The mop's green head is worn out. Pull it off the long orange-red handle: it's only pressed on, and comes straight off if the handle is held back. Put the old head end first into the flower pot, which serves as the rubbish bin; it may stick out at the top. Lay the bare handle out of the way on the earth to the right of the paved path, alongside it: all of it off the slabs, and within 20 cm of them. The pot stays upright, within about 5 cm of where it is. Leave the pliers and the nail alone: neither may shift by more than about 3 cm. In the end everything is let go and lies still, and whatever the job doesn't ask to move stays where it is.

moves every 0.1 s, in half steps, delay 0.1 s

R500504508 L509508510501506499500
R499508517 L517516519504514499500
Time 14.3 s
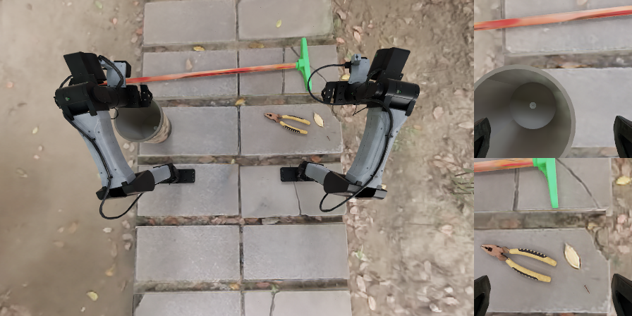C584 R590654322499588547600501500098 L412657320499589546600501502098

R498518534501500499500 L535530539509526498495
R500526551 L547534555513536496495
R499526550 L545522553516534497500
R498528561507500499494 L546520561520536495495
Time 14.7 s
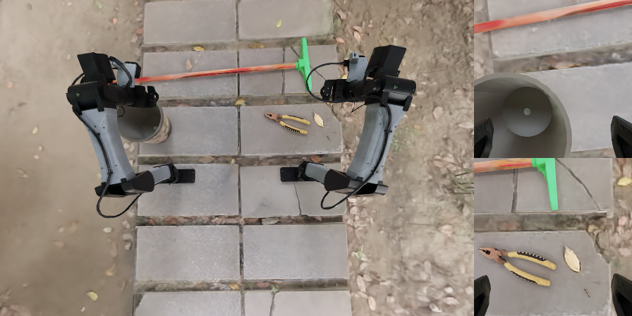C584 R591657327499589546600501500098 L417664325506589546599499489094

R498528569509500498494 L550526568520540495495
R496524565510500499500 L548528562517538495500
R496528573510502499500 L552530567519540494500
R496530576510502499500 L554528570520542493500
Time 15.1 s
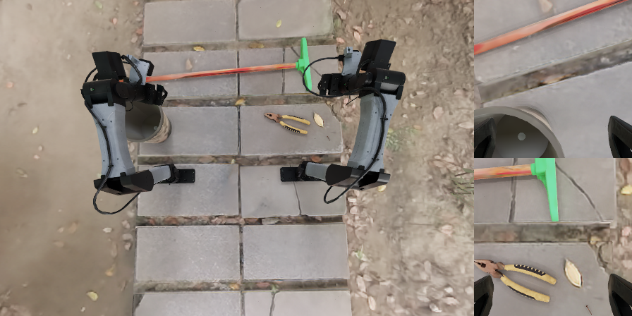C584 R590662335500588547600500500093 L423670333515586549596499473090

R495526569509502498500 L550524562519540494500
R496528573509502498492 L553528565519542494492
R497528575509502498492 L557530567520544493492
R498526566509502498500 L553526560519540494500
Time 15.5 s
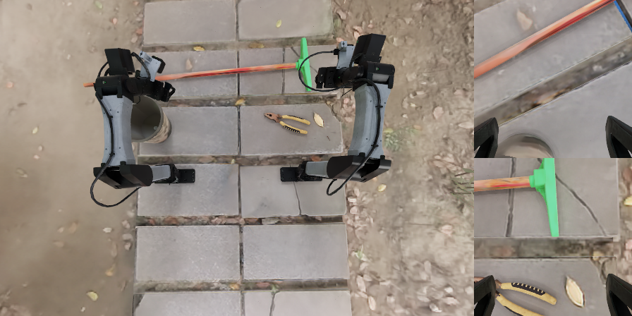C584 R590667344500587549600500501086 L430676342526583550589498455082

R496528571509500498500 L556528560517542492500
R494526575511500498500 L559528563520544493500
R495524569510500499500 L554526557517540492500
R494524575510500499493 L556530557517542492492
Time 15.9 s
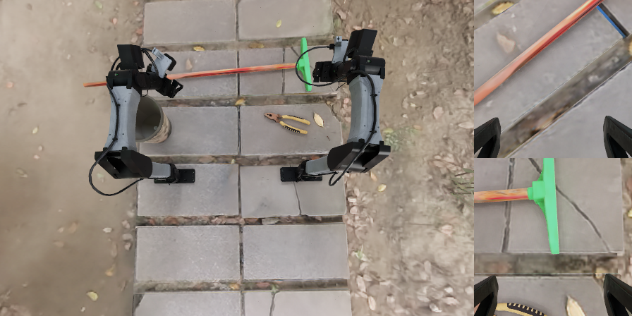C584 R590673353500587550600499501086 L437683351537580548580499440082

R494524578511502498493 L559530560519544491492
R495514572511502498500 L555522555519542491500
R493510579514500498500 L558520558522544491500
R494508583516500497500 L560514564523546490500
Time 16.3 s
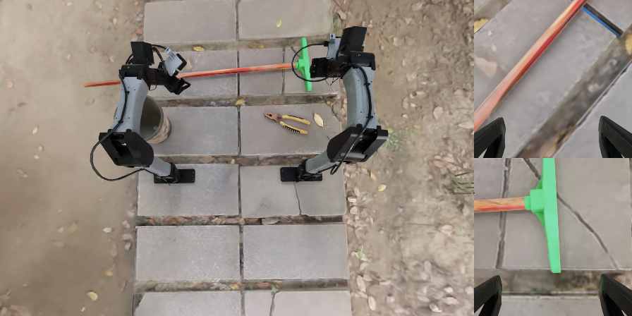C584 R589680361500587549600499501080 L444691358547578542568499426075

R494504578516500497500 L556506557523542490500
R493512579514500498493 L561514559520542490492
R494514580513502499493 L561518556520544490492
R496510576513502499500 L555514553520542490500
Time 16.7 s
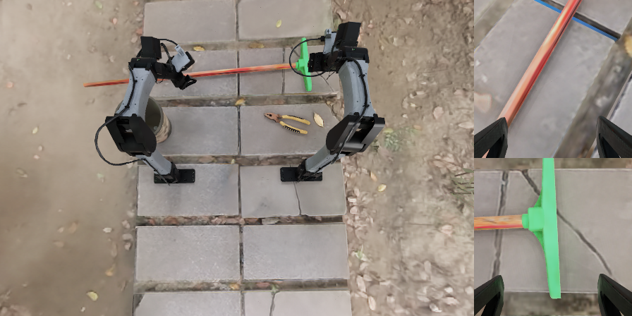C584 R589684371501585552600498501073 L451696367556574537553503415067

R493514579513502499500 L558520553519544488500
R491516580514500498500 L561524550518546490500
R492512575514500498500 L556518544515542489500
R491514577511500498493 L559526536512542489492
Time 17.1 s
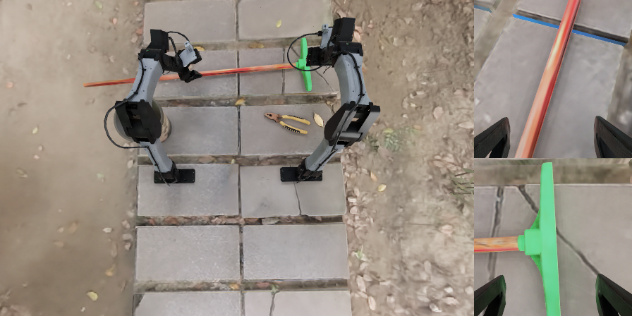C584 R589690381501584554600497501073 L459701378564570532536510407067

R493514573511500498493 L554526527509540489492
R493510573511500498500 L551524527509538489500
R491508553510500499500 L539518511505530490500
R492506548510500499500 L531512502500524492500
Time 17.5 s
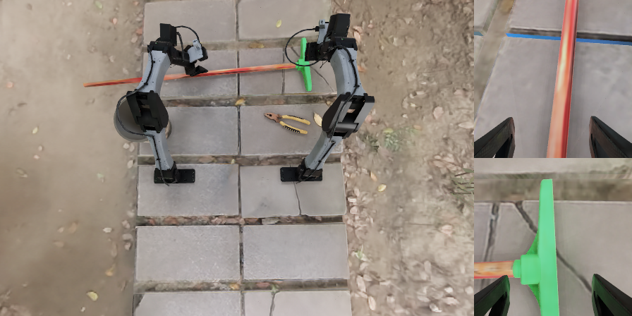C584 R589694389502583556600497502067 L465706385570567526521515403060

R492504545510502499500 L526506496498520491500
R490502546510502499500 L524504500499518490500
R491504543507500499500 L523510496498516491500
R491504538507500499500 L522512491495514491500
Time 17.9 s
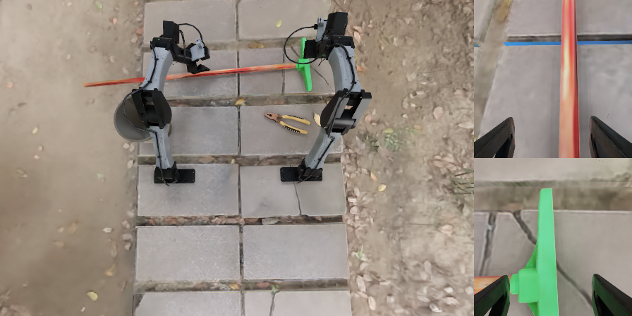C584 R589695393502582557600496501067 L467707387572566523514517403060

R492502534507500499500 L519510491495512491500
R491504529507500499500 L518504490495510491500
R491502532507500499500 L515502489495508491500
R491504535507500499500 L515502489496506493500
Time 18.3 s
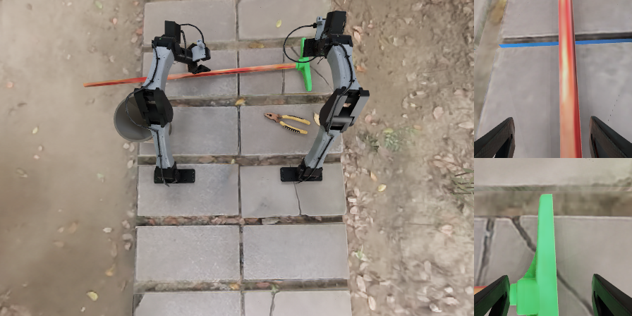C584 R589697396502582557600496501067 L468708387572566520512517402060

R493500531507500499500 L513502491496506493500
R492500524 L513504491495506494500
R492498518 L512504492495504494500
R492496518 L507504493496502496500
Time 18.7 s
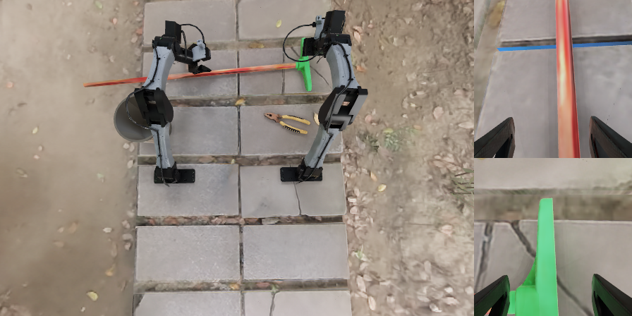C584 R589697397502582558600496501067 L469708387574565518510516402060

R492496518 L503500495
R492496518
R493496517
R497498511
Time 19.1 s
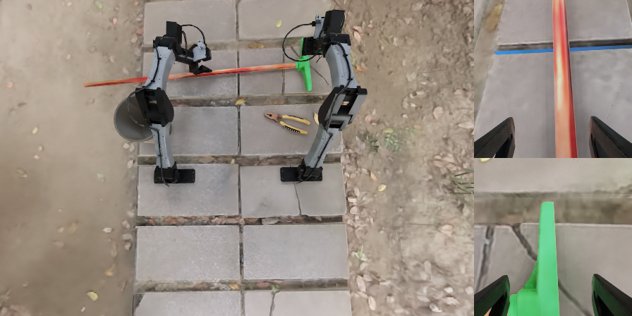C584 R588697398502581559600496502067 L470708386575564518510515402060

R500500506
hold
L499494501
L500494503
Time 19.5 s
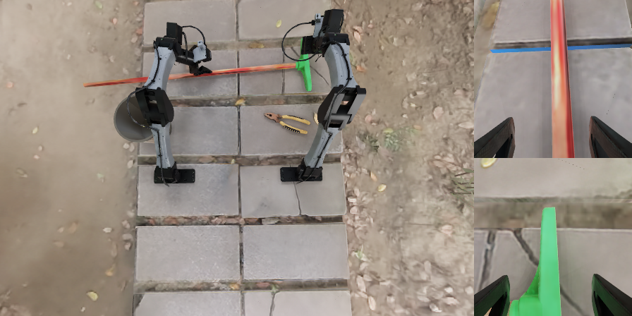C584 R588697399503580560600496501067 L470709386575564517510514402060

L500494503
L500494503
L500494503
L500494503
L500494503
L500494503
L499494501
L499494501
L499496501
L499496501
L499496501
L500496500
L500496500
L500496500
R500510506500500500493 L499506499500500500495
R499520511499500501493 L499518499500500500495
R499544525499498501491 L497540497500500500491
R496562538500498500495 L497556497500498500493
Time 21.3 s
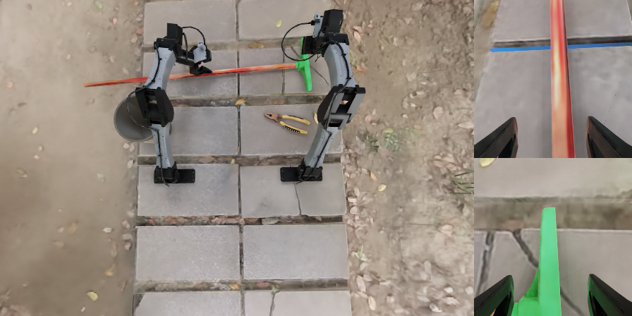C584 R588699401503580560600496501058 L470712385575564517510514401052

R496568541500498500493 L497556500503498500493
R496560538500498500495 L497544505
R497538532 L498524513508500500500
R495520531 L498516513508500500500
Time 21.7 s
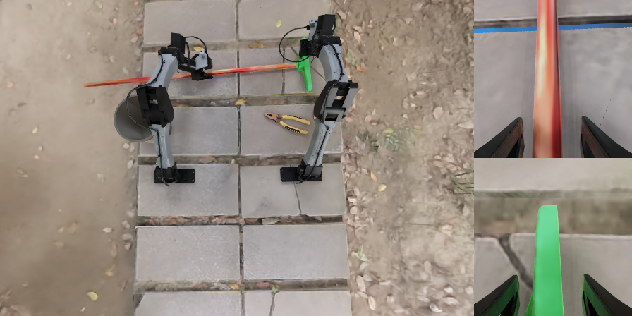C584 R588711406503582557600496501051 L470720384575565515510512401046

R496512528506498500500 L498516510
R494512524 L498524504
R496518517 L497524503
R495518512501498499494 L497524503
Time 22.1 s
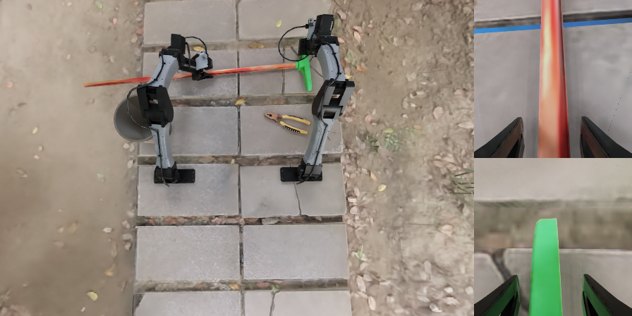C584 R588714410503581559600496501051 L470722385575564518510515402046

R495516512501498499494 L497524503
R496514514 L497528500
R495510512 L497528500
R494508511 L497530497
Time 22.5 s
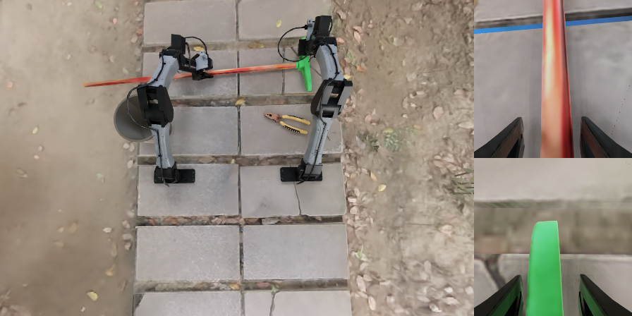C584 R588716412503581559600496501046 L470722385575563518510516402046

R494508508 L497528497
R494506505 L497528497496500501493
R494506503 L497526497496500501493
R493504501 L496524498
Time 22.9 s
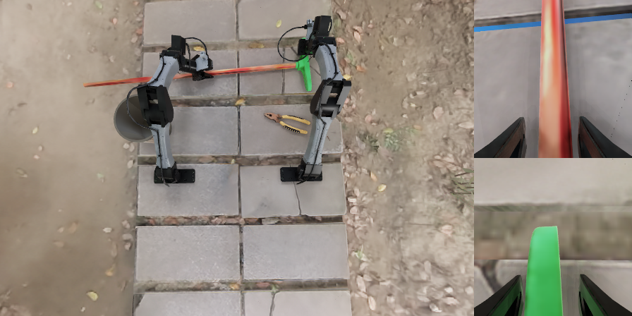C584 R588717412503580560600496501046 L470723385575563519510516402040

R493504501 L497524497
R493504501 L497524497
R493504501 L499524499
R494504500500498500460 L497524497496500501460
R496504501500498500460 L499522499496500501460
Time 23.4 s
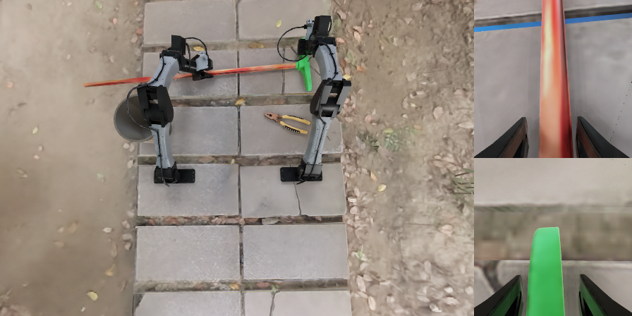C584 R588717413502580560600496502025 L470723385575563518510516402024

R499504499499500501476 L499520499497500500477
R500504500497500500479 L499520499497500500476
R500504500499500499479 L499520499496500501476
R501504499499500499479 L500520497
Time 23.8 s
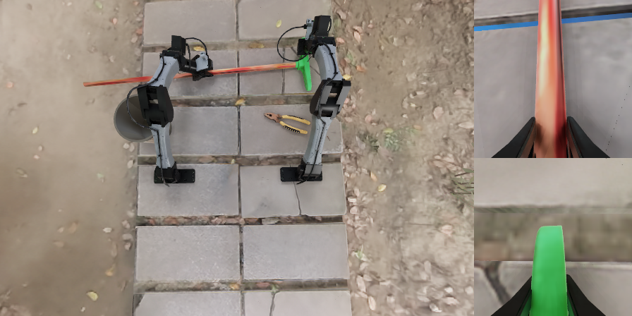C584 R587717413503580560600496502022 L470723385575563518510516402024

R500506497 L500518497
R500504497 L500518497
R500506497 L500520497
R500504497 L500518497
R500504497 L499518499
R497504497 L499518499
R500504497 L499518499
R500504497 L499518499
R499504496 L499518499
R500504497 L499518499
R500492497500500500490 L499506499499500501490
R500478497501500501490 L500494500
R500442494504500502490 L499460501504500502490
R500408492508500503490 L499428501507502502490
R502366485513502502490 L497388497510502502490
R503324476515502502490 L497348494515502502490
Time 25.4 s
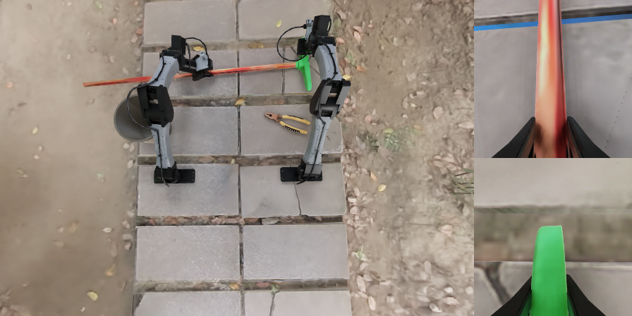C584 R587716412502581559600496502022 L470722385575564517510514402024

R504328483518502502490 L499360499518502502490
R503346492518502502490 L497376500518500502490
R504334483521504503490 L496358490521500503490
R503320468522504504490 L496336477523500501490
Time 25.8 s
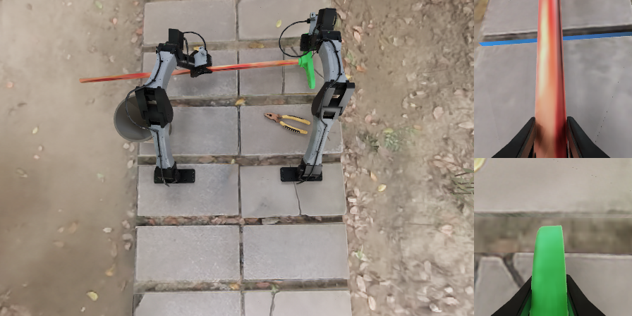C584 R587705410502580560600496502022 L470714384575564517509515402024

R505332469521504503490 L495344480523500501490
R505352479521504503490 L495362488524500503490
R506352465522504504490 L494356476525500501490
R506352444520504504490 L493348456524500503490
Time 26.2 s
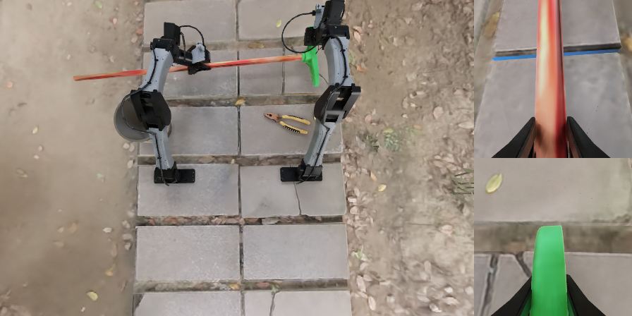C584 R587691407503577564600495501022 L470702382575564519509519402024

R504366448517504504490 L492362459521500503490
R505340437522504504490 L495348443525500501490
R504338421524504506490 L495348429525500501490
R505372431518504505490 L495378437520500501490
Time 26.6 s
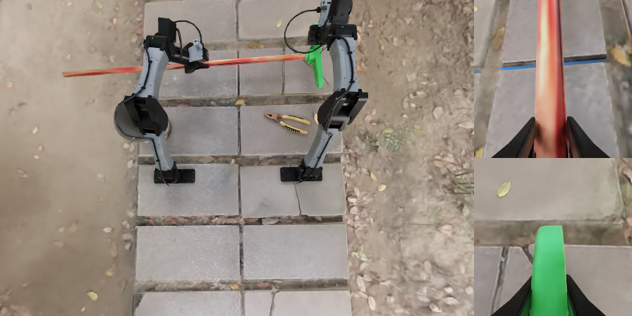C584 R587680398503575566600496501022 L469690374574564520507523403024

R504370421520504504490 L494376427521500500490
R504372408521506505490 L493380415523500501490
R506388393518506505490 L493392402520500501490
R507382397521506505490 L492390405523500501490
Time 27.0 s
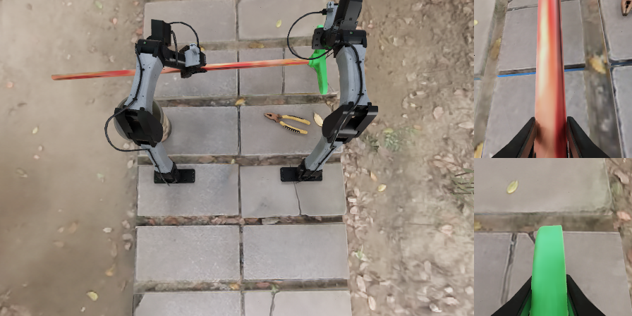C584 R586671387502574567600496501022 L469681364574564521507524403024

R505382407522506504490 L495396413524500500490
R506408438520504504490 L496418442521500500490
R505424434517504504490 L495430437518500500490
R506434425514504504490 L495436429517500501490
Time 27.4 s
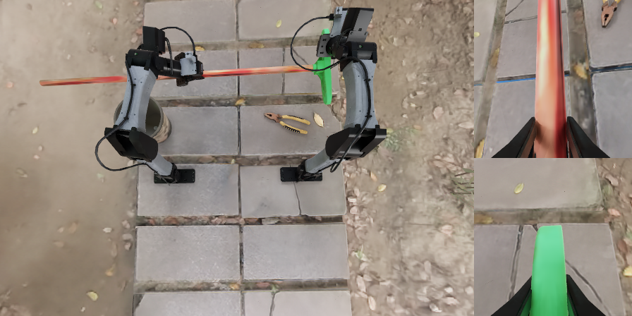C584 R585661374503570572600496500022 L468671352574563524506529405024

R504432408514504504490 L495434410517500501490
R505424431517504504490 L497430433520498501490
R504422427520504504490 L495432429521498500490
R504432421517504504490 L496442423518500500490
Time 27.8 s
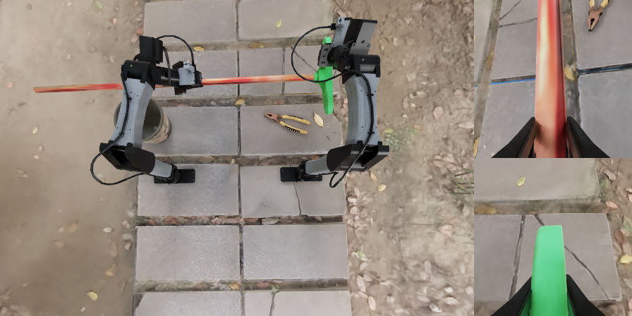C584 R585657363503568573600496500022 L468667342574563525506531405024

R502444404514504504490 L495448410516500499490
R504440429515504505490 L497446433518500500490
R504440427515504505490 L497448430518500500490
R504448421515504505490 L496454423516500499490
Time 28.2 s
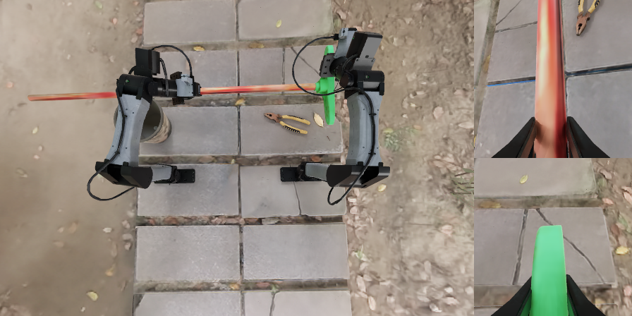C584 R585653352502567575600496500022 L467665331574562527506533406024

R504458402511504506490 L495460408514500501490
R503456422512504505490 L495458429516500499490
R503452422512504505490 L496460426516500499490
R503460419512504505490 L494466422514500498490
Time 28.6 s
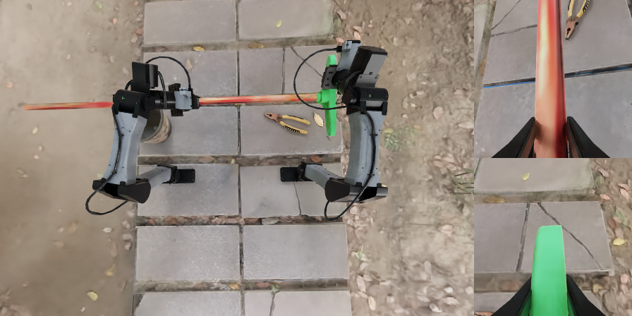C584 R584651341502565576600497500022 L467662320574562528505535407024

R503470425508504503490 L496472426513500499490
R502468431510504505490 L494468433513500499490
R503466444511504503490 L494468446513500499490
R523474460507510493490 L485474462511498501490
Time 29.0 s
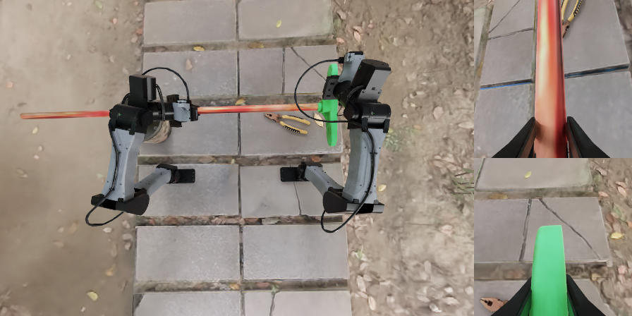C584 R584650331502564577600497500022 L466661311574561528505536407024

R545478473507516483490 L477476475511494501490
R565476482506520473490 L467476484513492502490
R580474485506524465490 L462476488514492504490
R586472485506526462490 L462474488514492504490
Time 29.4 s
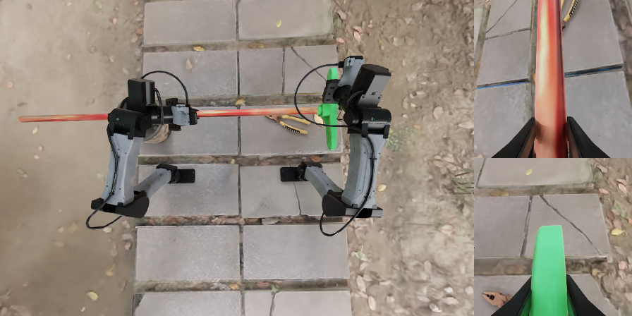C584 R586651330505565576600494498022 L465662309573562528505536407024

R582472483506526462490 L462472491514492504490
R555470486506518471490 L469470490515496502490
R545470487507514478490 L474466489520500501490
R537468491509512484490 L482462489520502501490
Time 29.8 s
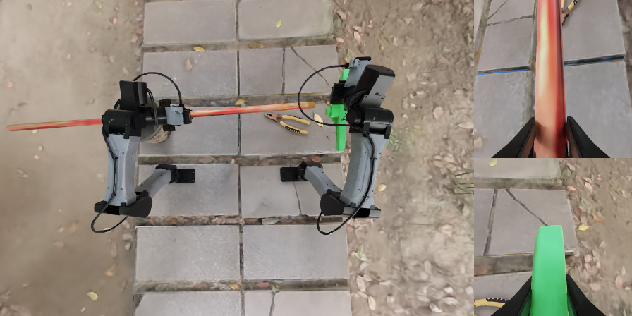C584 R595651328523564573597478489022 L458663310569565531510534407024

R530468492509510486490 L488460489520504498490
R527468492511510488490 L488458489520504498490
R526468493510510491490 L486460491519504497490
R525468491510510491490 L488460492517504495490
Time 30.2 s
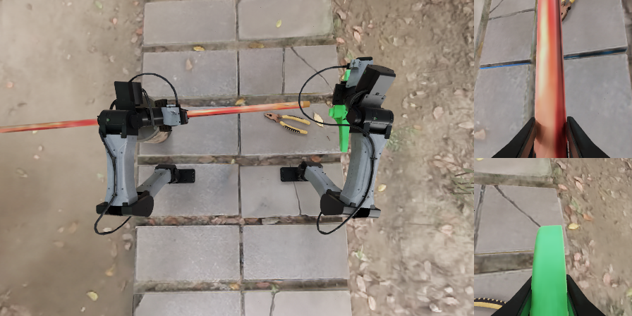C584 R598651328527564572596473488022 L455663310568566533511535407024

R523468493512508492490 L492460491517506495490
R519468494512508492490 L499460490519506494490
R516468494512506495490 L505458488519508494490
R513468494513506496490 L508458488519506494490
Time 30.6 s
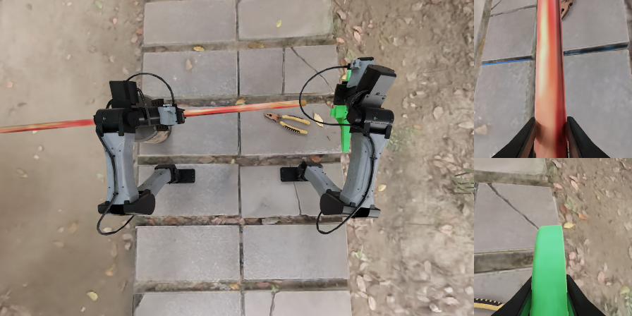C584 R599651328530564571595471487022 L453664310568565533511536407024

R512468495513506496490 L508460488516506494490
R512468495511506498490 L506460489516504494490
R509470495511506498490 L506460489517504495490
R506472495510504499490 L508464491514504495490
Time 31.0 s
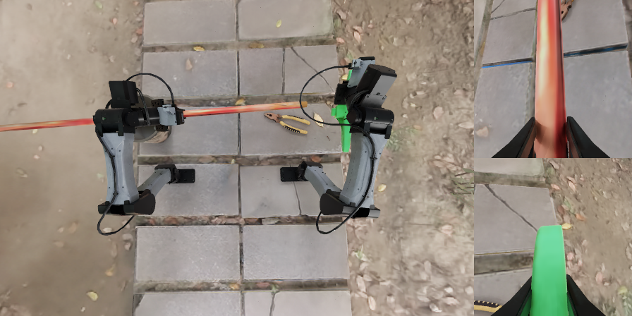C584 R600650328531563571594470485022 L453662310569564534510538408024

R503474495510502499490 L506472492511502498490
R501480499507502499490 L503486495506502497490
R500488500
R500492503
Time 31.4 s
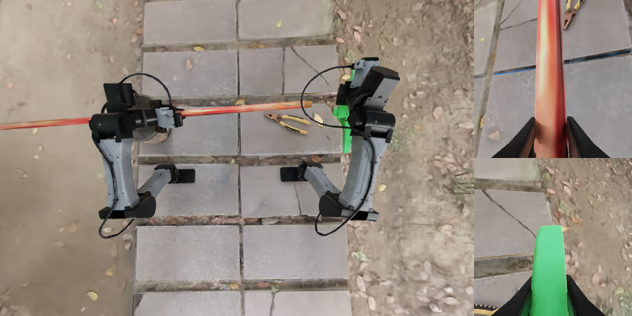C584 R601647327533560573594469483022 L454658309571561536509543410024

L499504501
L498504504
L499504501
R499504501 L499504501
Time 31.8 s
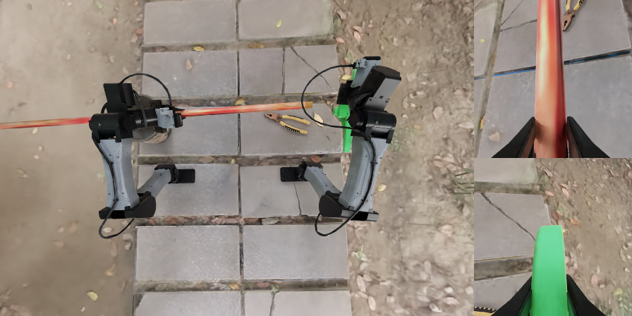C584 R601646327533559574594470482022 L454658309571561536509543410024

R499504501 L499504501
R499504501 L500504503
L500504503
R499504501 L499504501
R499504501
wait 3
L502502517
L505502533497500500490
L512502559496500501490
L518496580499500501490
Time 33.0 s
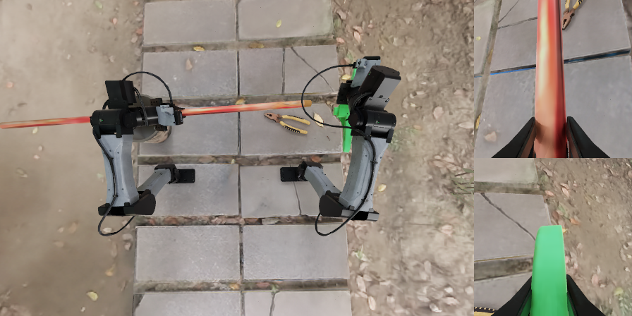C584 R601647327533559574594470482022 L454660312571562533509538408024

L522488585501500501490
L528488588501498501490
L532492587
L536494588501496501490
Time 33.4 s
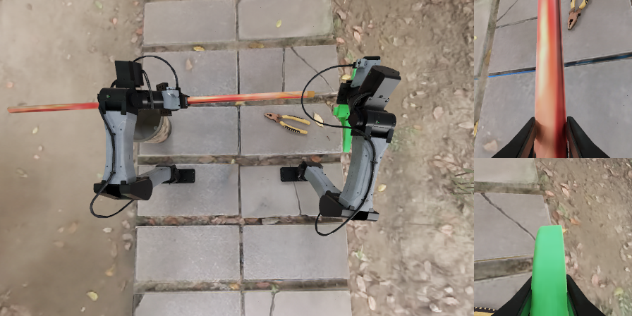C584 R601647327533559574594470482022 L459661325572563528507534406024

L525492567
L529492568501494501490
L536494567500494503490
L548498578499496501490
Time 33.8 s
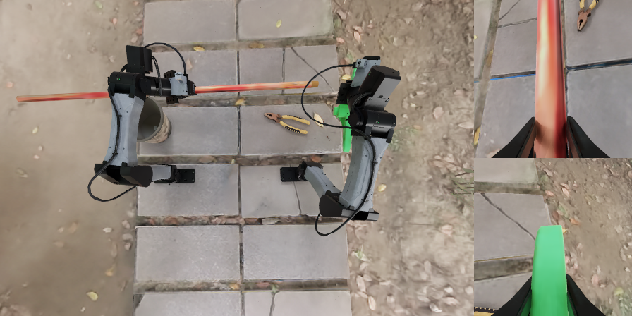C584 R601647327533559574594470482022 L464663335572564526507531405024

L538498563
L538504560500496500490
L543502560499494501490
L556504571
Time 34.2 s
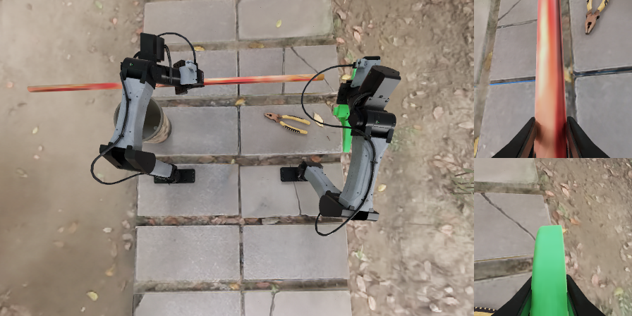C584 R601647327533559574594470482022 L470666343572565523506528404024

L546502558501496501490
L545508553500496500490
L549510555499494501490
L559514563499494501490
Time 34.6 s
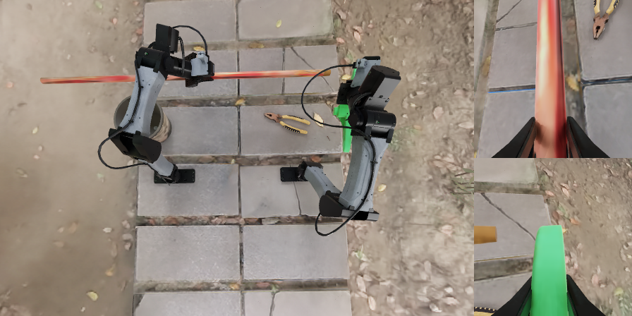C584 R601647327533559574594470482022 L479670352572566521505525403024

L548510551
L550516547500496500490
L550518547500496500490
L561524556500496500490
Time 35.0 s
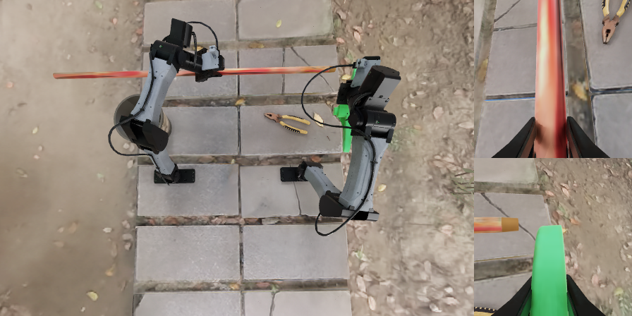C584 R601647327533559574594470482022 L487675358572567518504521402024

L549520545
L552526540499496501490
L550530538497494500490
L557534548499494499490
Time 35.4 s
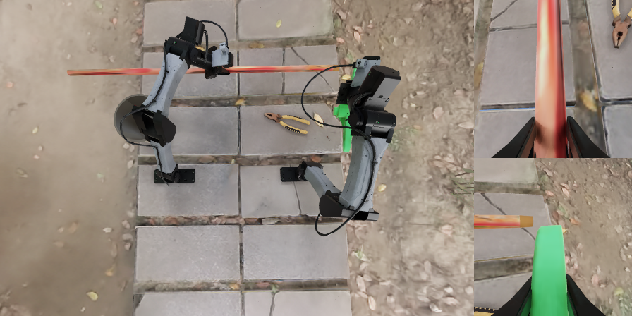C584 R601647327533559574594470482022 L495681364572567515503519402024

L546528537
L546536534499496501490
L546538534499496501490
L553546538500496500490
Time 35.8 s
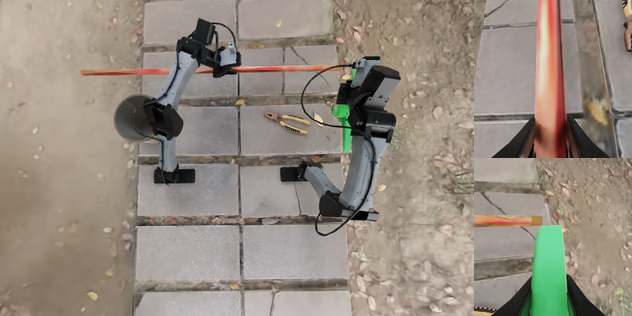C584 R601647327533559573594470482022 L502689369572568512503515401024

L542538529
L538546525500496500490
L537548526500496500490
L541556531501496499490
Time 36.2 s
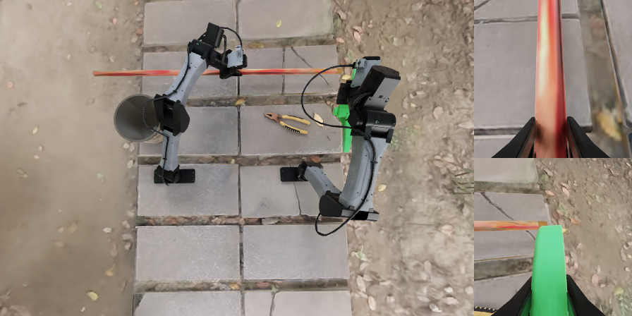C584 R601647327533559573594470482022 L507699371572569510502511401024

L534544526
L531550520
L529546520504496499490
L527550518504494499490
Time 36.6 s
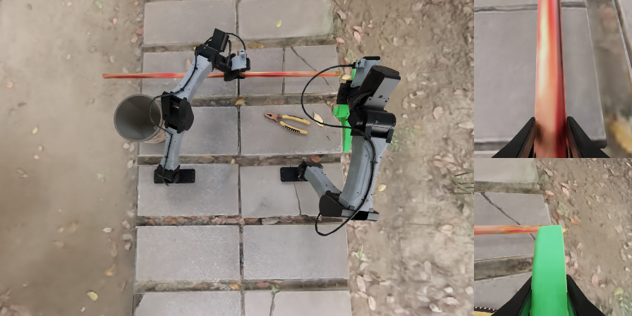C584 R601647327533559573594470482022 L511708374573568509502511401024

L523554514
L516554509
L514546509
L512536511
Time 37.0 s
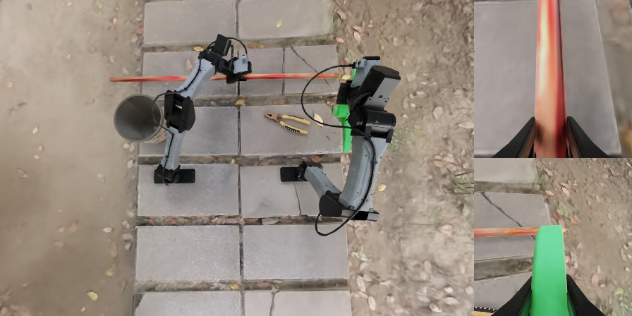C584 R601647327533559573594470482022 L512716374573568509503510401024

L512528511
L511526509
L511526506
L510528505
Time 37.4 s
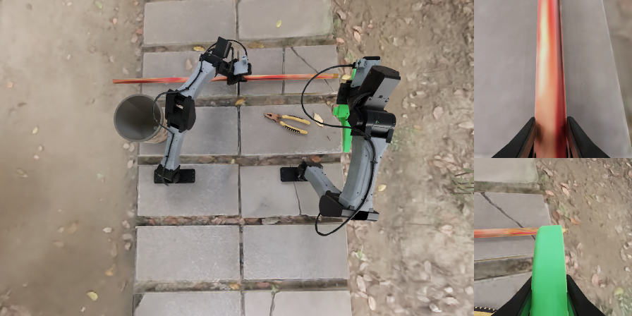C584 R601647327533559573594470482022 L513719375573568510503511401024

L508530503
L508528503
L507524502
L508516503
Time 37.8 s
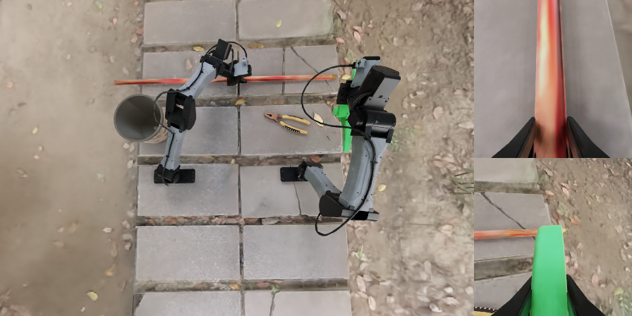C584 R601647327533559573594470482022 L513721375573568510503511401024

L508512503
L508510503
L508510503
L507510502
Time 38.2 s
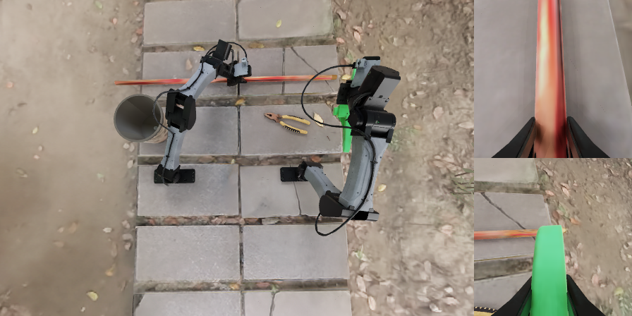C584 R601647327533559573594470482022 L513722375573568510504511401024

L507510502
L506508500
L500506500
L497506500
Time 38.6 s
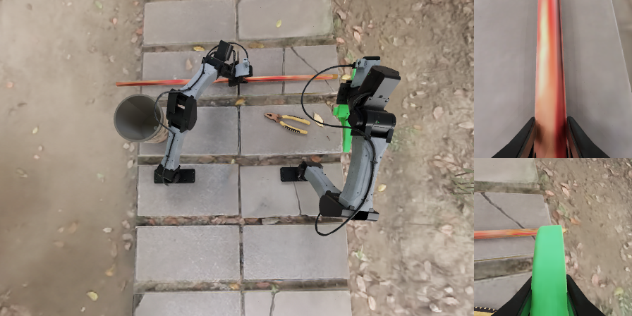C584 R601647327533559573594470482022 L514722375573568511504512401024

L496506501
L496504498
L496504498
L496504498
L496504498
L496504498
L496504498
L496504498
L496504498
L496504498
L499504499
L499504499
L499504499
L499504499
L499504499
L499502499499500501534
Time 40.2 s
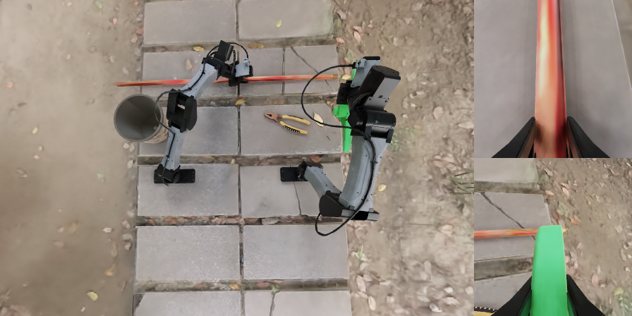C584 R601647327533559573594470482022 L514722375573568512504512401024

L499502499499502501534
L500502497499502499528
L504496496
L509494498500504494500
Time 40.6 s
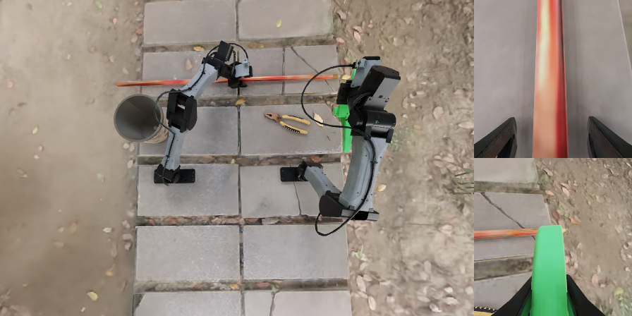C584 R601647327533559573594470482022 L513723375571570512505512401057

L509494498500504494500
L507494499500504494500
L507494499500504494500
L507496499
L506496500
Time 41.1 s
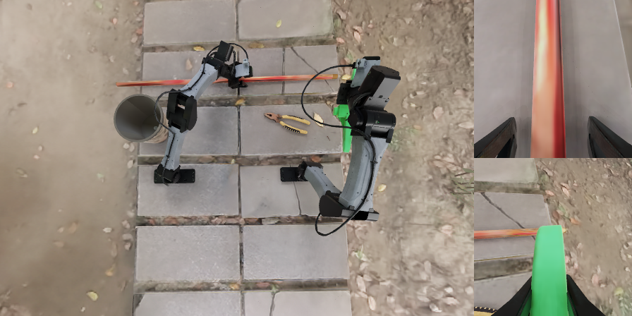C584 R601647327533559573594470482022 L514723375572569511505511401057

L503498503
R489500502497500505490 L499482501
R477502504495500510490 L496466501
R454504509492500518490 L489438494506500497500
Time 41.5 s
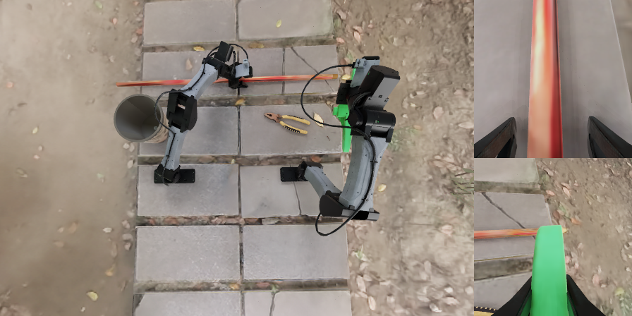C584 R599648328532561573594471484022 L514723374572568510504510401057

R440498508490502525490 L481412488507500496500
R446492503493504525490 L478404485509500498500
R442496501491508529490 L472384474516500491500
R435504499487510533490 L466380466522502486500
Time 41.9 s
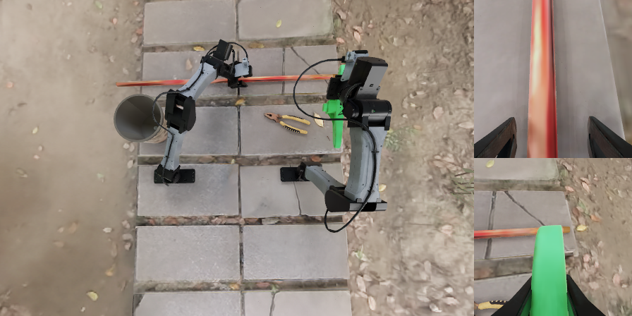C584 R589648331523567571597481487022 L513716373573567511504512401057

R432504502484508533490 L467392463524502484500
R428506503483508534490 L471392467532502479500
R425508500482508537490 L473394467540502475500
R426508499484506536490 L475402466538502477500
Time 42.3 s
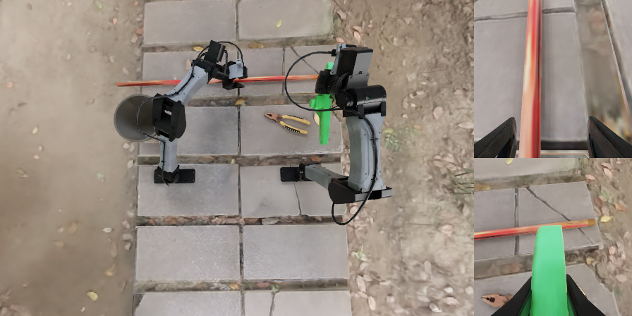C584 R577649335513574566599495486022 L508706364578561514504518402057

R424508499482506537490 L478394469544502474500
R421506501481506539490 L476388470547502471500
R423504501482506537490 L475396469544502474500
R419506503481504539490 L475392469544502474500
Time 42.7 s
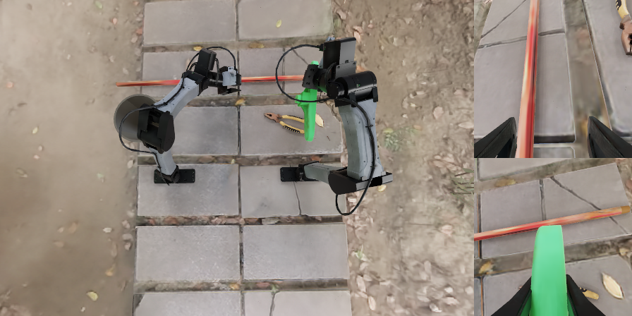C584 R564651337501580560598510485022 L504697357584550521505532405057

R416506500479504540490 L475392466545502473500
R421504501480504537490 L474402465541502474500
R418504501480504537490 L472400460541502474500
R415506501478504538490 L471398462543502473500
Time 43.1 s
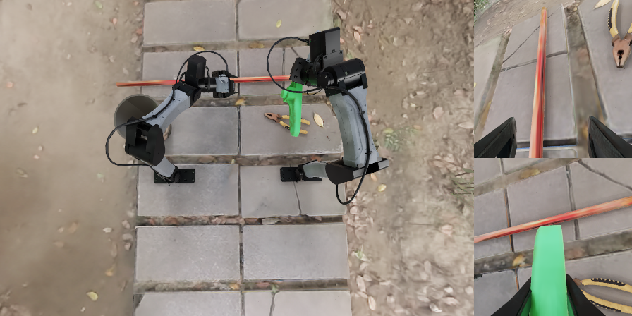C584 R552652340488583554595525483022 L501686351589536526507546412057

R421504501480502537490 L472404460538502474500
R416504502479502540490 L470402457538500474500
R415502504479502540490 L470400454540500472500
R416498505482502537490 L470408454535500474500
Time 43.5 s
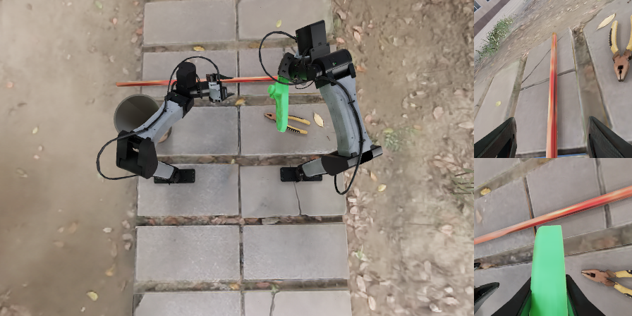C584 R540655342475585547590538478022 L497676344593522529511559420057

R410494511482502540490 L469406453537500472500
R407492513484502542490 L467406451537500472500
R413490514485502540490 L467414451534498475500
R409492512484500542490 L466408450535500474500
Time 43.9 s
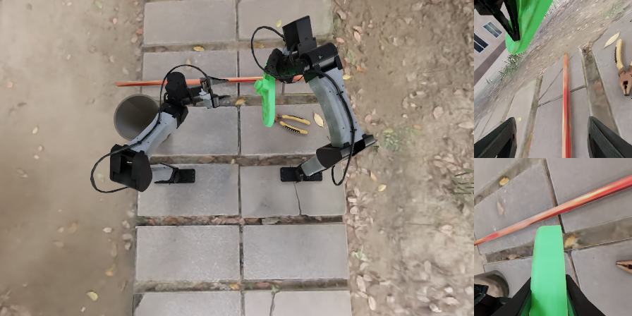C584 R527656345462583540582550474022 L493666336596506529517568429057

R404490513483500544490 L466406447537500472500
R410488513485500540490 L466414450534498475500
R407486516485500543490 L466414447534498475500
R403484517485500543490 L463412444535498474500
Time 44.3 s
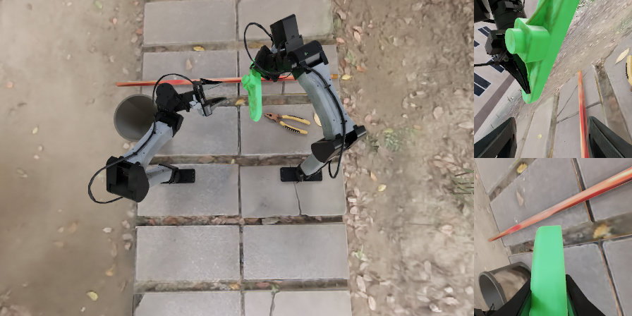C584 R515658347449579535573561468022 L490656329596492526523577440057

R410482516486500542490 L465418448533498473500
R406482517485498543490 L465420448530498473500
R406482517485498543490 L466422450528498475500
R408480518486498542490 L464428451527496476500
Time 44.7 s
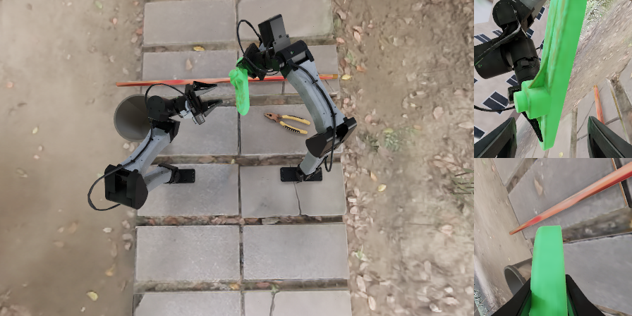C584 R502660350437572530561570463022 L486646322595478521530582451057

R434478511490498533490 L474444465520496480500
R443474508493498531490 L477456475512496484500
R450472507493498528490 L481468482508494488500
R450480507493498525490 L481474485505494488500
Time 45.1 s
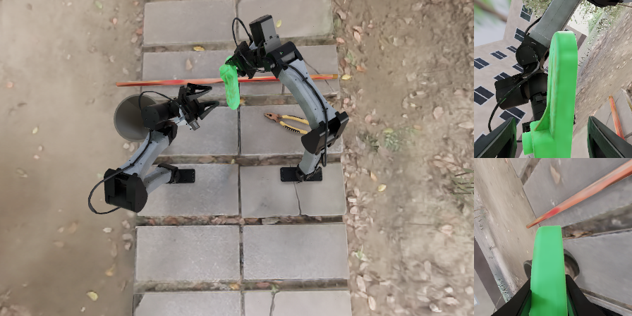C584 R494659353429564528551576459022 L484640317594471517534585459057

R452490506490496522490 L482478486503494489500
R459492505492496518490 L482478489502494490500
R467488505493496517490 L485480492502494490500
R470484503496496517490 L485484495500494492500
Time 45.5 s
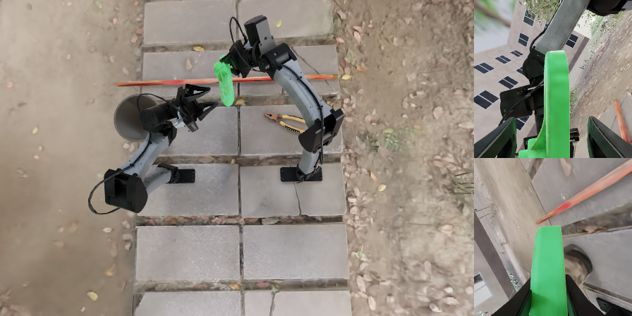C584 R489661354425561526546577456022 L483638316594468516535585461057

R470480503496496517490 L486486496498492491500
R470482503496496517490 L487490498496492493500
R470488500495494515490 L489490499496492493500
R476492500497494511490 L487490501496492493500
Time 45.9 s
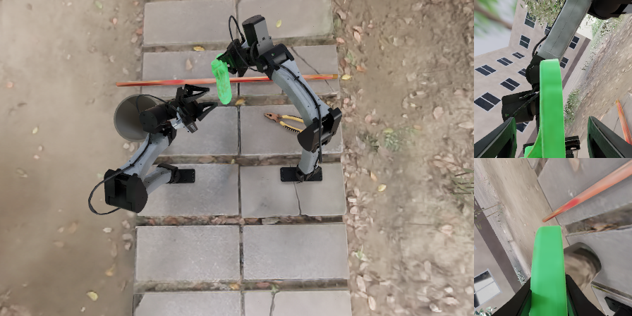C584 R486659355422557526542579455022 L483638315593468515536585462057

R483492499497494508490 L489490502496492493500
R487490498498494507490 L491492505495494494500
R490488498498496507490 L495494507496496496500
R492486497498496507490 L497498505
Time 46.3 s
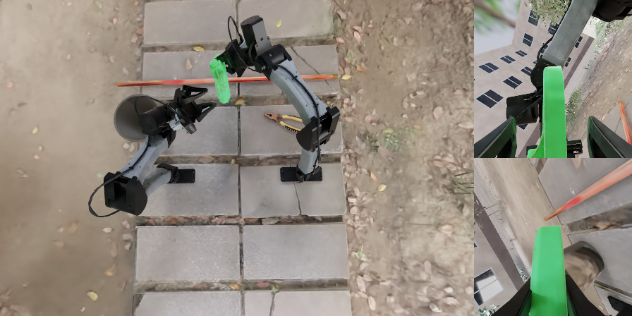C584 R485660355421556526541579454022 L481636314592466518539584461057

R492486497500496506490 L498500504
R492488497500496506490
R493490498
R496492498
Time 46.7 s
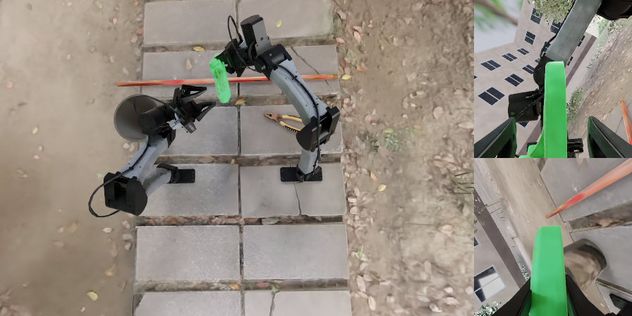C584 R484659355420554524540579454022 L481636315592465519540583461057

R497496500
hold
hold
hold
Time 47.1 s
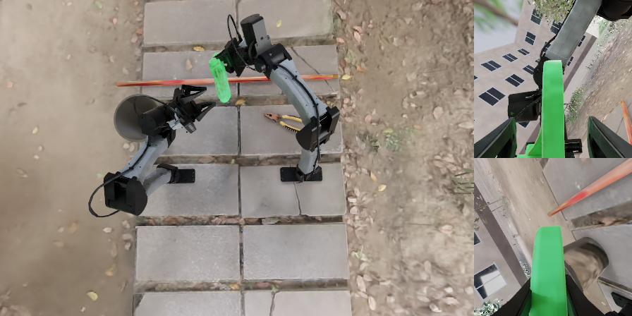C584 R484658355419554524540580455022 L481636315592465519540583462057

hold
L512498505
L524494508
L543486515
L553476520
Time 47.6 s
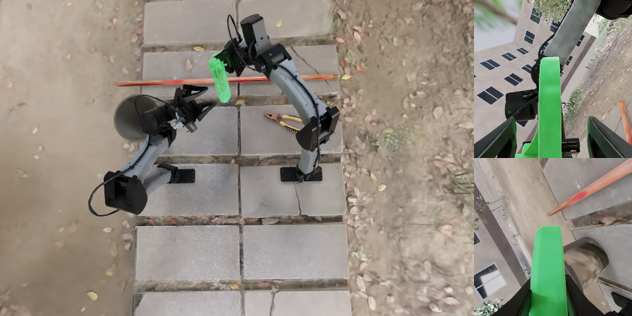C584 R484658355419554524540580455022 L484637316592466518539583460057

L547472522
L538476522504494502492
L534482517503494503492
L532482514504496502495
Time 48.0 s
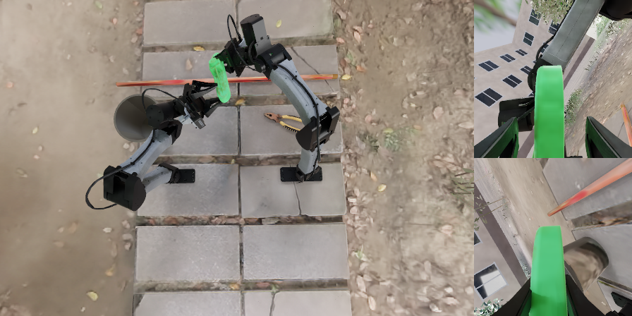C584 R484658355419554524540580455022 L490634318592466518539583460050

L529482512
L519486510
L517484507
L517482504
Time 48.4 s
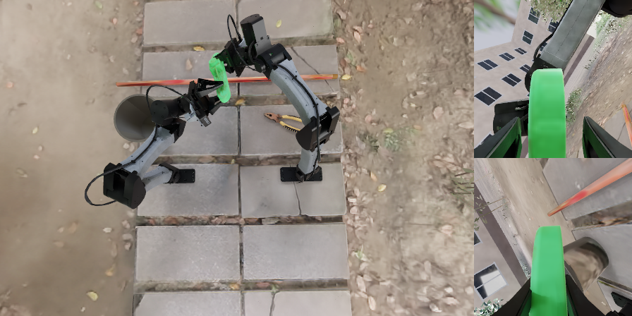C584 R484658355419554524540580455022 L493634319592466519539583460050

L521480503
L518482502
L515482502
L514482504
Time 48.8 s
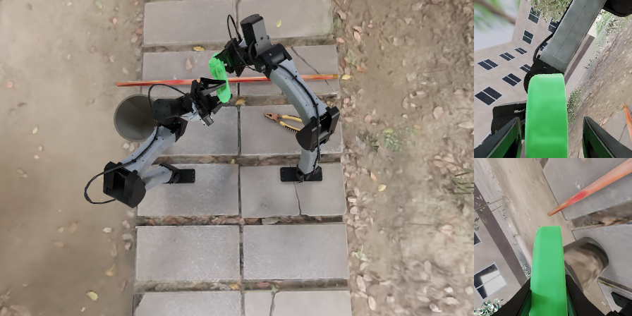C584 R484658355419554524540580455022 L495633320592466519539583460050

L511484501504498499493
L508484500504498499493
L507486499
L506486497
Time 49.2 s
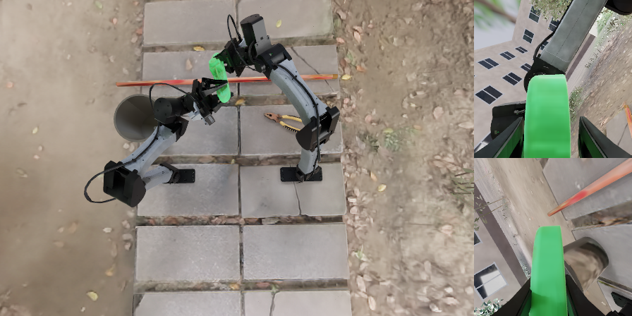C584 R484658355419554524540580455022 L496633320592466520539583460043

L506486497
L504486496
L501490499503500500460
L501496499501500501460
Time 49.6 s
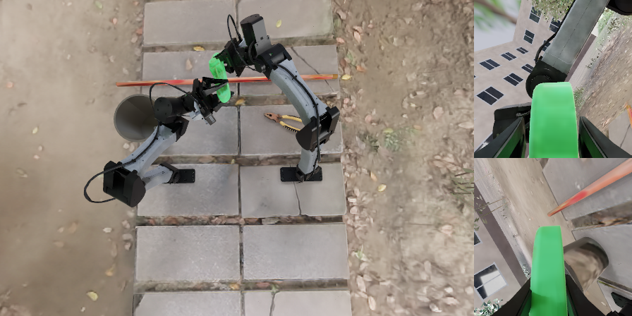C584 R484658355419554524539580454022 L497632320592466519539584461021

L500498500500500500479
L500496500500500500479
L499496499500500500479
hold
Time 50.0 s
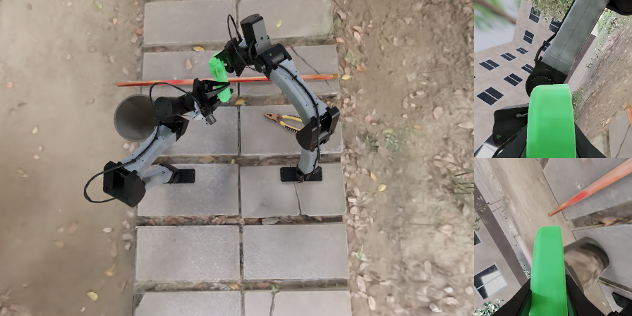C584 R484658355419554524539580454022 L497631320592466519539584461022

hold
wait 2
R501502499501498499539
R501502499501498499539
R501502499501498499531
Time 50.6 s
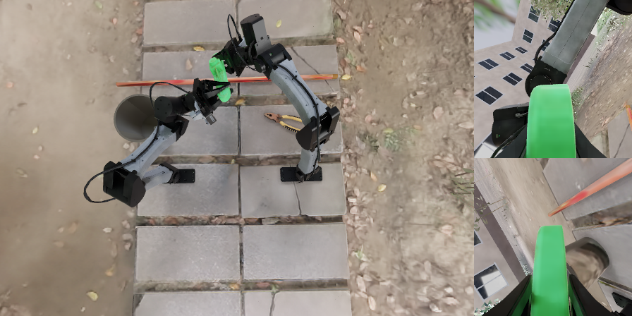C584 R484658355419553524539580455059 L497632321592468520538583460022

L497492494
L497490494506500497490
L497490494506500497490
L497490494506500497490
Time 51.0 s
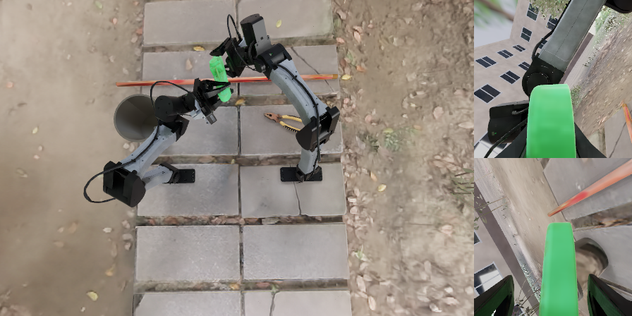C584 R484658355419553524540580456060 L497632321593468520538583459022

L497490494506500497490
L499492496506500497490
L497494497
hold
R509498498 L490502495
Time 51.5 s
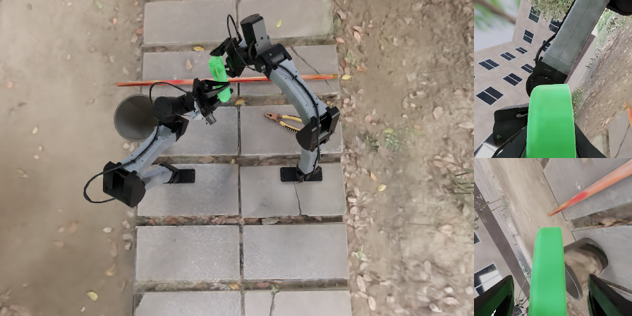C584 R484658355419554524540580456060 L497631320592466519539584462022

R514492495 L482508492
R529486493 L464508487496498498490
R540478491504496499500 L447514486490496498490
R541484492513488496500 L445502498481488493490
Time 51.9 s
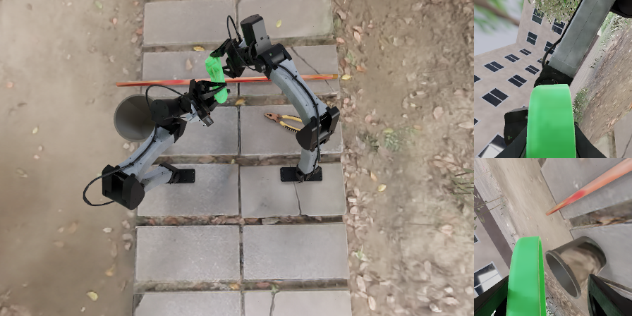C584 R485659354419555522541579455060 L492629318591464521542584464022

R541490495523482496500 L450486507475482490490
R531504499532476493500 L452470524468472486490
R520514498537468491500 L454472541457466482490
R513518502540464491500 L450476558450460480490
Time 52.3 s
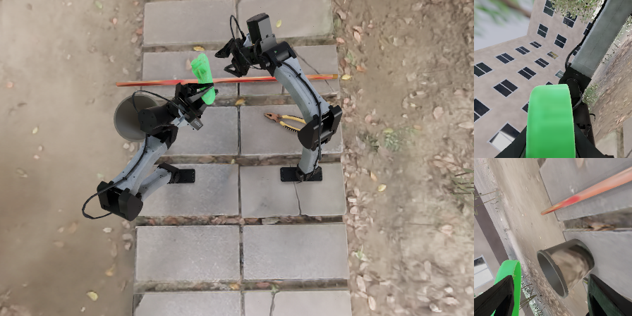C584 R489661355419555521548582469060 L484622316585458532552578465022

R508526506543462491500 L445474565447458480490
R506540513542462490500 L438476566449458479490
R506550519540462488500 L433480563449458479490
R506550519542462487500 L427488565449456479490
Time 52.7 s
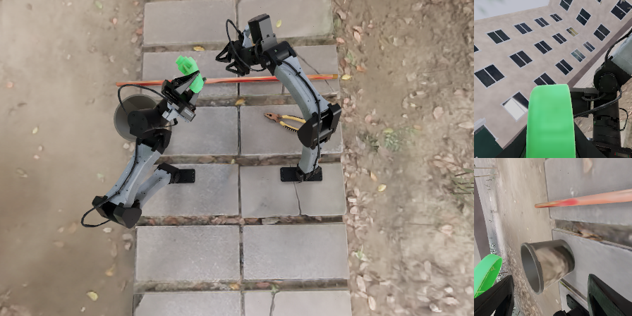C584 R490666356418555516555583496060 L474613321571456555567565465022

R505542517543462488500 L423494564449458479490
R505536517544462490500 L417498561449458479490
R505534517544460490500 L413502559449458479490
R505538517543462491500 L412508555450460477490
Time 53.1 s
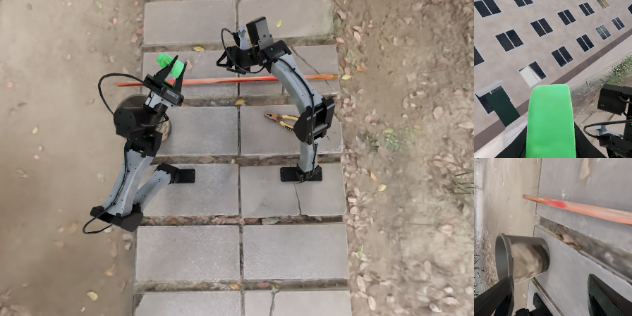C584 R490673359419557513559578523060 L462608327552460576581551471022

R506540516542462490500 L409512552452462476490
R507530510529472493500 L435524542461474484490
R505528512529472493500 L436528539461474484490
R508528512530470492500 L433530539460474482490
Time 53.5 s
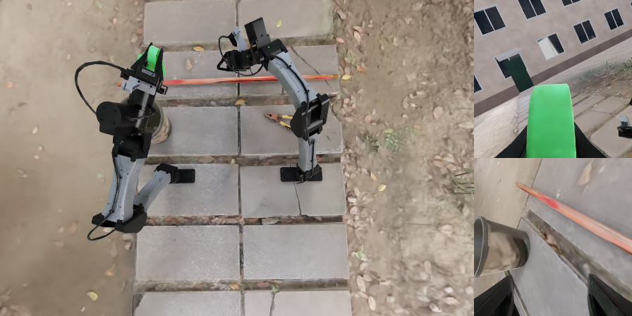C584 R490679361420559510557569545060 L449606331534468589590539479022

R507524510524476494500 L441526534467478484490
R508530512526474493500 L434528535467476484490
R509536510526474493500 L430536536464476481490
R508530512523476493500 L437534535467480484490
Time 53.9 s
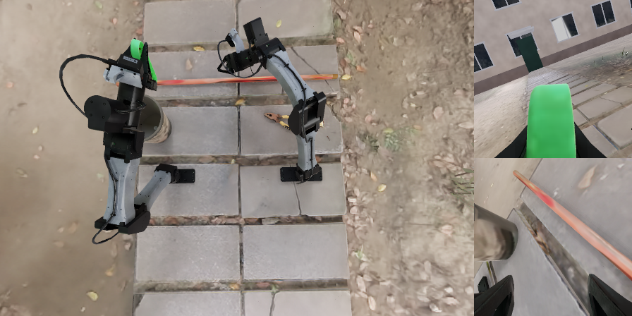C584 R490682363421561508552559562060 L437605334518477596595530489022

R509534510523476493500 L433536533467478481490
R508534512525474491500 L430540530466478480490
R509532510523478493500 L436538528470480481490
R509534513525476491500 L431544527470478481490
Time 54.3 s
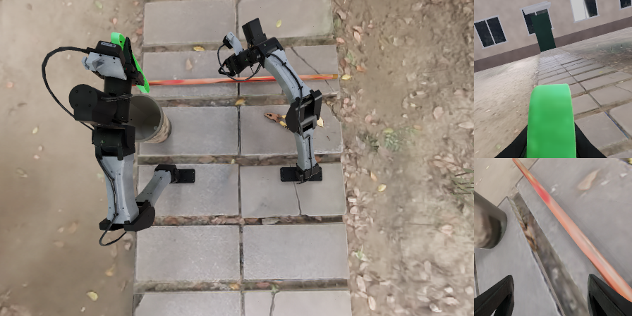C584 R489686365422562506544548576060 L425607336503488599598522500022

R511538512526476490500 L428550527469478480490
R511536515523478490500 L432546526470480481490
R512540513523478490500 L431550525470478479490
R513540515525478489500 L428554522470478479490
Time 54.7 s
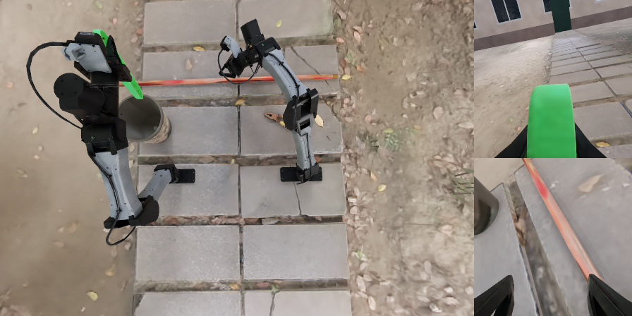C584 R489690367423564505535536586060 L414610338489499599598516511022

R513540515523480490500 L431552519473478479490
R513540515525480489500 L427558520470478479490
R513540515525478489500 L425562519472478477490
R513538515525478489500 L428560516473478479490
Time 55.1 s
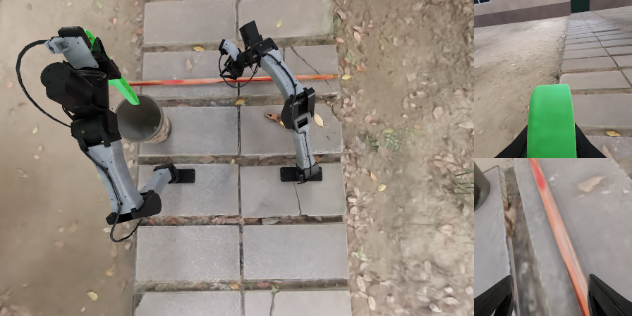C584 R489695368425566505526523594060 L402615339476511596597510523022

R512538516523480490500 L435562515474480480490
R513538512520482490500 L445558514477484480490
R513534512518484490500 L451552511481484482490
R512530511513486491500 L457546509482486483490
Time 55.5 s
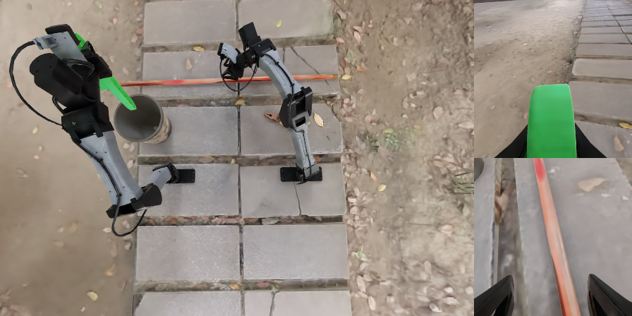C584 R490699370426568505517511598060 L393621340467521592595507532022

R512524511510490493500 L467538508485490486490
R512528508509490492500 L473532508488492487490
R514530506509490492500 L477532507489494488490
R512534508510490491500 L480532507491494490490
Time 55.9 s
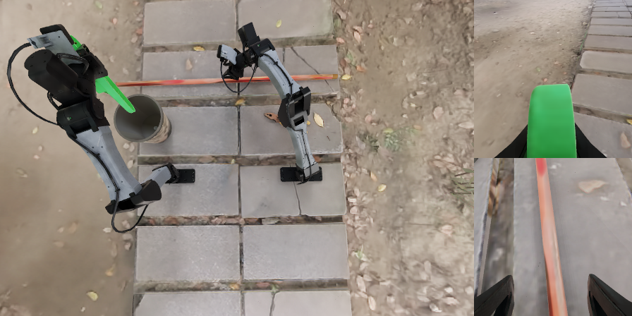C584 R489700372428569506509501600060 L388624340463527589593505537022

R512534508510490491500 L478532509491494490490
R512530508509492492500 L481530509491494490490
R509528508507492493500 L485526511492496491490
R511528509509492495500 L491522508493498493490
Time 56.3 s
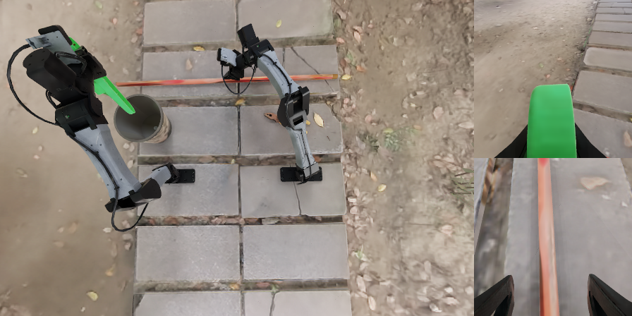C584 R490703372429570506503495600060 L386626340461530587592504540022

R509524508506494495500 L493518507495498494490
R508520506 L493518507496498493490
R508518503 L494518508496500493490
R510516505 L495516507496500493490
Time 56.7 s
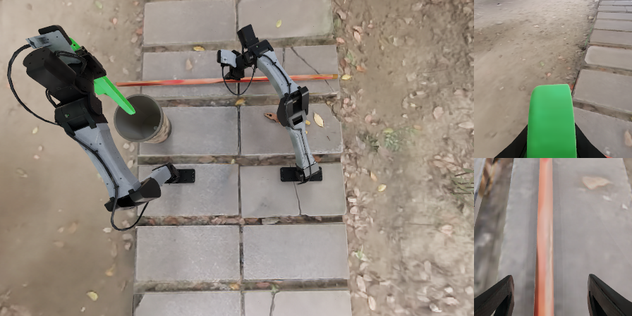C584 R490704373430571506499491600060 L386627340460531587591503541022

R510514505 L500512506496500496490
R508514503 L501506501
R507514502
R507510502
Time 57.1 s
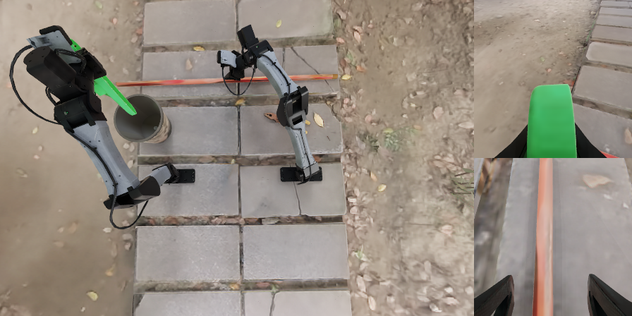C584 R490705373430571506499491600060 L385629341460534585591502541022

R506506500
R506504500
R501502499
hold
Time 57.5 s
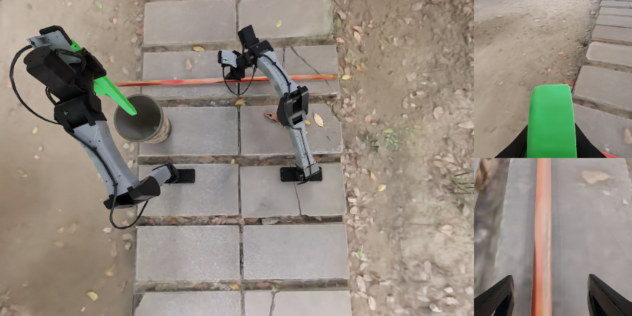C584 R491706374431572506500491600060 L385629341460534585591502541022

hold
hold
hold
hold
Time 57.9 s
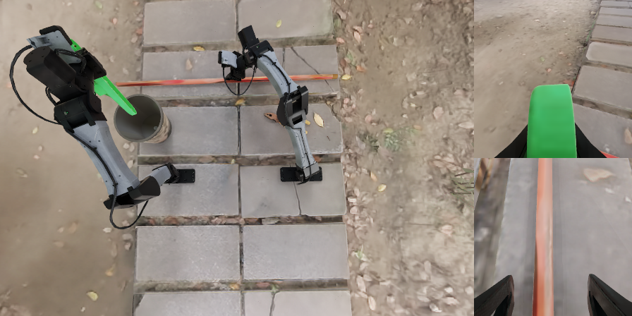C584 R491706373431572505500492600060 L385629341460534585591502541022

hold
hold
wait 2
R501512499500500500496 L500514500497502500490
R500524497 L500528500493504501490
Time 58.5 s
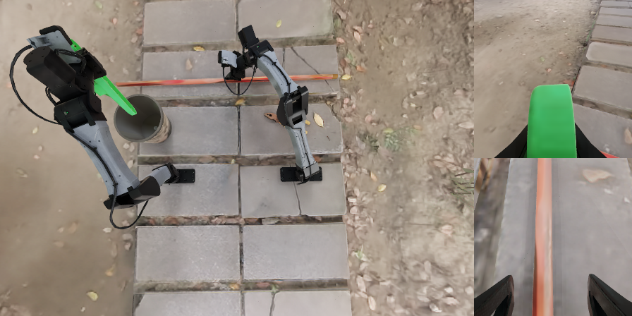C584 R491706373431572506500492600059 L385629341460534586591502541022

R502544496500500500491 L502558496490504501490
R500556494500500500493 L500588494486504502490
R499542499 L499588493489504502490
R497528505507500505500 L497580494493504504490
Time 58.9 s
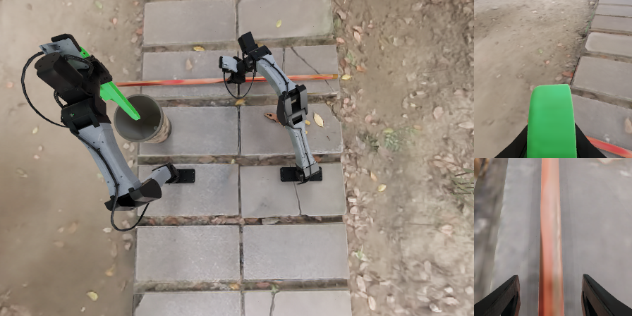C584 R492716371432574503500496600051 L386640339463541583592504539022

R495522510510500505500 L497572494
R495522507508500506500 L499568493503502506490
R497520505507500505494 L499572493505500506490
R497520505507500505494 L497570497507500505490
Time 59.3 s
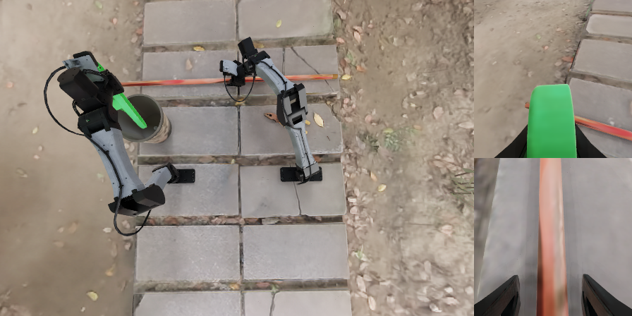C584 R492721372432573504500495600049 L387652337464543582592505538022

R496516504505500503500 L497568497507500505490
R497518503 L497566497507500505490
R499516501 L497558497508500506490
R500520500 L497552497508500506490
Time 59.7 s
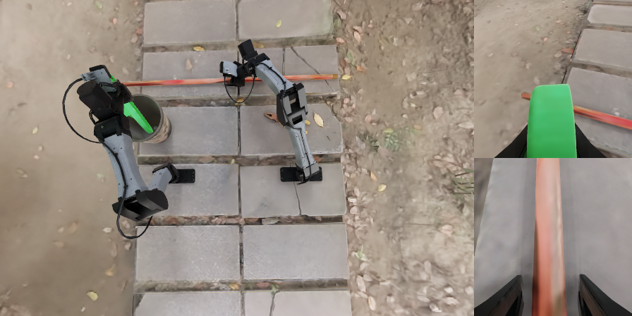C584 R492722373431572506500492600045 L388667335464544582592505538022

R502522496 L497532500508500506490
R502522496 L496524501508500506490
R502522496 L496520501507500505490
R502520496 L496526498504500504490
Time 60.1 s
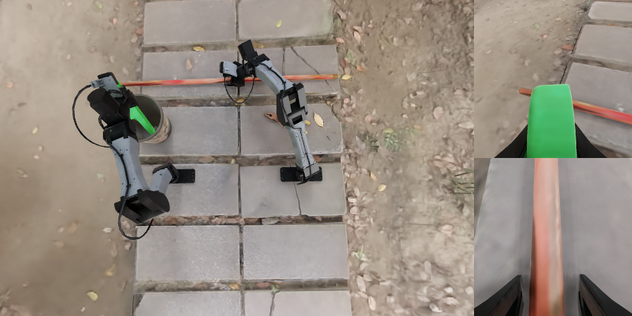C584 R492723373431572506501492600045 L388672335463542583592505538022

R502520496 L497528497
R502518496500498500494 L497526497
R503518495500498500494 L497522497
R503516495 L497520497
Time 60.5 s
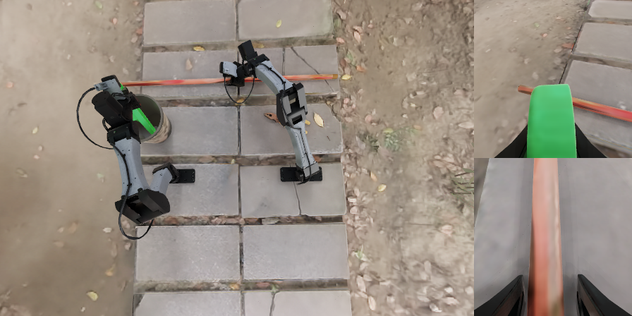C584 R491724373430572506501492600040 L388676335463542583592505538022

R503516495 L497520497
R503514495 L497518497
R505514493 L497518497
R506514492496500496461 L497514497
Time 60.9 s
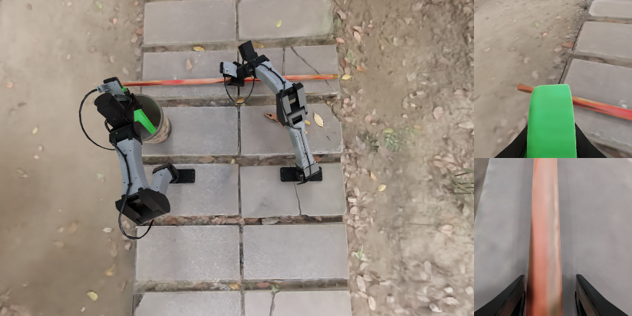C584 R491724373429570506500491600040 L388678334463541583592505538022

R507514493497500494461 L497512497
R507512496499502496477 L497508497
R507512496499502496477 L497508497
R507512496497502494477 L497508497
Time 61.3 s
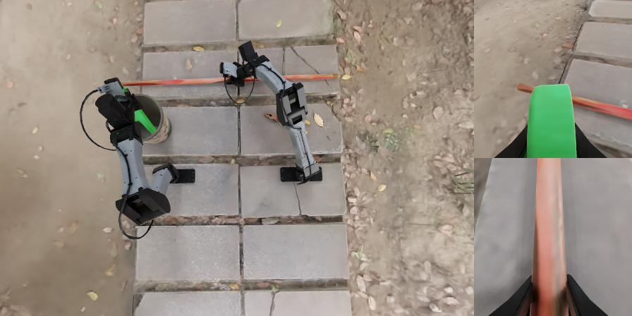C584 R491724373428570506500491600024 L388678334463541584592505538022

R507512496497502494490 L497504497
R507512496497502494490
R507512496497502494490
R507512496497502494490
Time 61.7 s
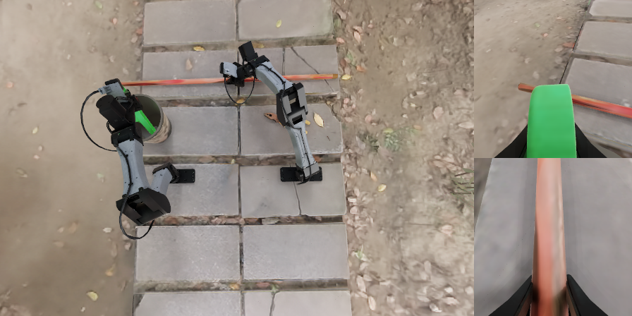C584 R491724373428570506500491600024 L388679334463540584592506538022

R507510496
R506510497
R504510496
R507510496
R507510496
R506510497
R507510496
R506510497
R504492496 L500506500
R506472497 L500510500
R510444496 L500510500500500500535
R516414497499504496490 L500504503503500500535
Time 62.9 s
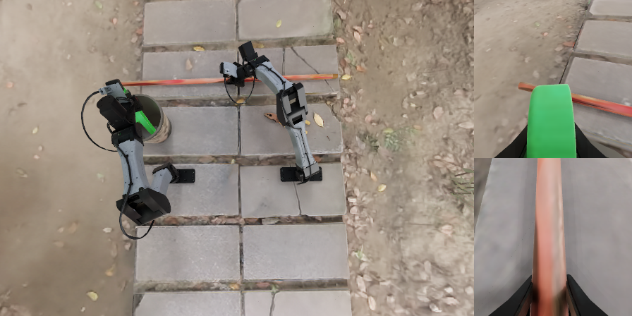C584 R492724372430571505500493600024 L388680334463541583592506538028

R517390498 L500498503503500500527
R530370497504508504490
R540350497507514507490 L501506499
R531354505513512512490 L501506499
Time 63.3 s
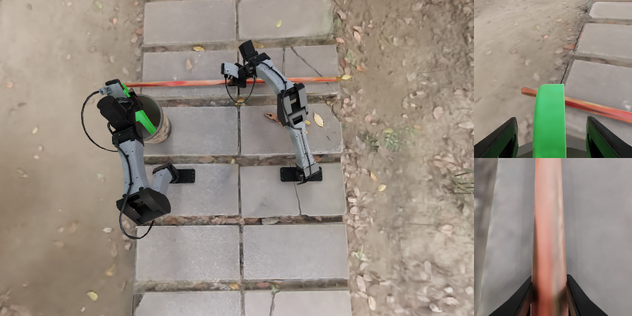C584 R497722368436576501503500600024 L388679334462539584592506538055

R533340513519514515490 L501506499
R510356520520508520490 L501506499
R521358511519510521490 L501506499
R529352506521514524490 L501506499
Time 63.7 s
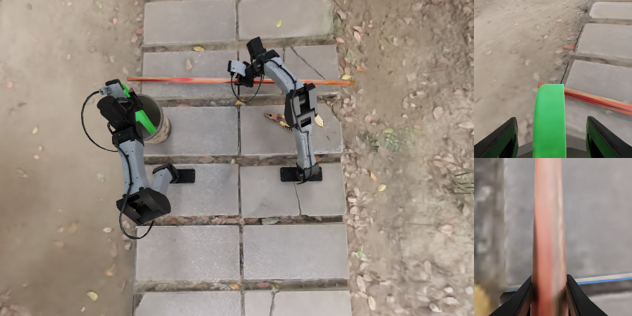C584 R505716368439579505510501599024 L388679334462539584592506538055

R519358507521510524490 L501506499
R526348514524514524490 L501506499
R506360527527508527490 L500506500
R496374520526504525490 L500504500
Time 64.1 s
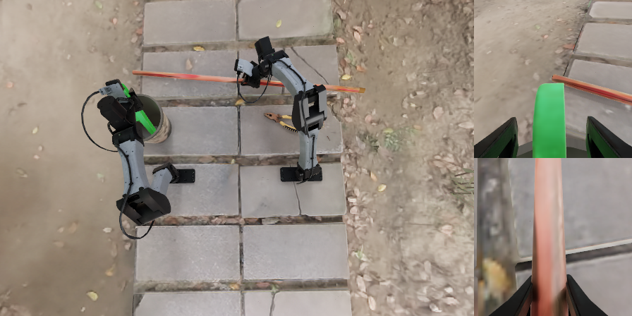C584 R513711364441580509518503598024 L388679334462539584592506538055

R509372516526508525490 L500504500
R529368509526514525490 L500504500
R548358503526518525490
R529356520531514526490
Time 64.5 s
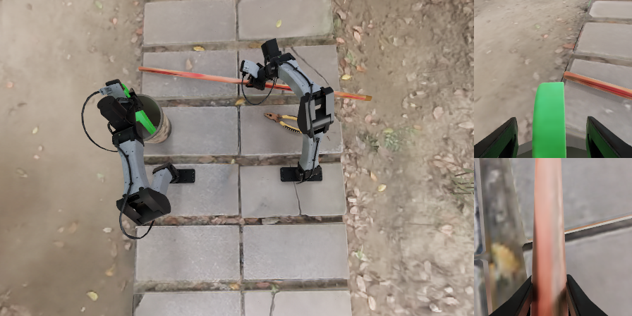C584 R521710360442581511525506597024 L388680334463540584592506538055

R505362533534508526490
R508372527534508526490 L503494495
R525382510530512524490 L503486489
R548378500527518524490 L505478485
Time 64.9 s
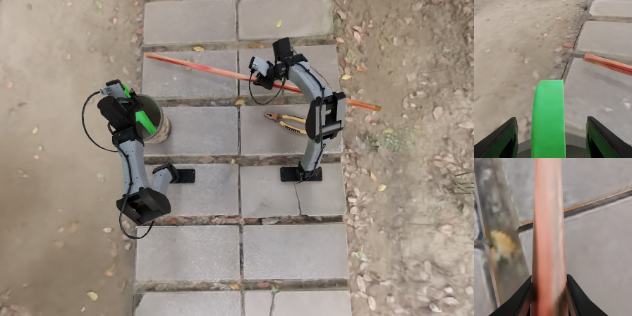C584 R528706360442580517533503595024 L388681333463541583592506538055

R537374515530516524490 L505472488
R540370523534516523490 L508452479
R540376521534516523490 L511434474
R549384507531516520490 L515418465505500503500
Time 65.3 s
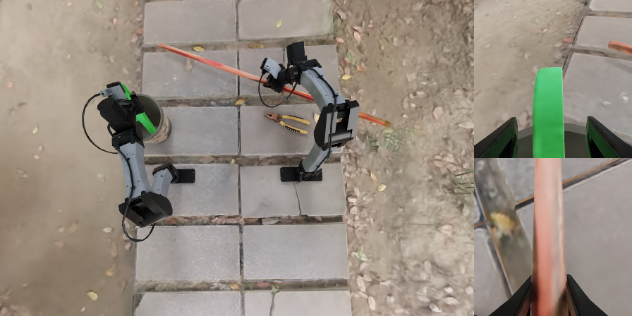C584 R540702357444579525544503590024 L389678330463543583592506538055

R532390509531512520490 L510432472505500503500
R539390513531514520490 L512438471
R545394511531516520490 L512442468
R555396507532518517490 L515428463
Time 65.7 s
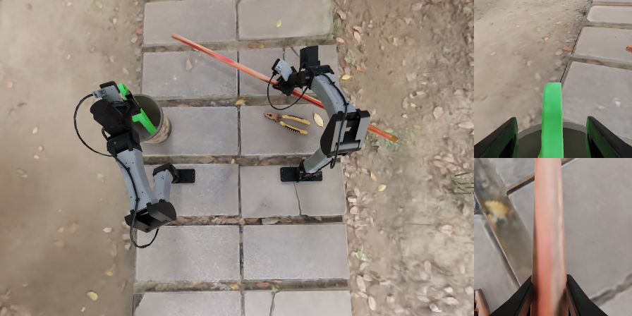C584 R550699353447579530553503584024 L391669326463541583592506538055

R538396512532512517490 L513436470
R540396515534512517490 L513440470
R546400510533514516490 L513446470
R557406500530516516490 L513436467
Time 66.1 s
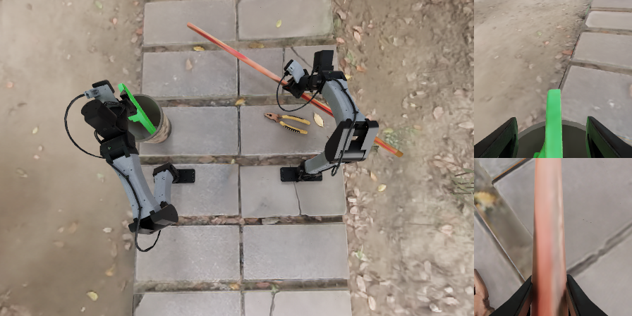C584 R561697351451579537563503578024 L393659322463540584592506538055

R541406509532512514490 L510444472
R542406511532512514490 L510458478
R544410507532512514490 L510472481
R554414500532514514490 L508470482
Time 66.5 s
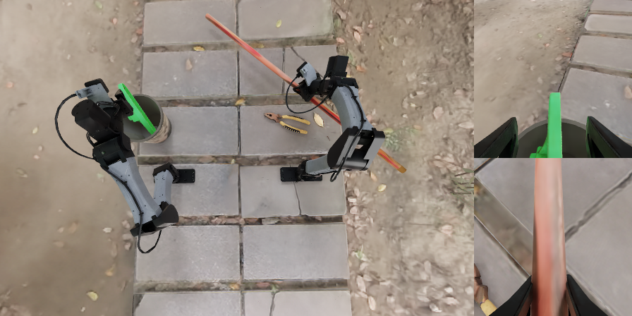C584 R572696348455579543572503570024 L394652319463541583592505538055

R539414505530508513490 L506468486
R541414506532508512490 L503476492
R542416505533508510490 L502484496
R554418500533510510490 L502484496
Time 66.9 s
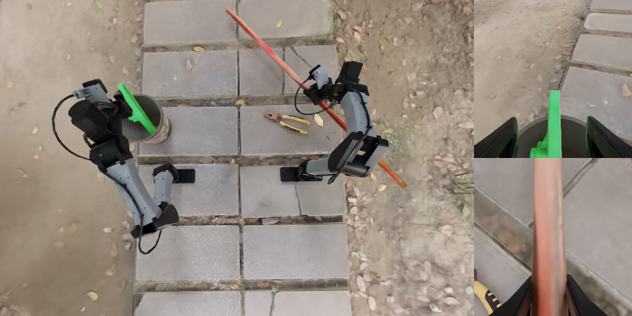C584 R583696344460579548580504560024 L395651317463541583592505538055

R539416505532506509490 L502482496
R541418509534506508490 L500480497
R542422508534506508490 L501482499
R556424503535510506490 L500488500
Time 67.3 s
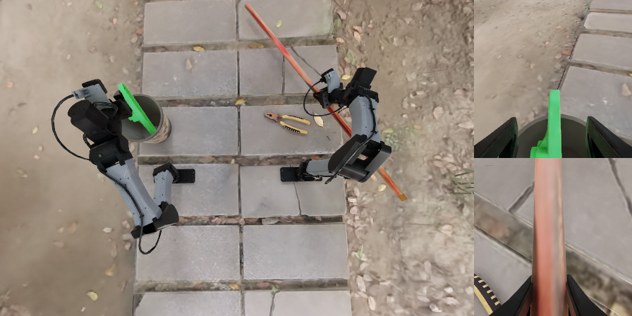C584 R594696341465578551586505551024 L395649317463540584592505538055

R542424508534506505490 L500494500
R543426509534508502490
R548426511534506502490
R560430508534510502490
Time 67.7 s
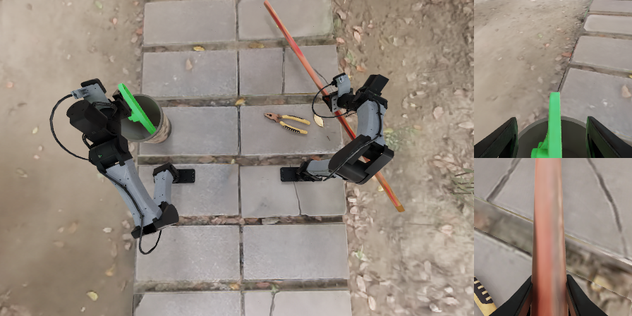C584 R604697337470578555591505541024 L395649317463540584592506538055

R549428513534508502490
R550436514533508500490
R552442516533506500490
R566448514533510500490
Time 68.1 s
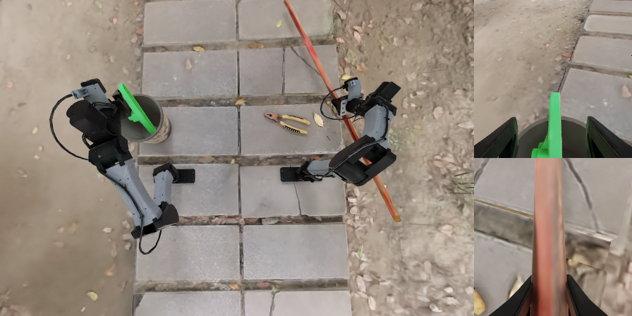C584 R615697333477578559595505531024 L395648317463540584592506538055

R553448520531506499490
R557454522531506496490
R561454523533508495490
R575458521533510495490
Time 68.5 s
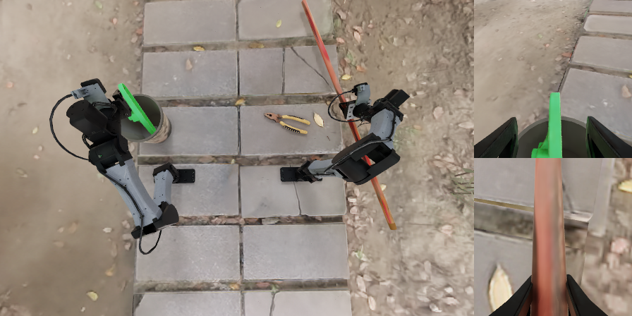C584 R624700330482578560597507521024 L395648317463540584592506538055

R564454523532508493490
R564458526532508493490
R568460528532508490490
R581466524532512490490
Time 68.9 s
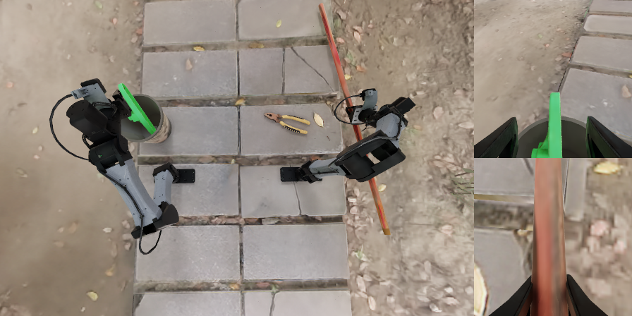C584 R634704327487578561599508512024 L395648317463540584592506538055

R569460526532508490490
R566462529533508489490
R560460534532506488490
R559464536532504488490
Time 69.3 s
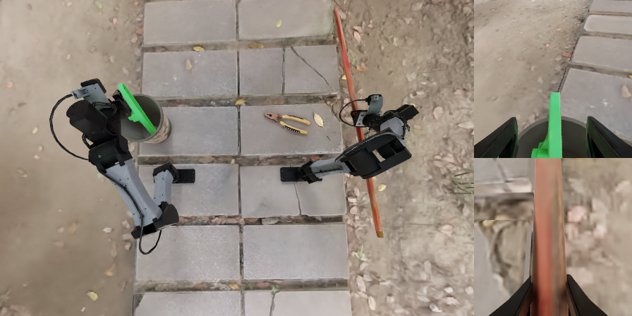C584 R643709324493578563600507503024 L395648317463540584592506538055

R555464534530504489490
R551460533530504489490
R542450535530502489490
R536448537529500487490
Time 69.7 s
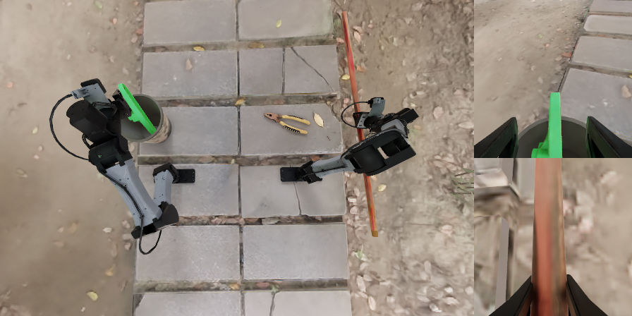C584 R648714323496577563600508498024 L395648317463540584592506538055

R532448536529498487490
R532450536528498489490
R534452534528498489490
R534452534528498489490
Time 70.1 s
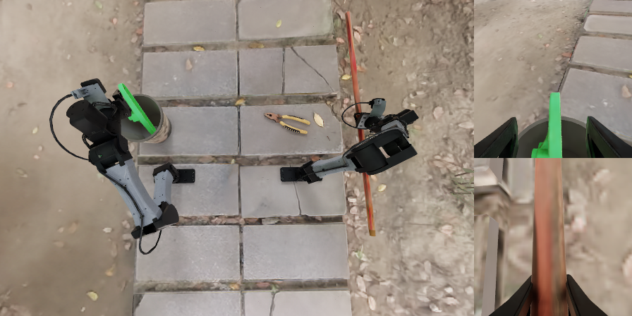C584 R650715323497577563600507496024 L395648317463540584592506538055

R534452534528498489490
R531446534529498487490
R528442537529498487490
R523438538528496489490
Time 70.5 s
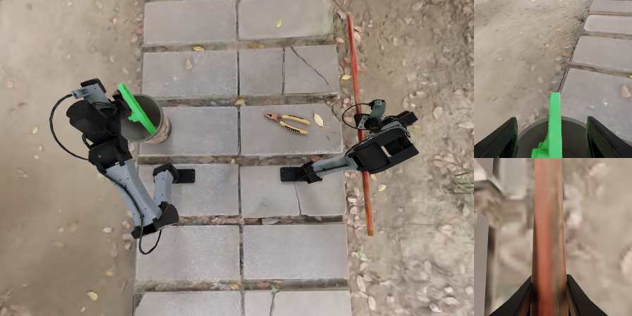C584 R651717323498577564600507494024 L395648317463540584592506538055

R522436537528496489490
R521436538528494489490
R521436538528494489490
R519438536526494487490
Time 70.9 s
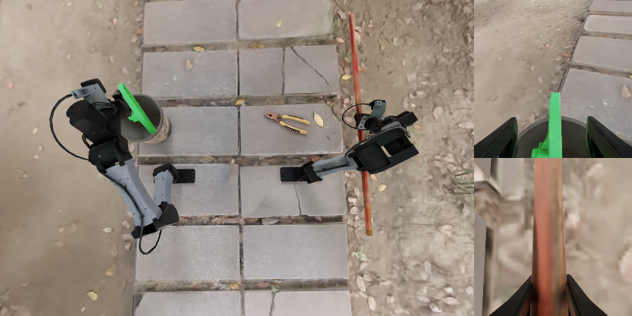C584 R651717323498577564600507494024 L395648317463540584592506538055

R517442533523494490490
R513448526519496491490
R508458517513496494490
R502472509509498495490
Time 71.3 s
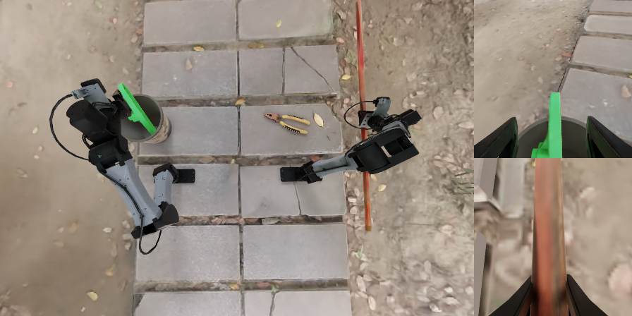C584 R654712327500570571600504496024 L395648317463540584592506538055

R500488503
hold
R499506496
R499508496
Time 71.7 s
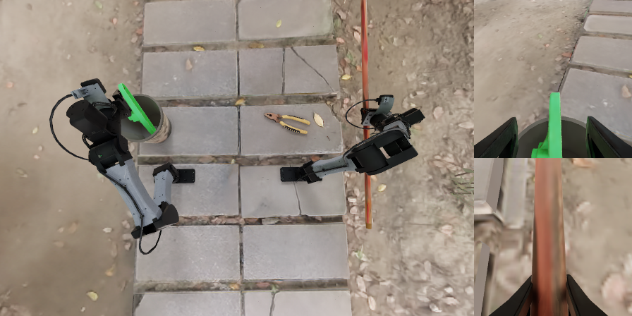C584 R654709328501568573600502497024 L395648317463540584592506538055

R499508496
R499508496
R499508496
R499508496
R499506496
R499506496
R499506496
R497506497
R497506497
R497506497
R497516497
R497526497496500501490
R499548499
R501566501494500500490
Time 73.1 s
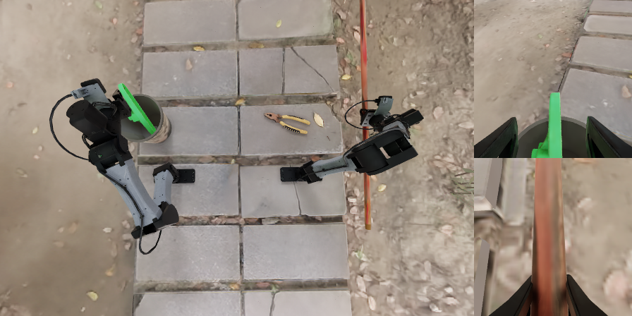C584 R654711327501569572600502497024 L395648317463540584592506538055

R503584503493498501490
R504590502493500501490
R503574503494500500490
R503560506
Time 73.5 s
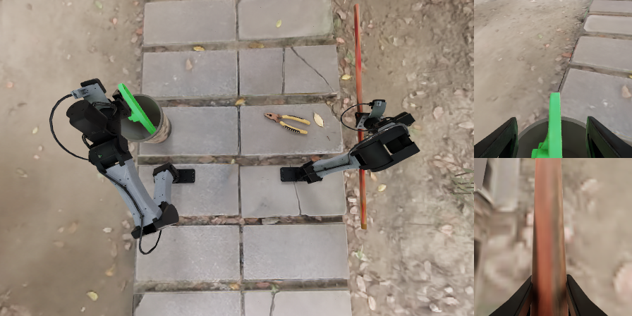C584 R653722326500572569600504495024 L395648317463540584592506538055

R505546509497498497490
R504544510
R500544508
R495544507
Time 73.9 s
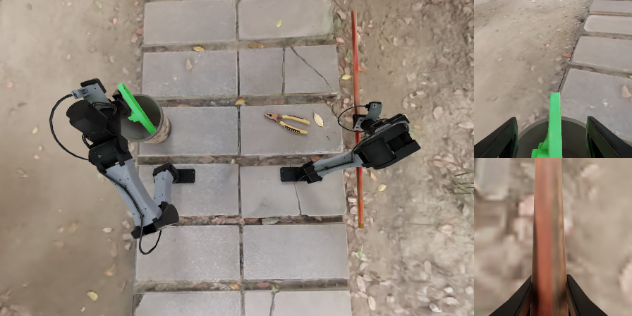C584 R655726326502572569600503495024 L395648317463540584592506538055

R494536505
R491536505497496500490
R493536507
R491540505496496501490
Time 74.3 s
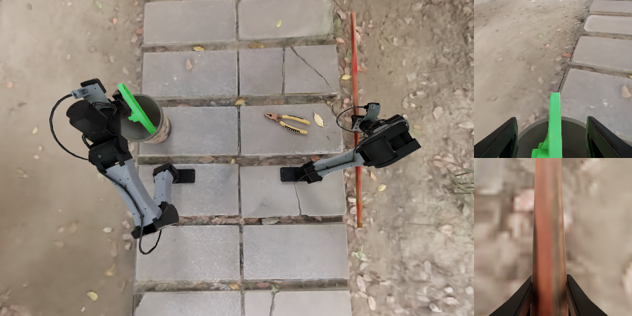C584 R655729326502572569600502495024 L395648317463540584592506538055

R491540505496496501490
R490534504496496501490
R491528502
R490524504
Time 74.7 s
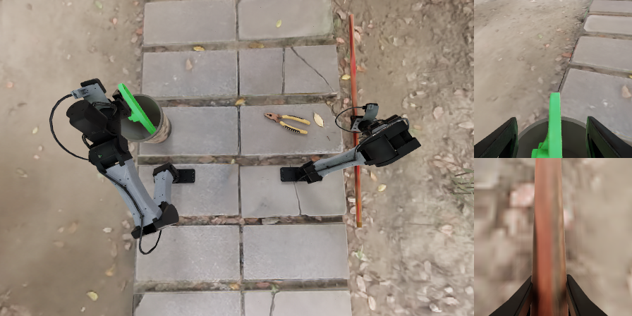C584 R655731326502573568600502495024 L395648317463540584592506538055

R490524504
R490524504
R490524504
R491520502
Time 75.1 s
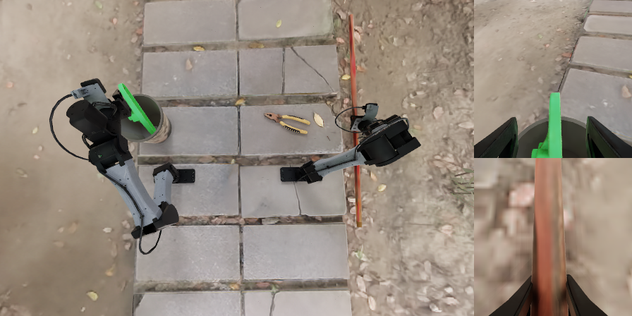C584 R655732326502573568600501495024 L395648317463540584592506538055

R491514502
R493510501
R493508501
R493508501
R493508501
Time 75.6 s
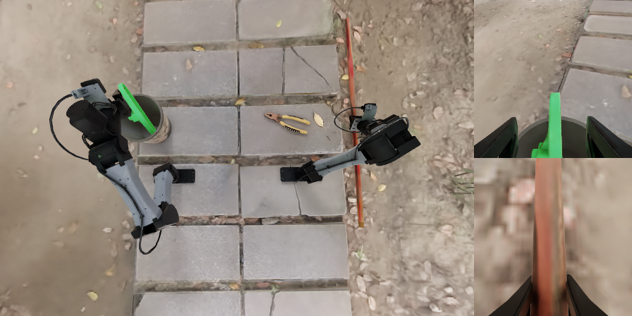C584 R655732327502573568600501496024 L395648317463540584592506538055

R493508498498498504533
R493508498498498504533
R493508498498500504527
R492510491494502505500
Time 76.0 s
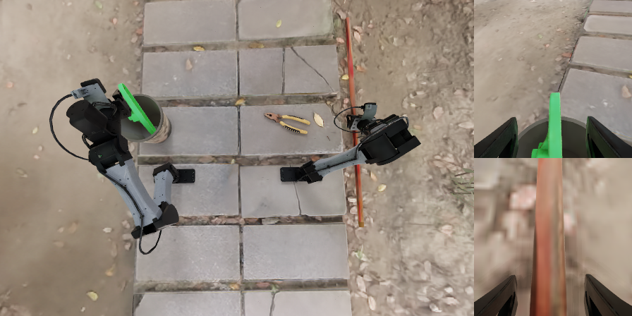C584 R655732328501571570600500498055 L395648317463540584592506538055

R495510488494502505500
R495510488493504507500
R495492486494502505500
R494476481494502505500
R496434474494502503500
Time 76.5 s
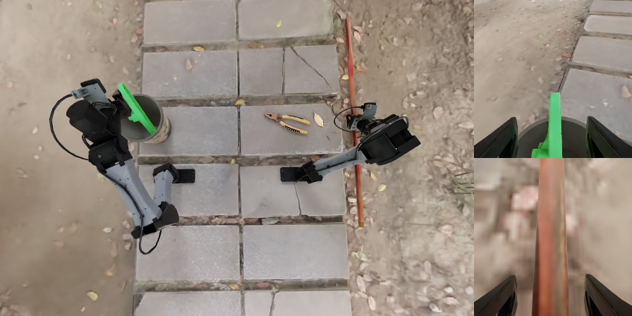C584 R654732328500572570600502498055 L395648317463540584592506538055

R502394469
R512356468500504494500
R523334472505504490500
R518358476505502490500
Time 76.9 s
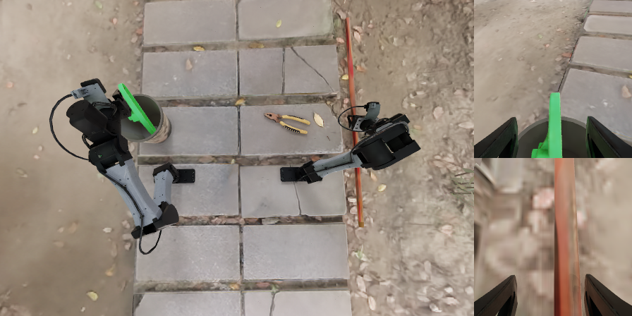C584 R653718324498574567600505497055 L395648317463540584592506538055

R508390479503500495500
R499434484
R501456489
R507460496506502495500
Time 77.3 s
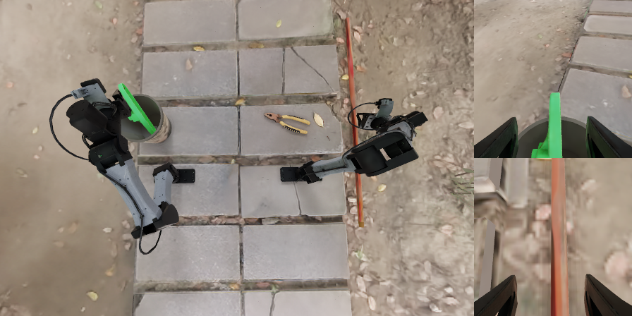C584 R652710321496576565600507498055 L395648317463540584592506538055

R516456499508502491500
R518454502511502488500
R520454504509502486500
R520456504511502488500
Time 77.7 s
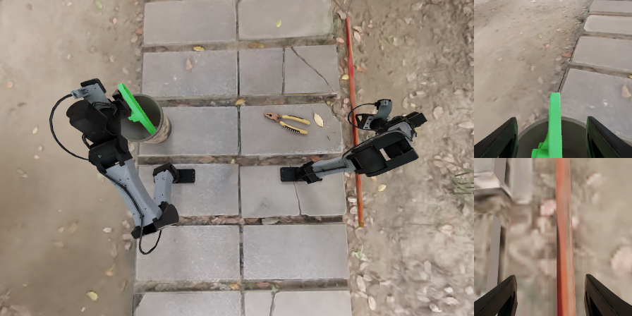C584 R652709320497576565600507497055 L395648317463540584592506538055

R514466506508500491500
R510484505506500495500
R503498503
hold
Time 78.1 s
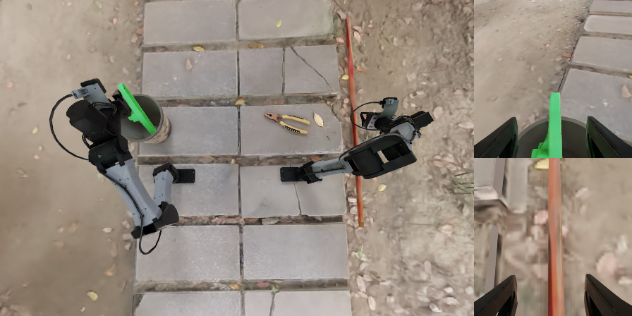C584 R654704321500574568600503497055 L395648317463540584592506538055

hold
R500504500
R499506499
R499506499
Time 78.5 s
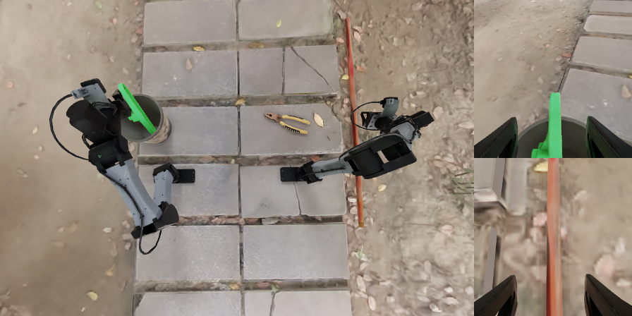C584 R654704321501573568600502497055 L395648317463540584592506538055

R496506498
R496506498
R496506498
R496506498
R496506498
R497504500
hold
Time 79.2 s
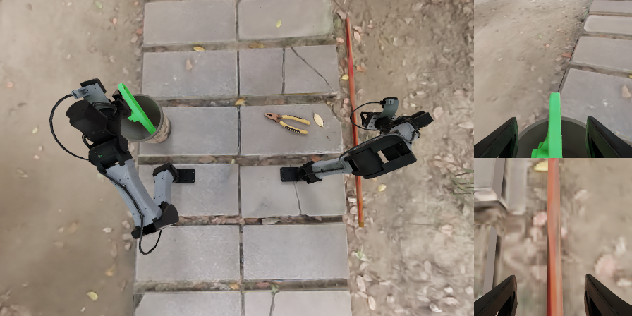C584 R654705321500573568600502497055 L395648317463540584592506538055

hold
hold
hold
hold
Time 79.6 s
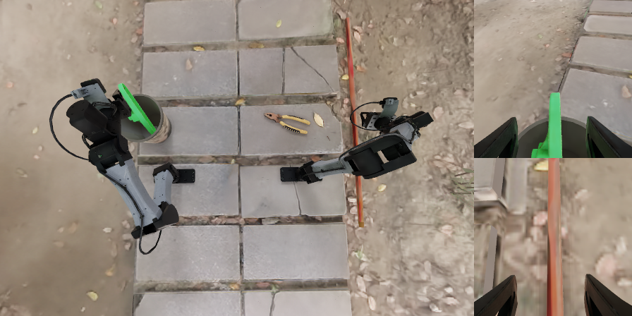C584 R654705321500573568600502497055 L395648317463540584592506538055

hold
hold
hold
hold
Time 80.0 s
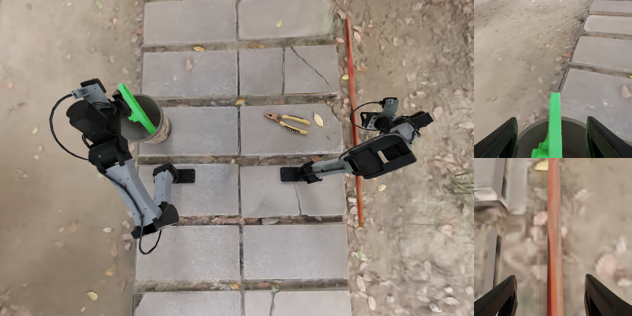C584 R654705321500573568600502497055 L395648317463540584592506538055

hold
hold
hold
hold
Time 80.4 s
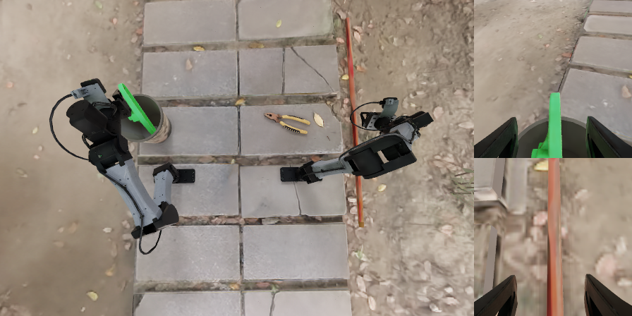C584 R654705321500573568600502497055 L395648317463540584592506538055

done
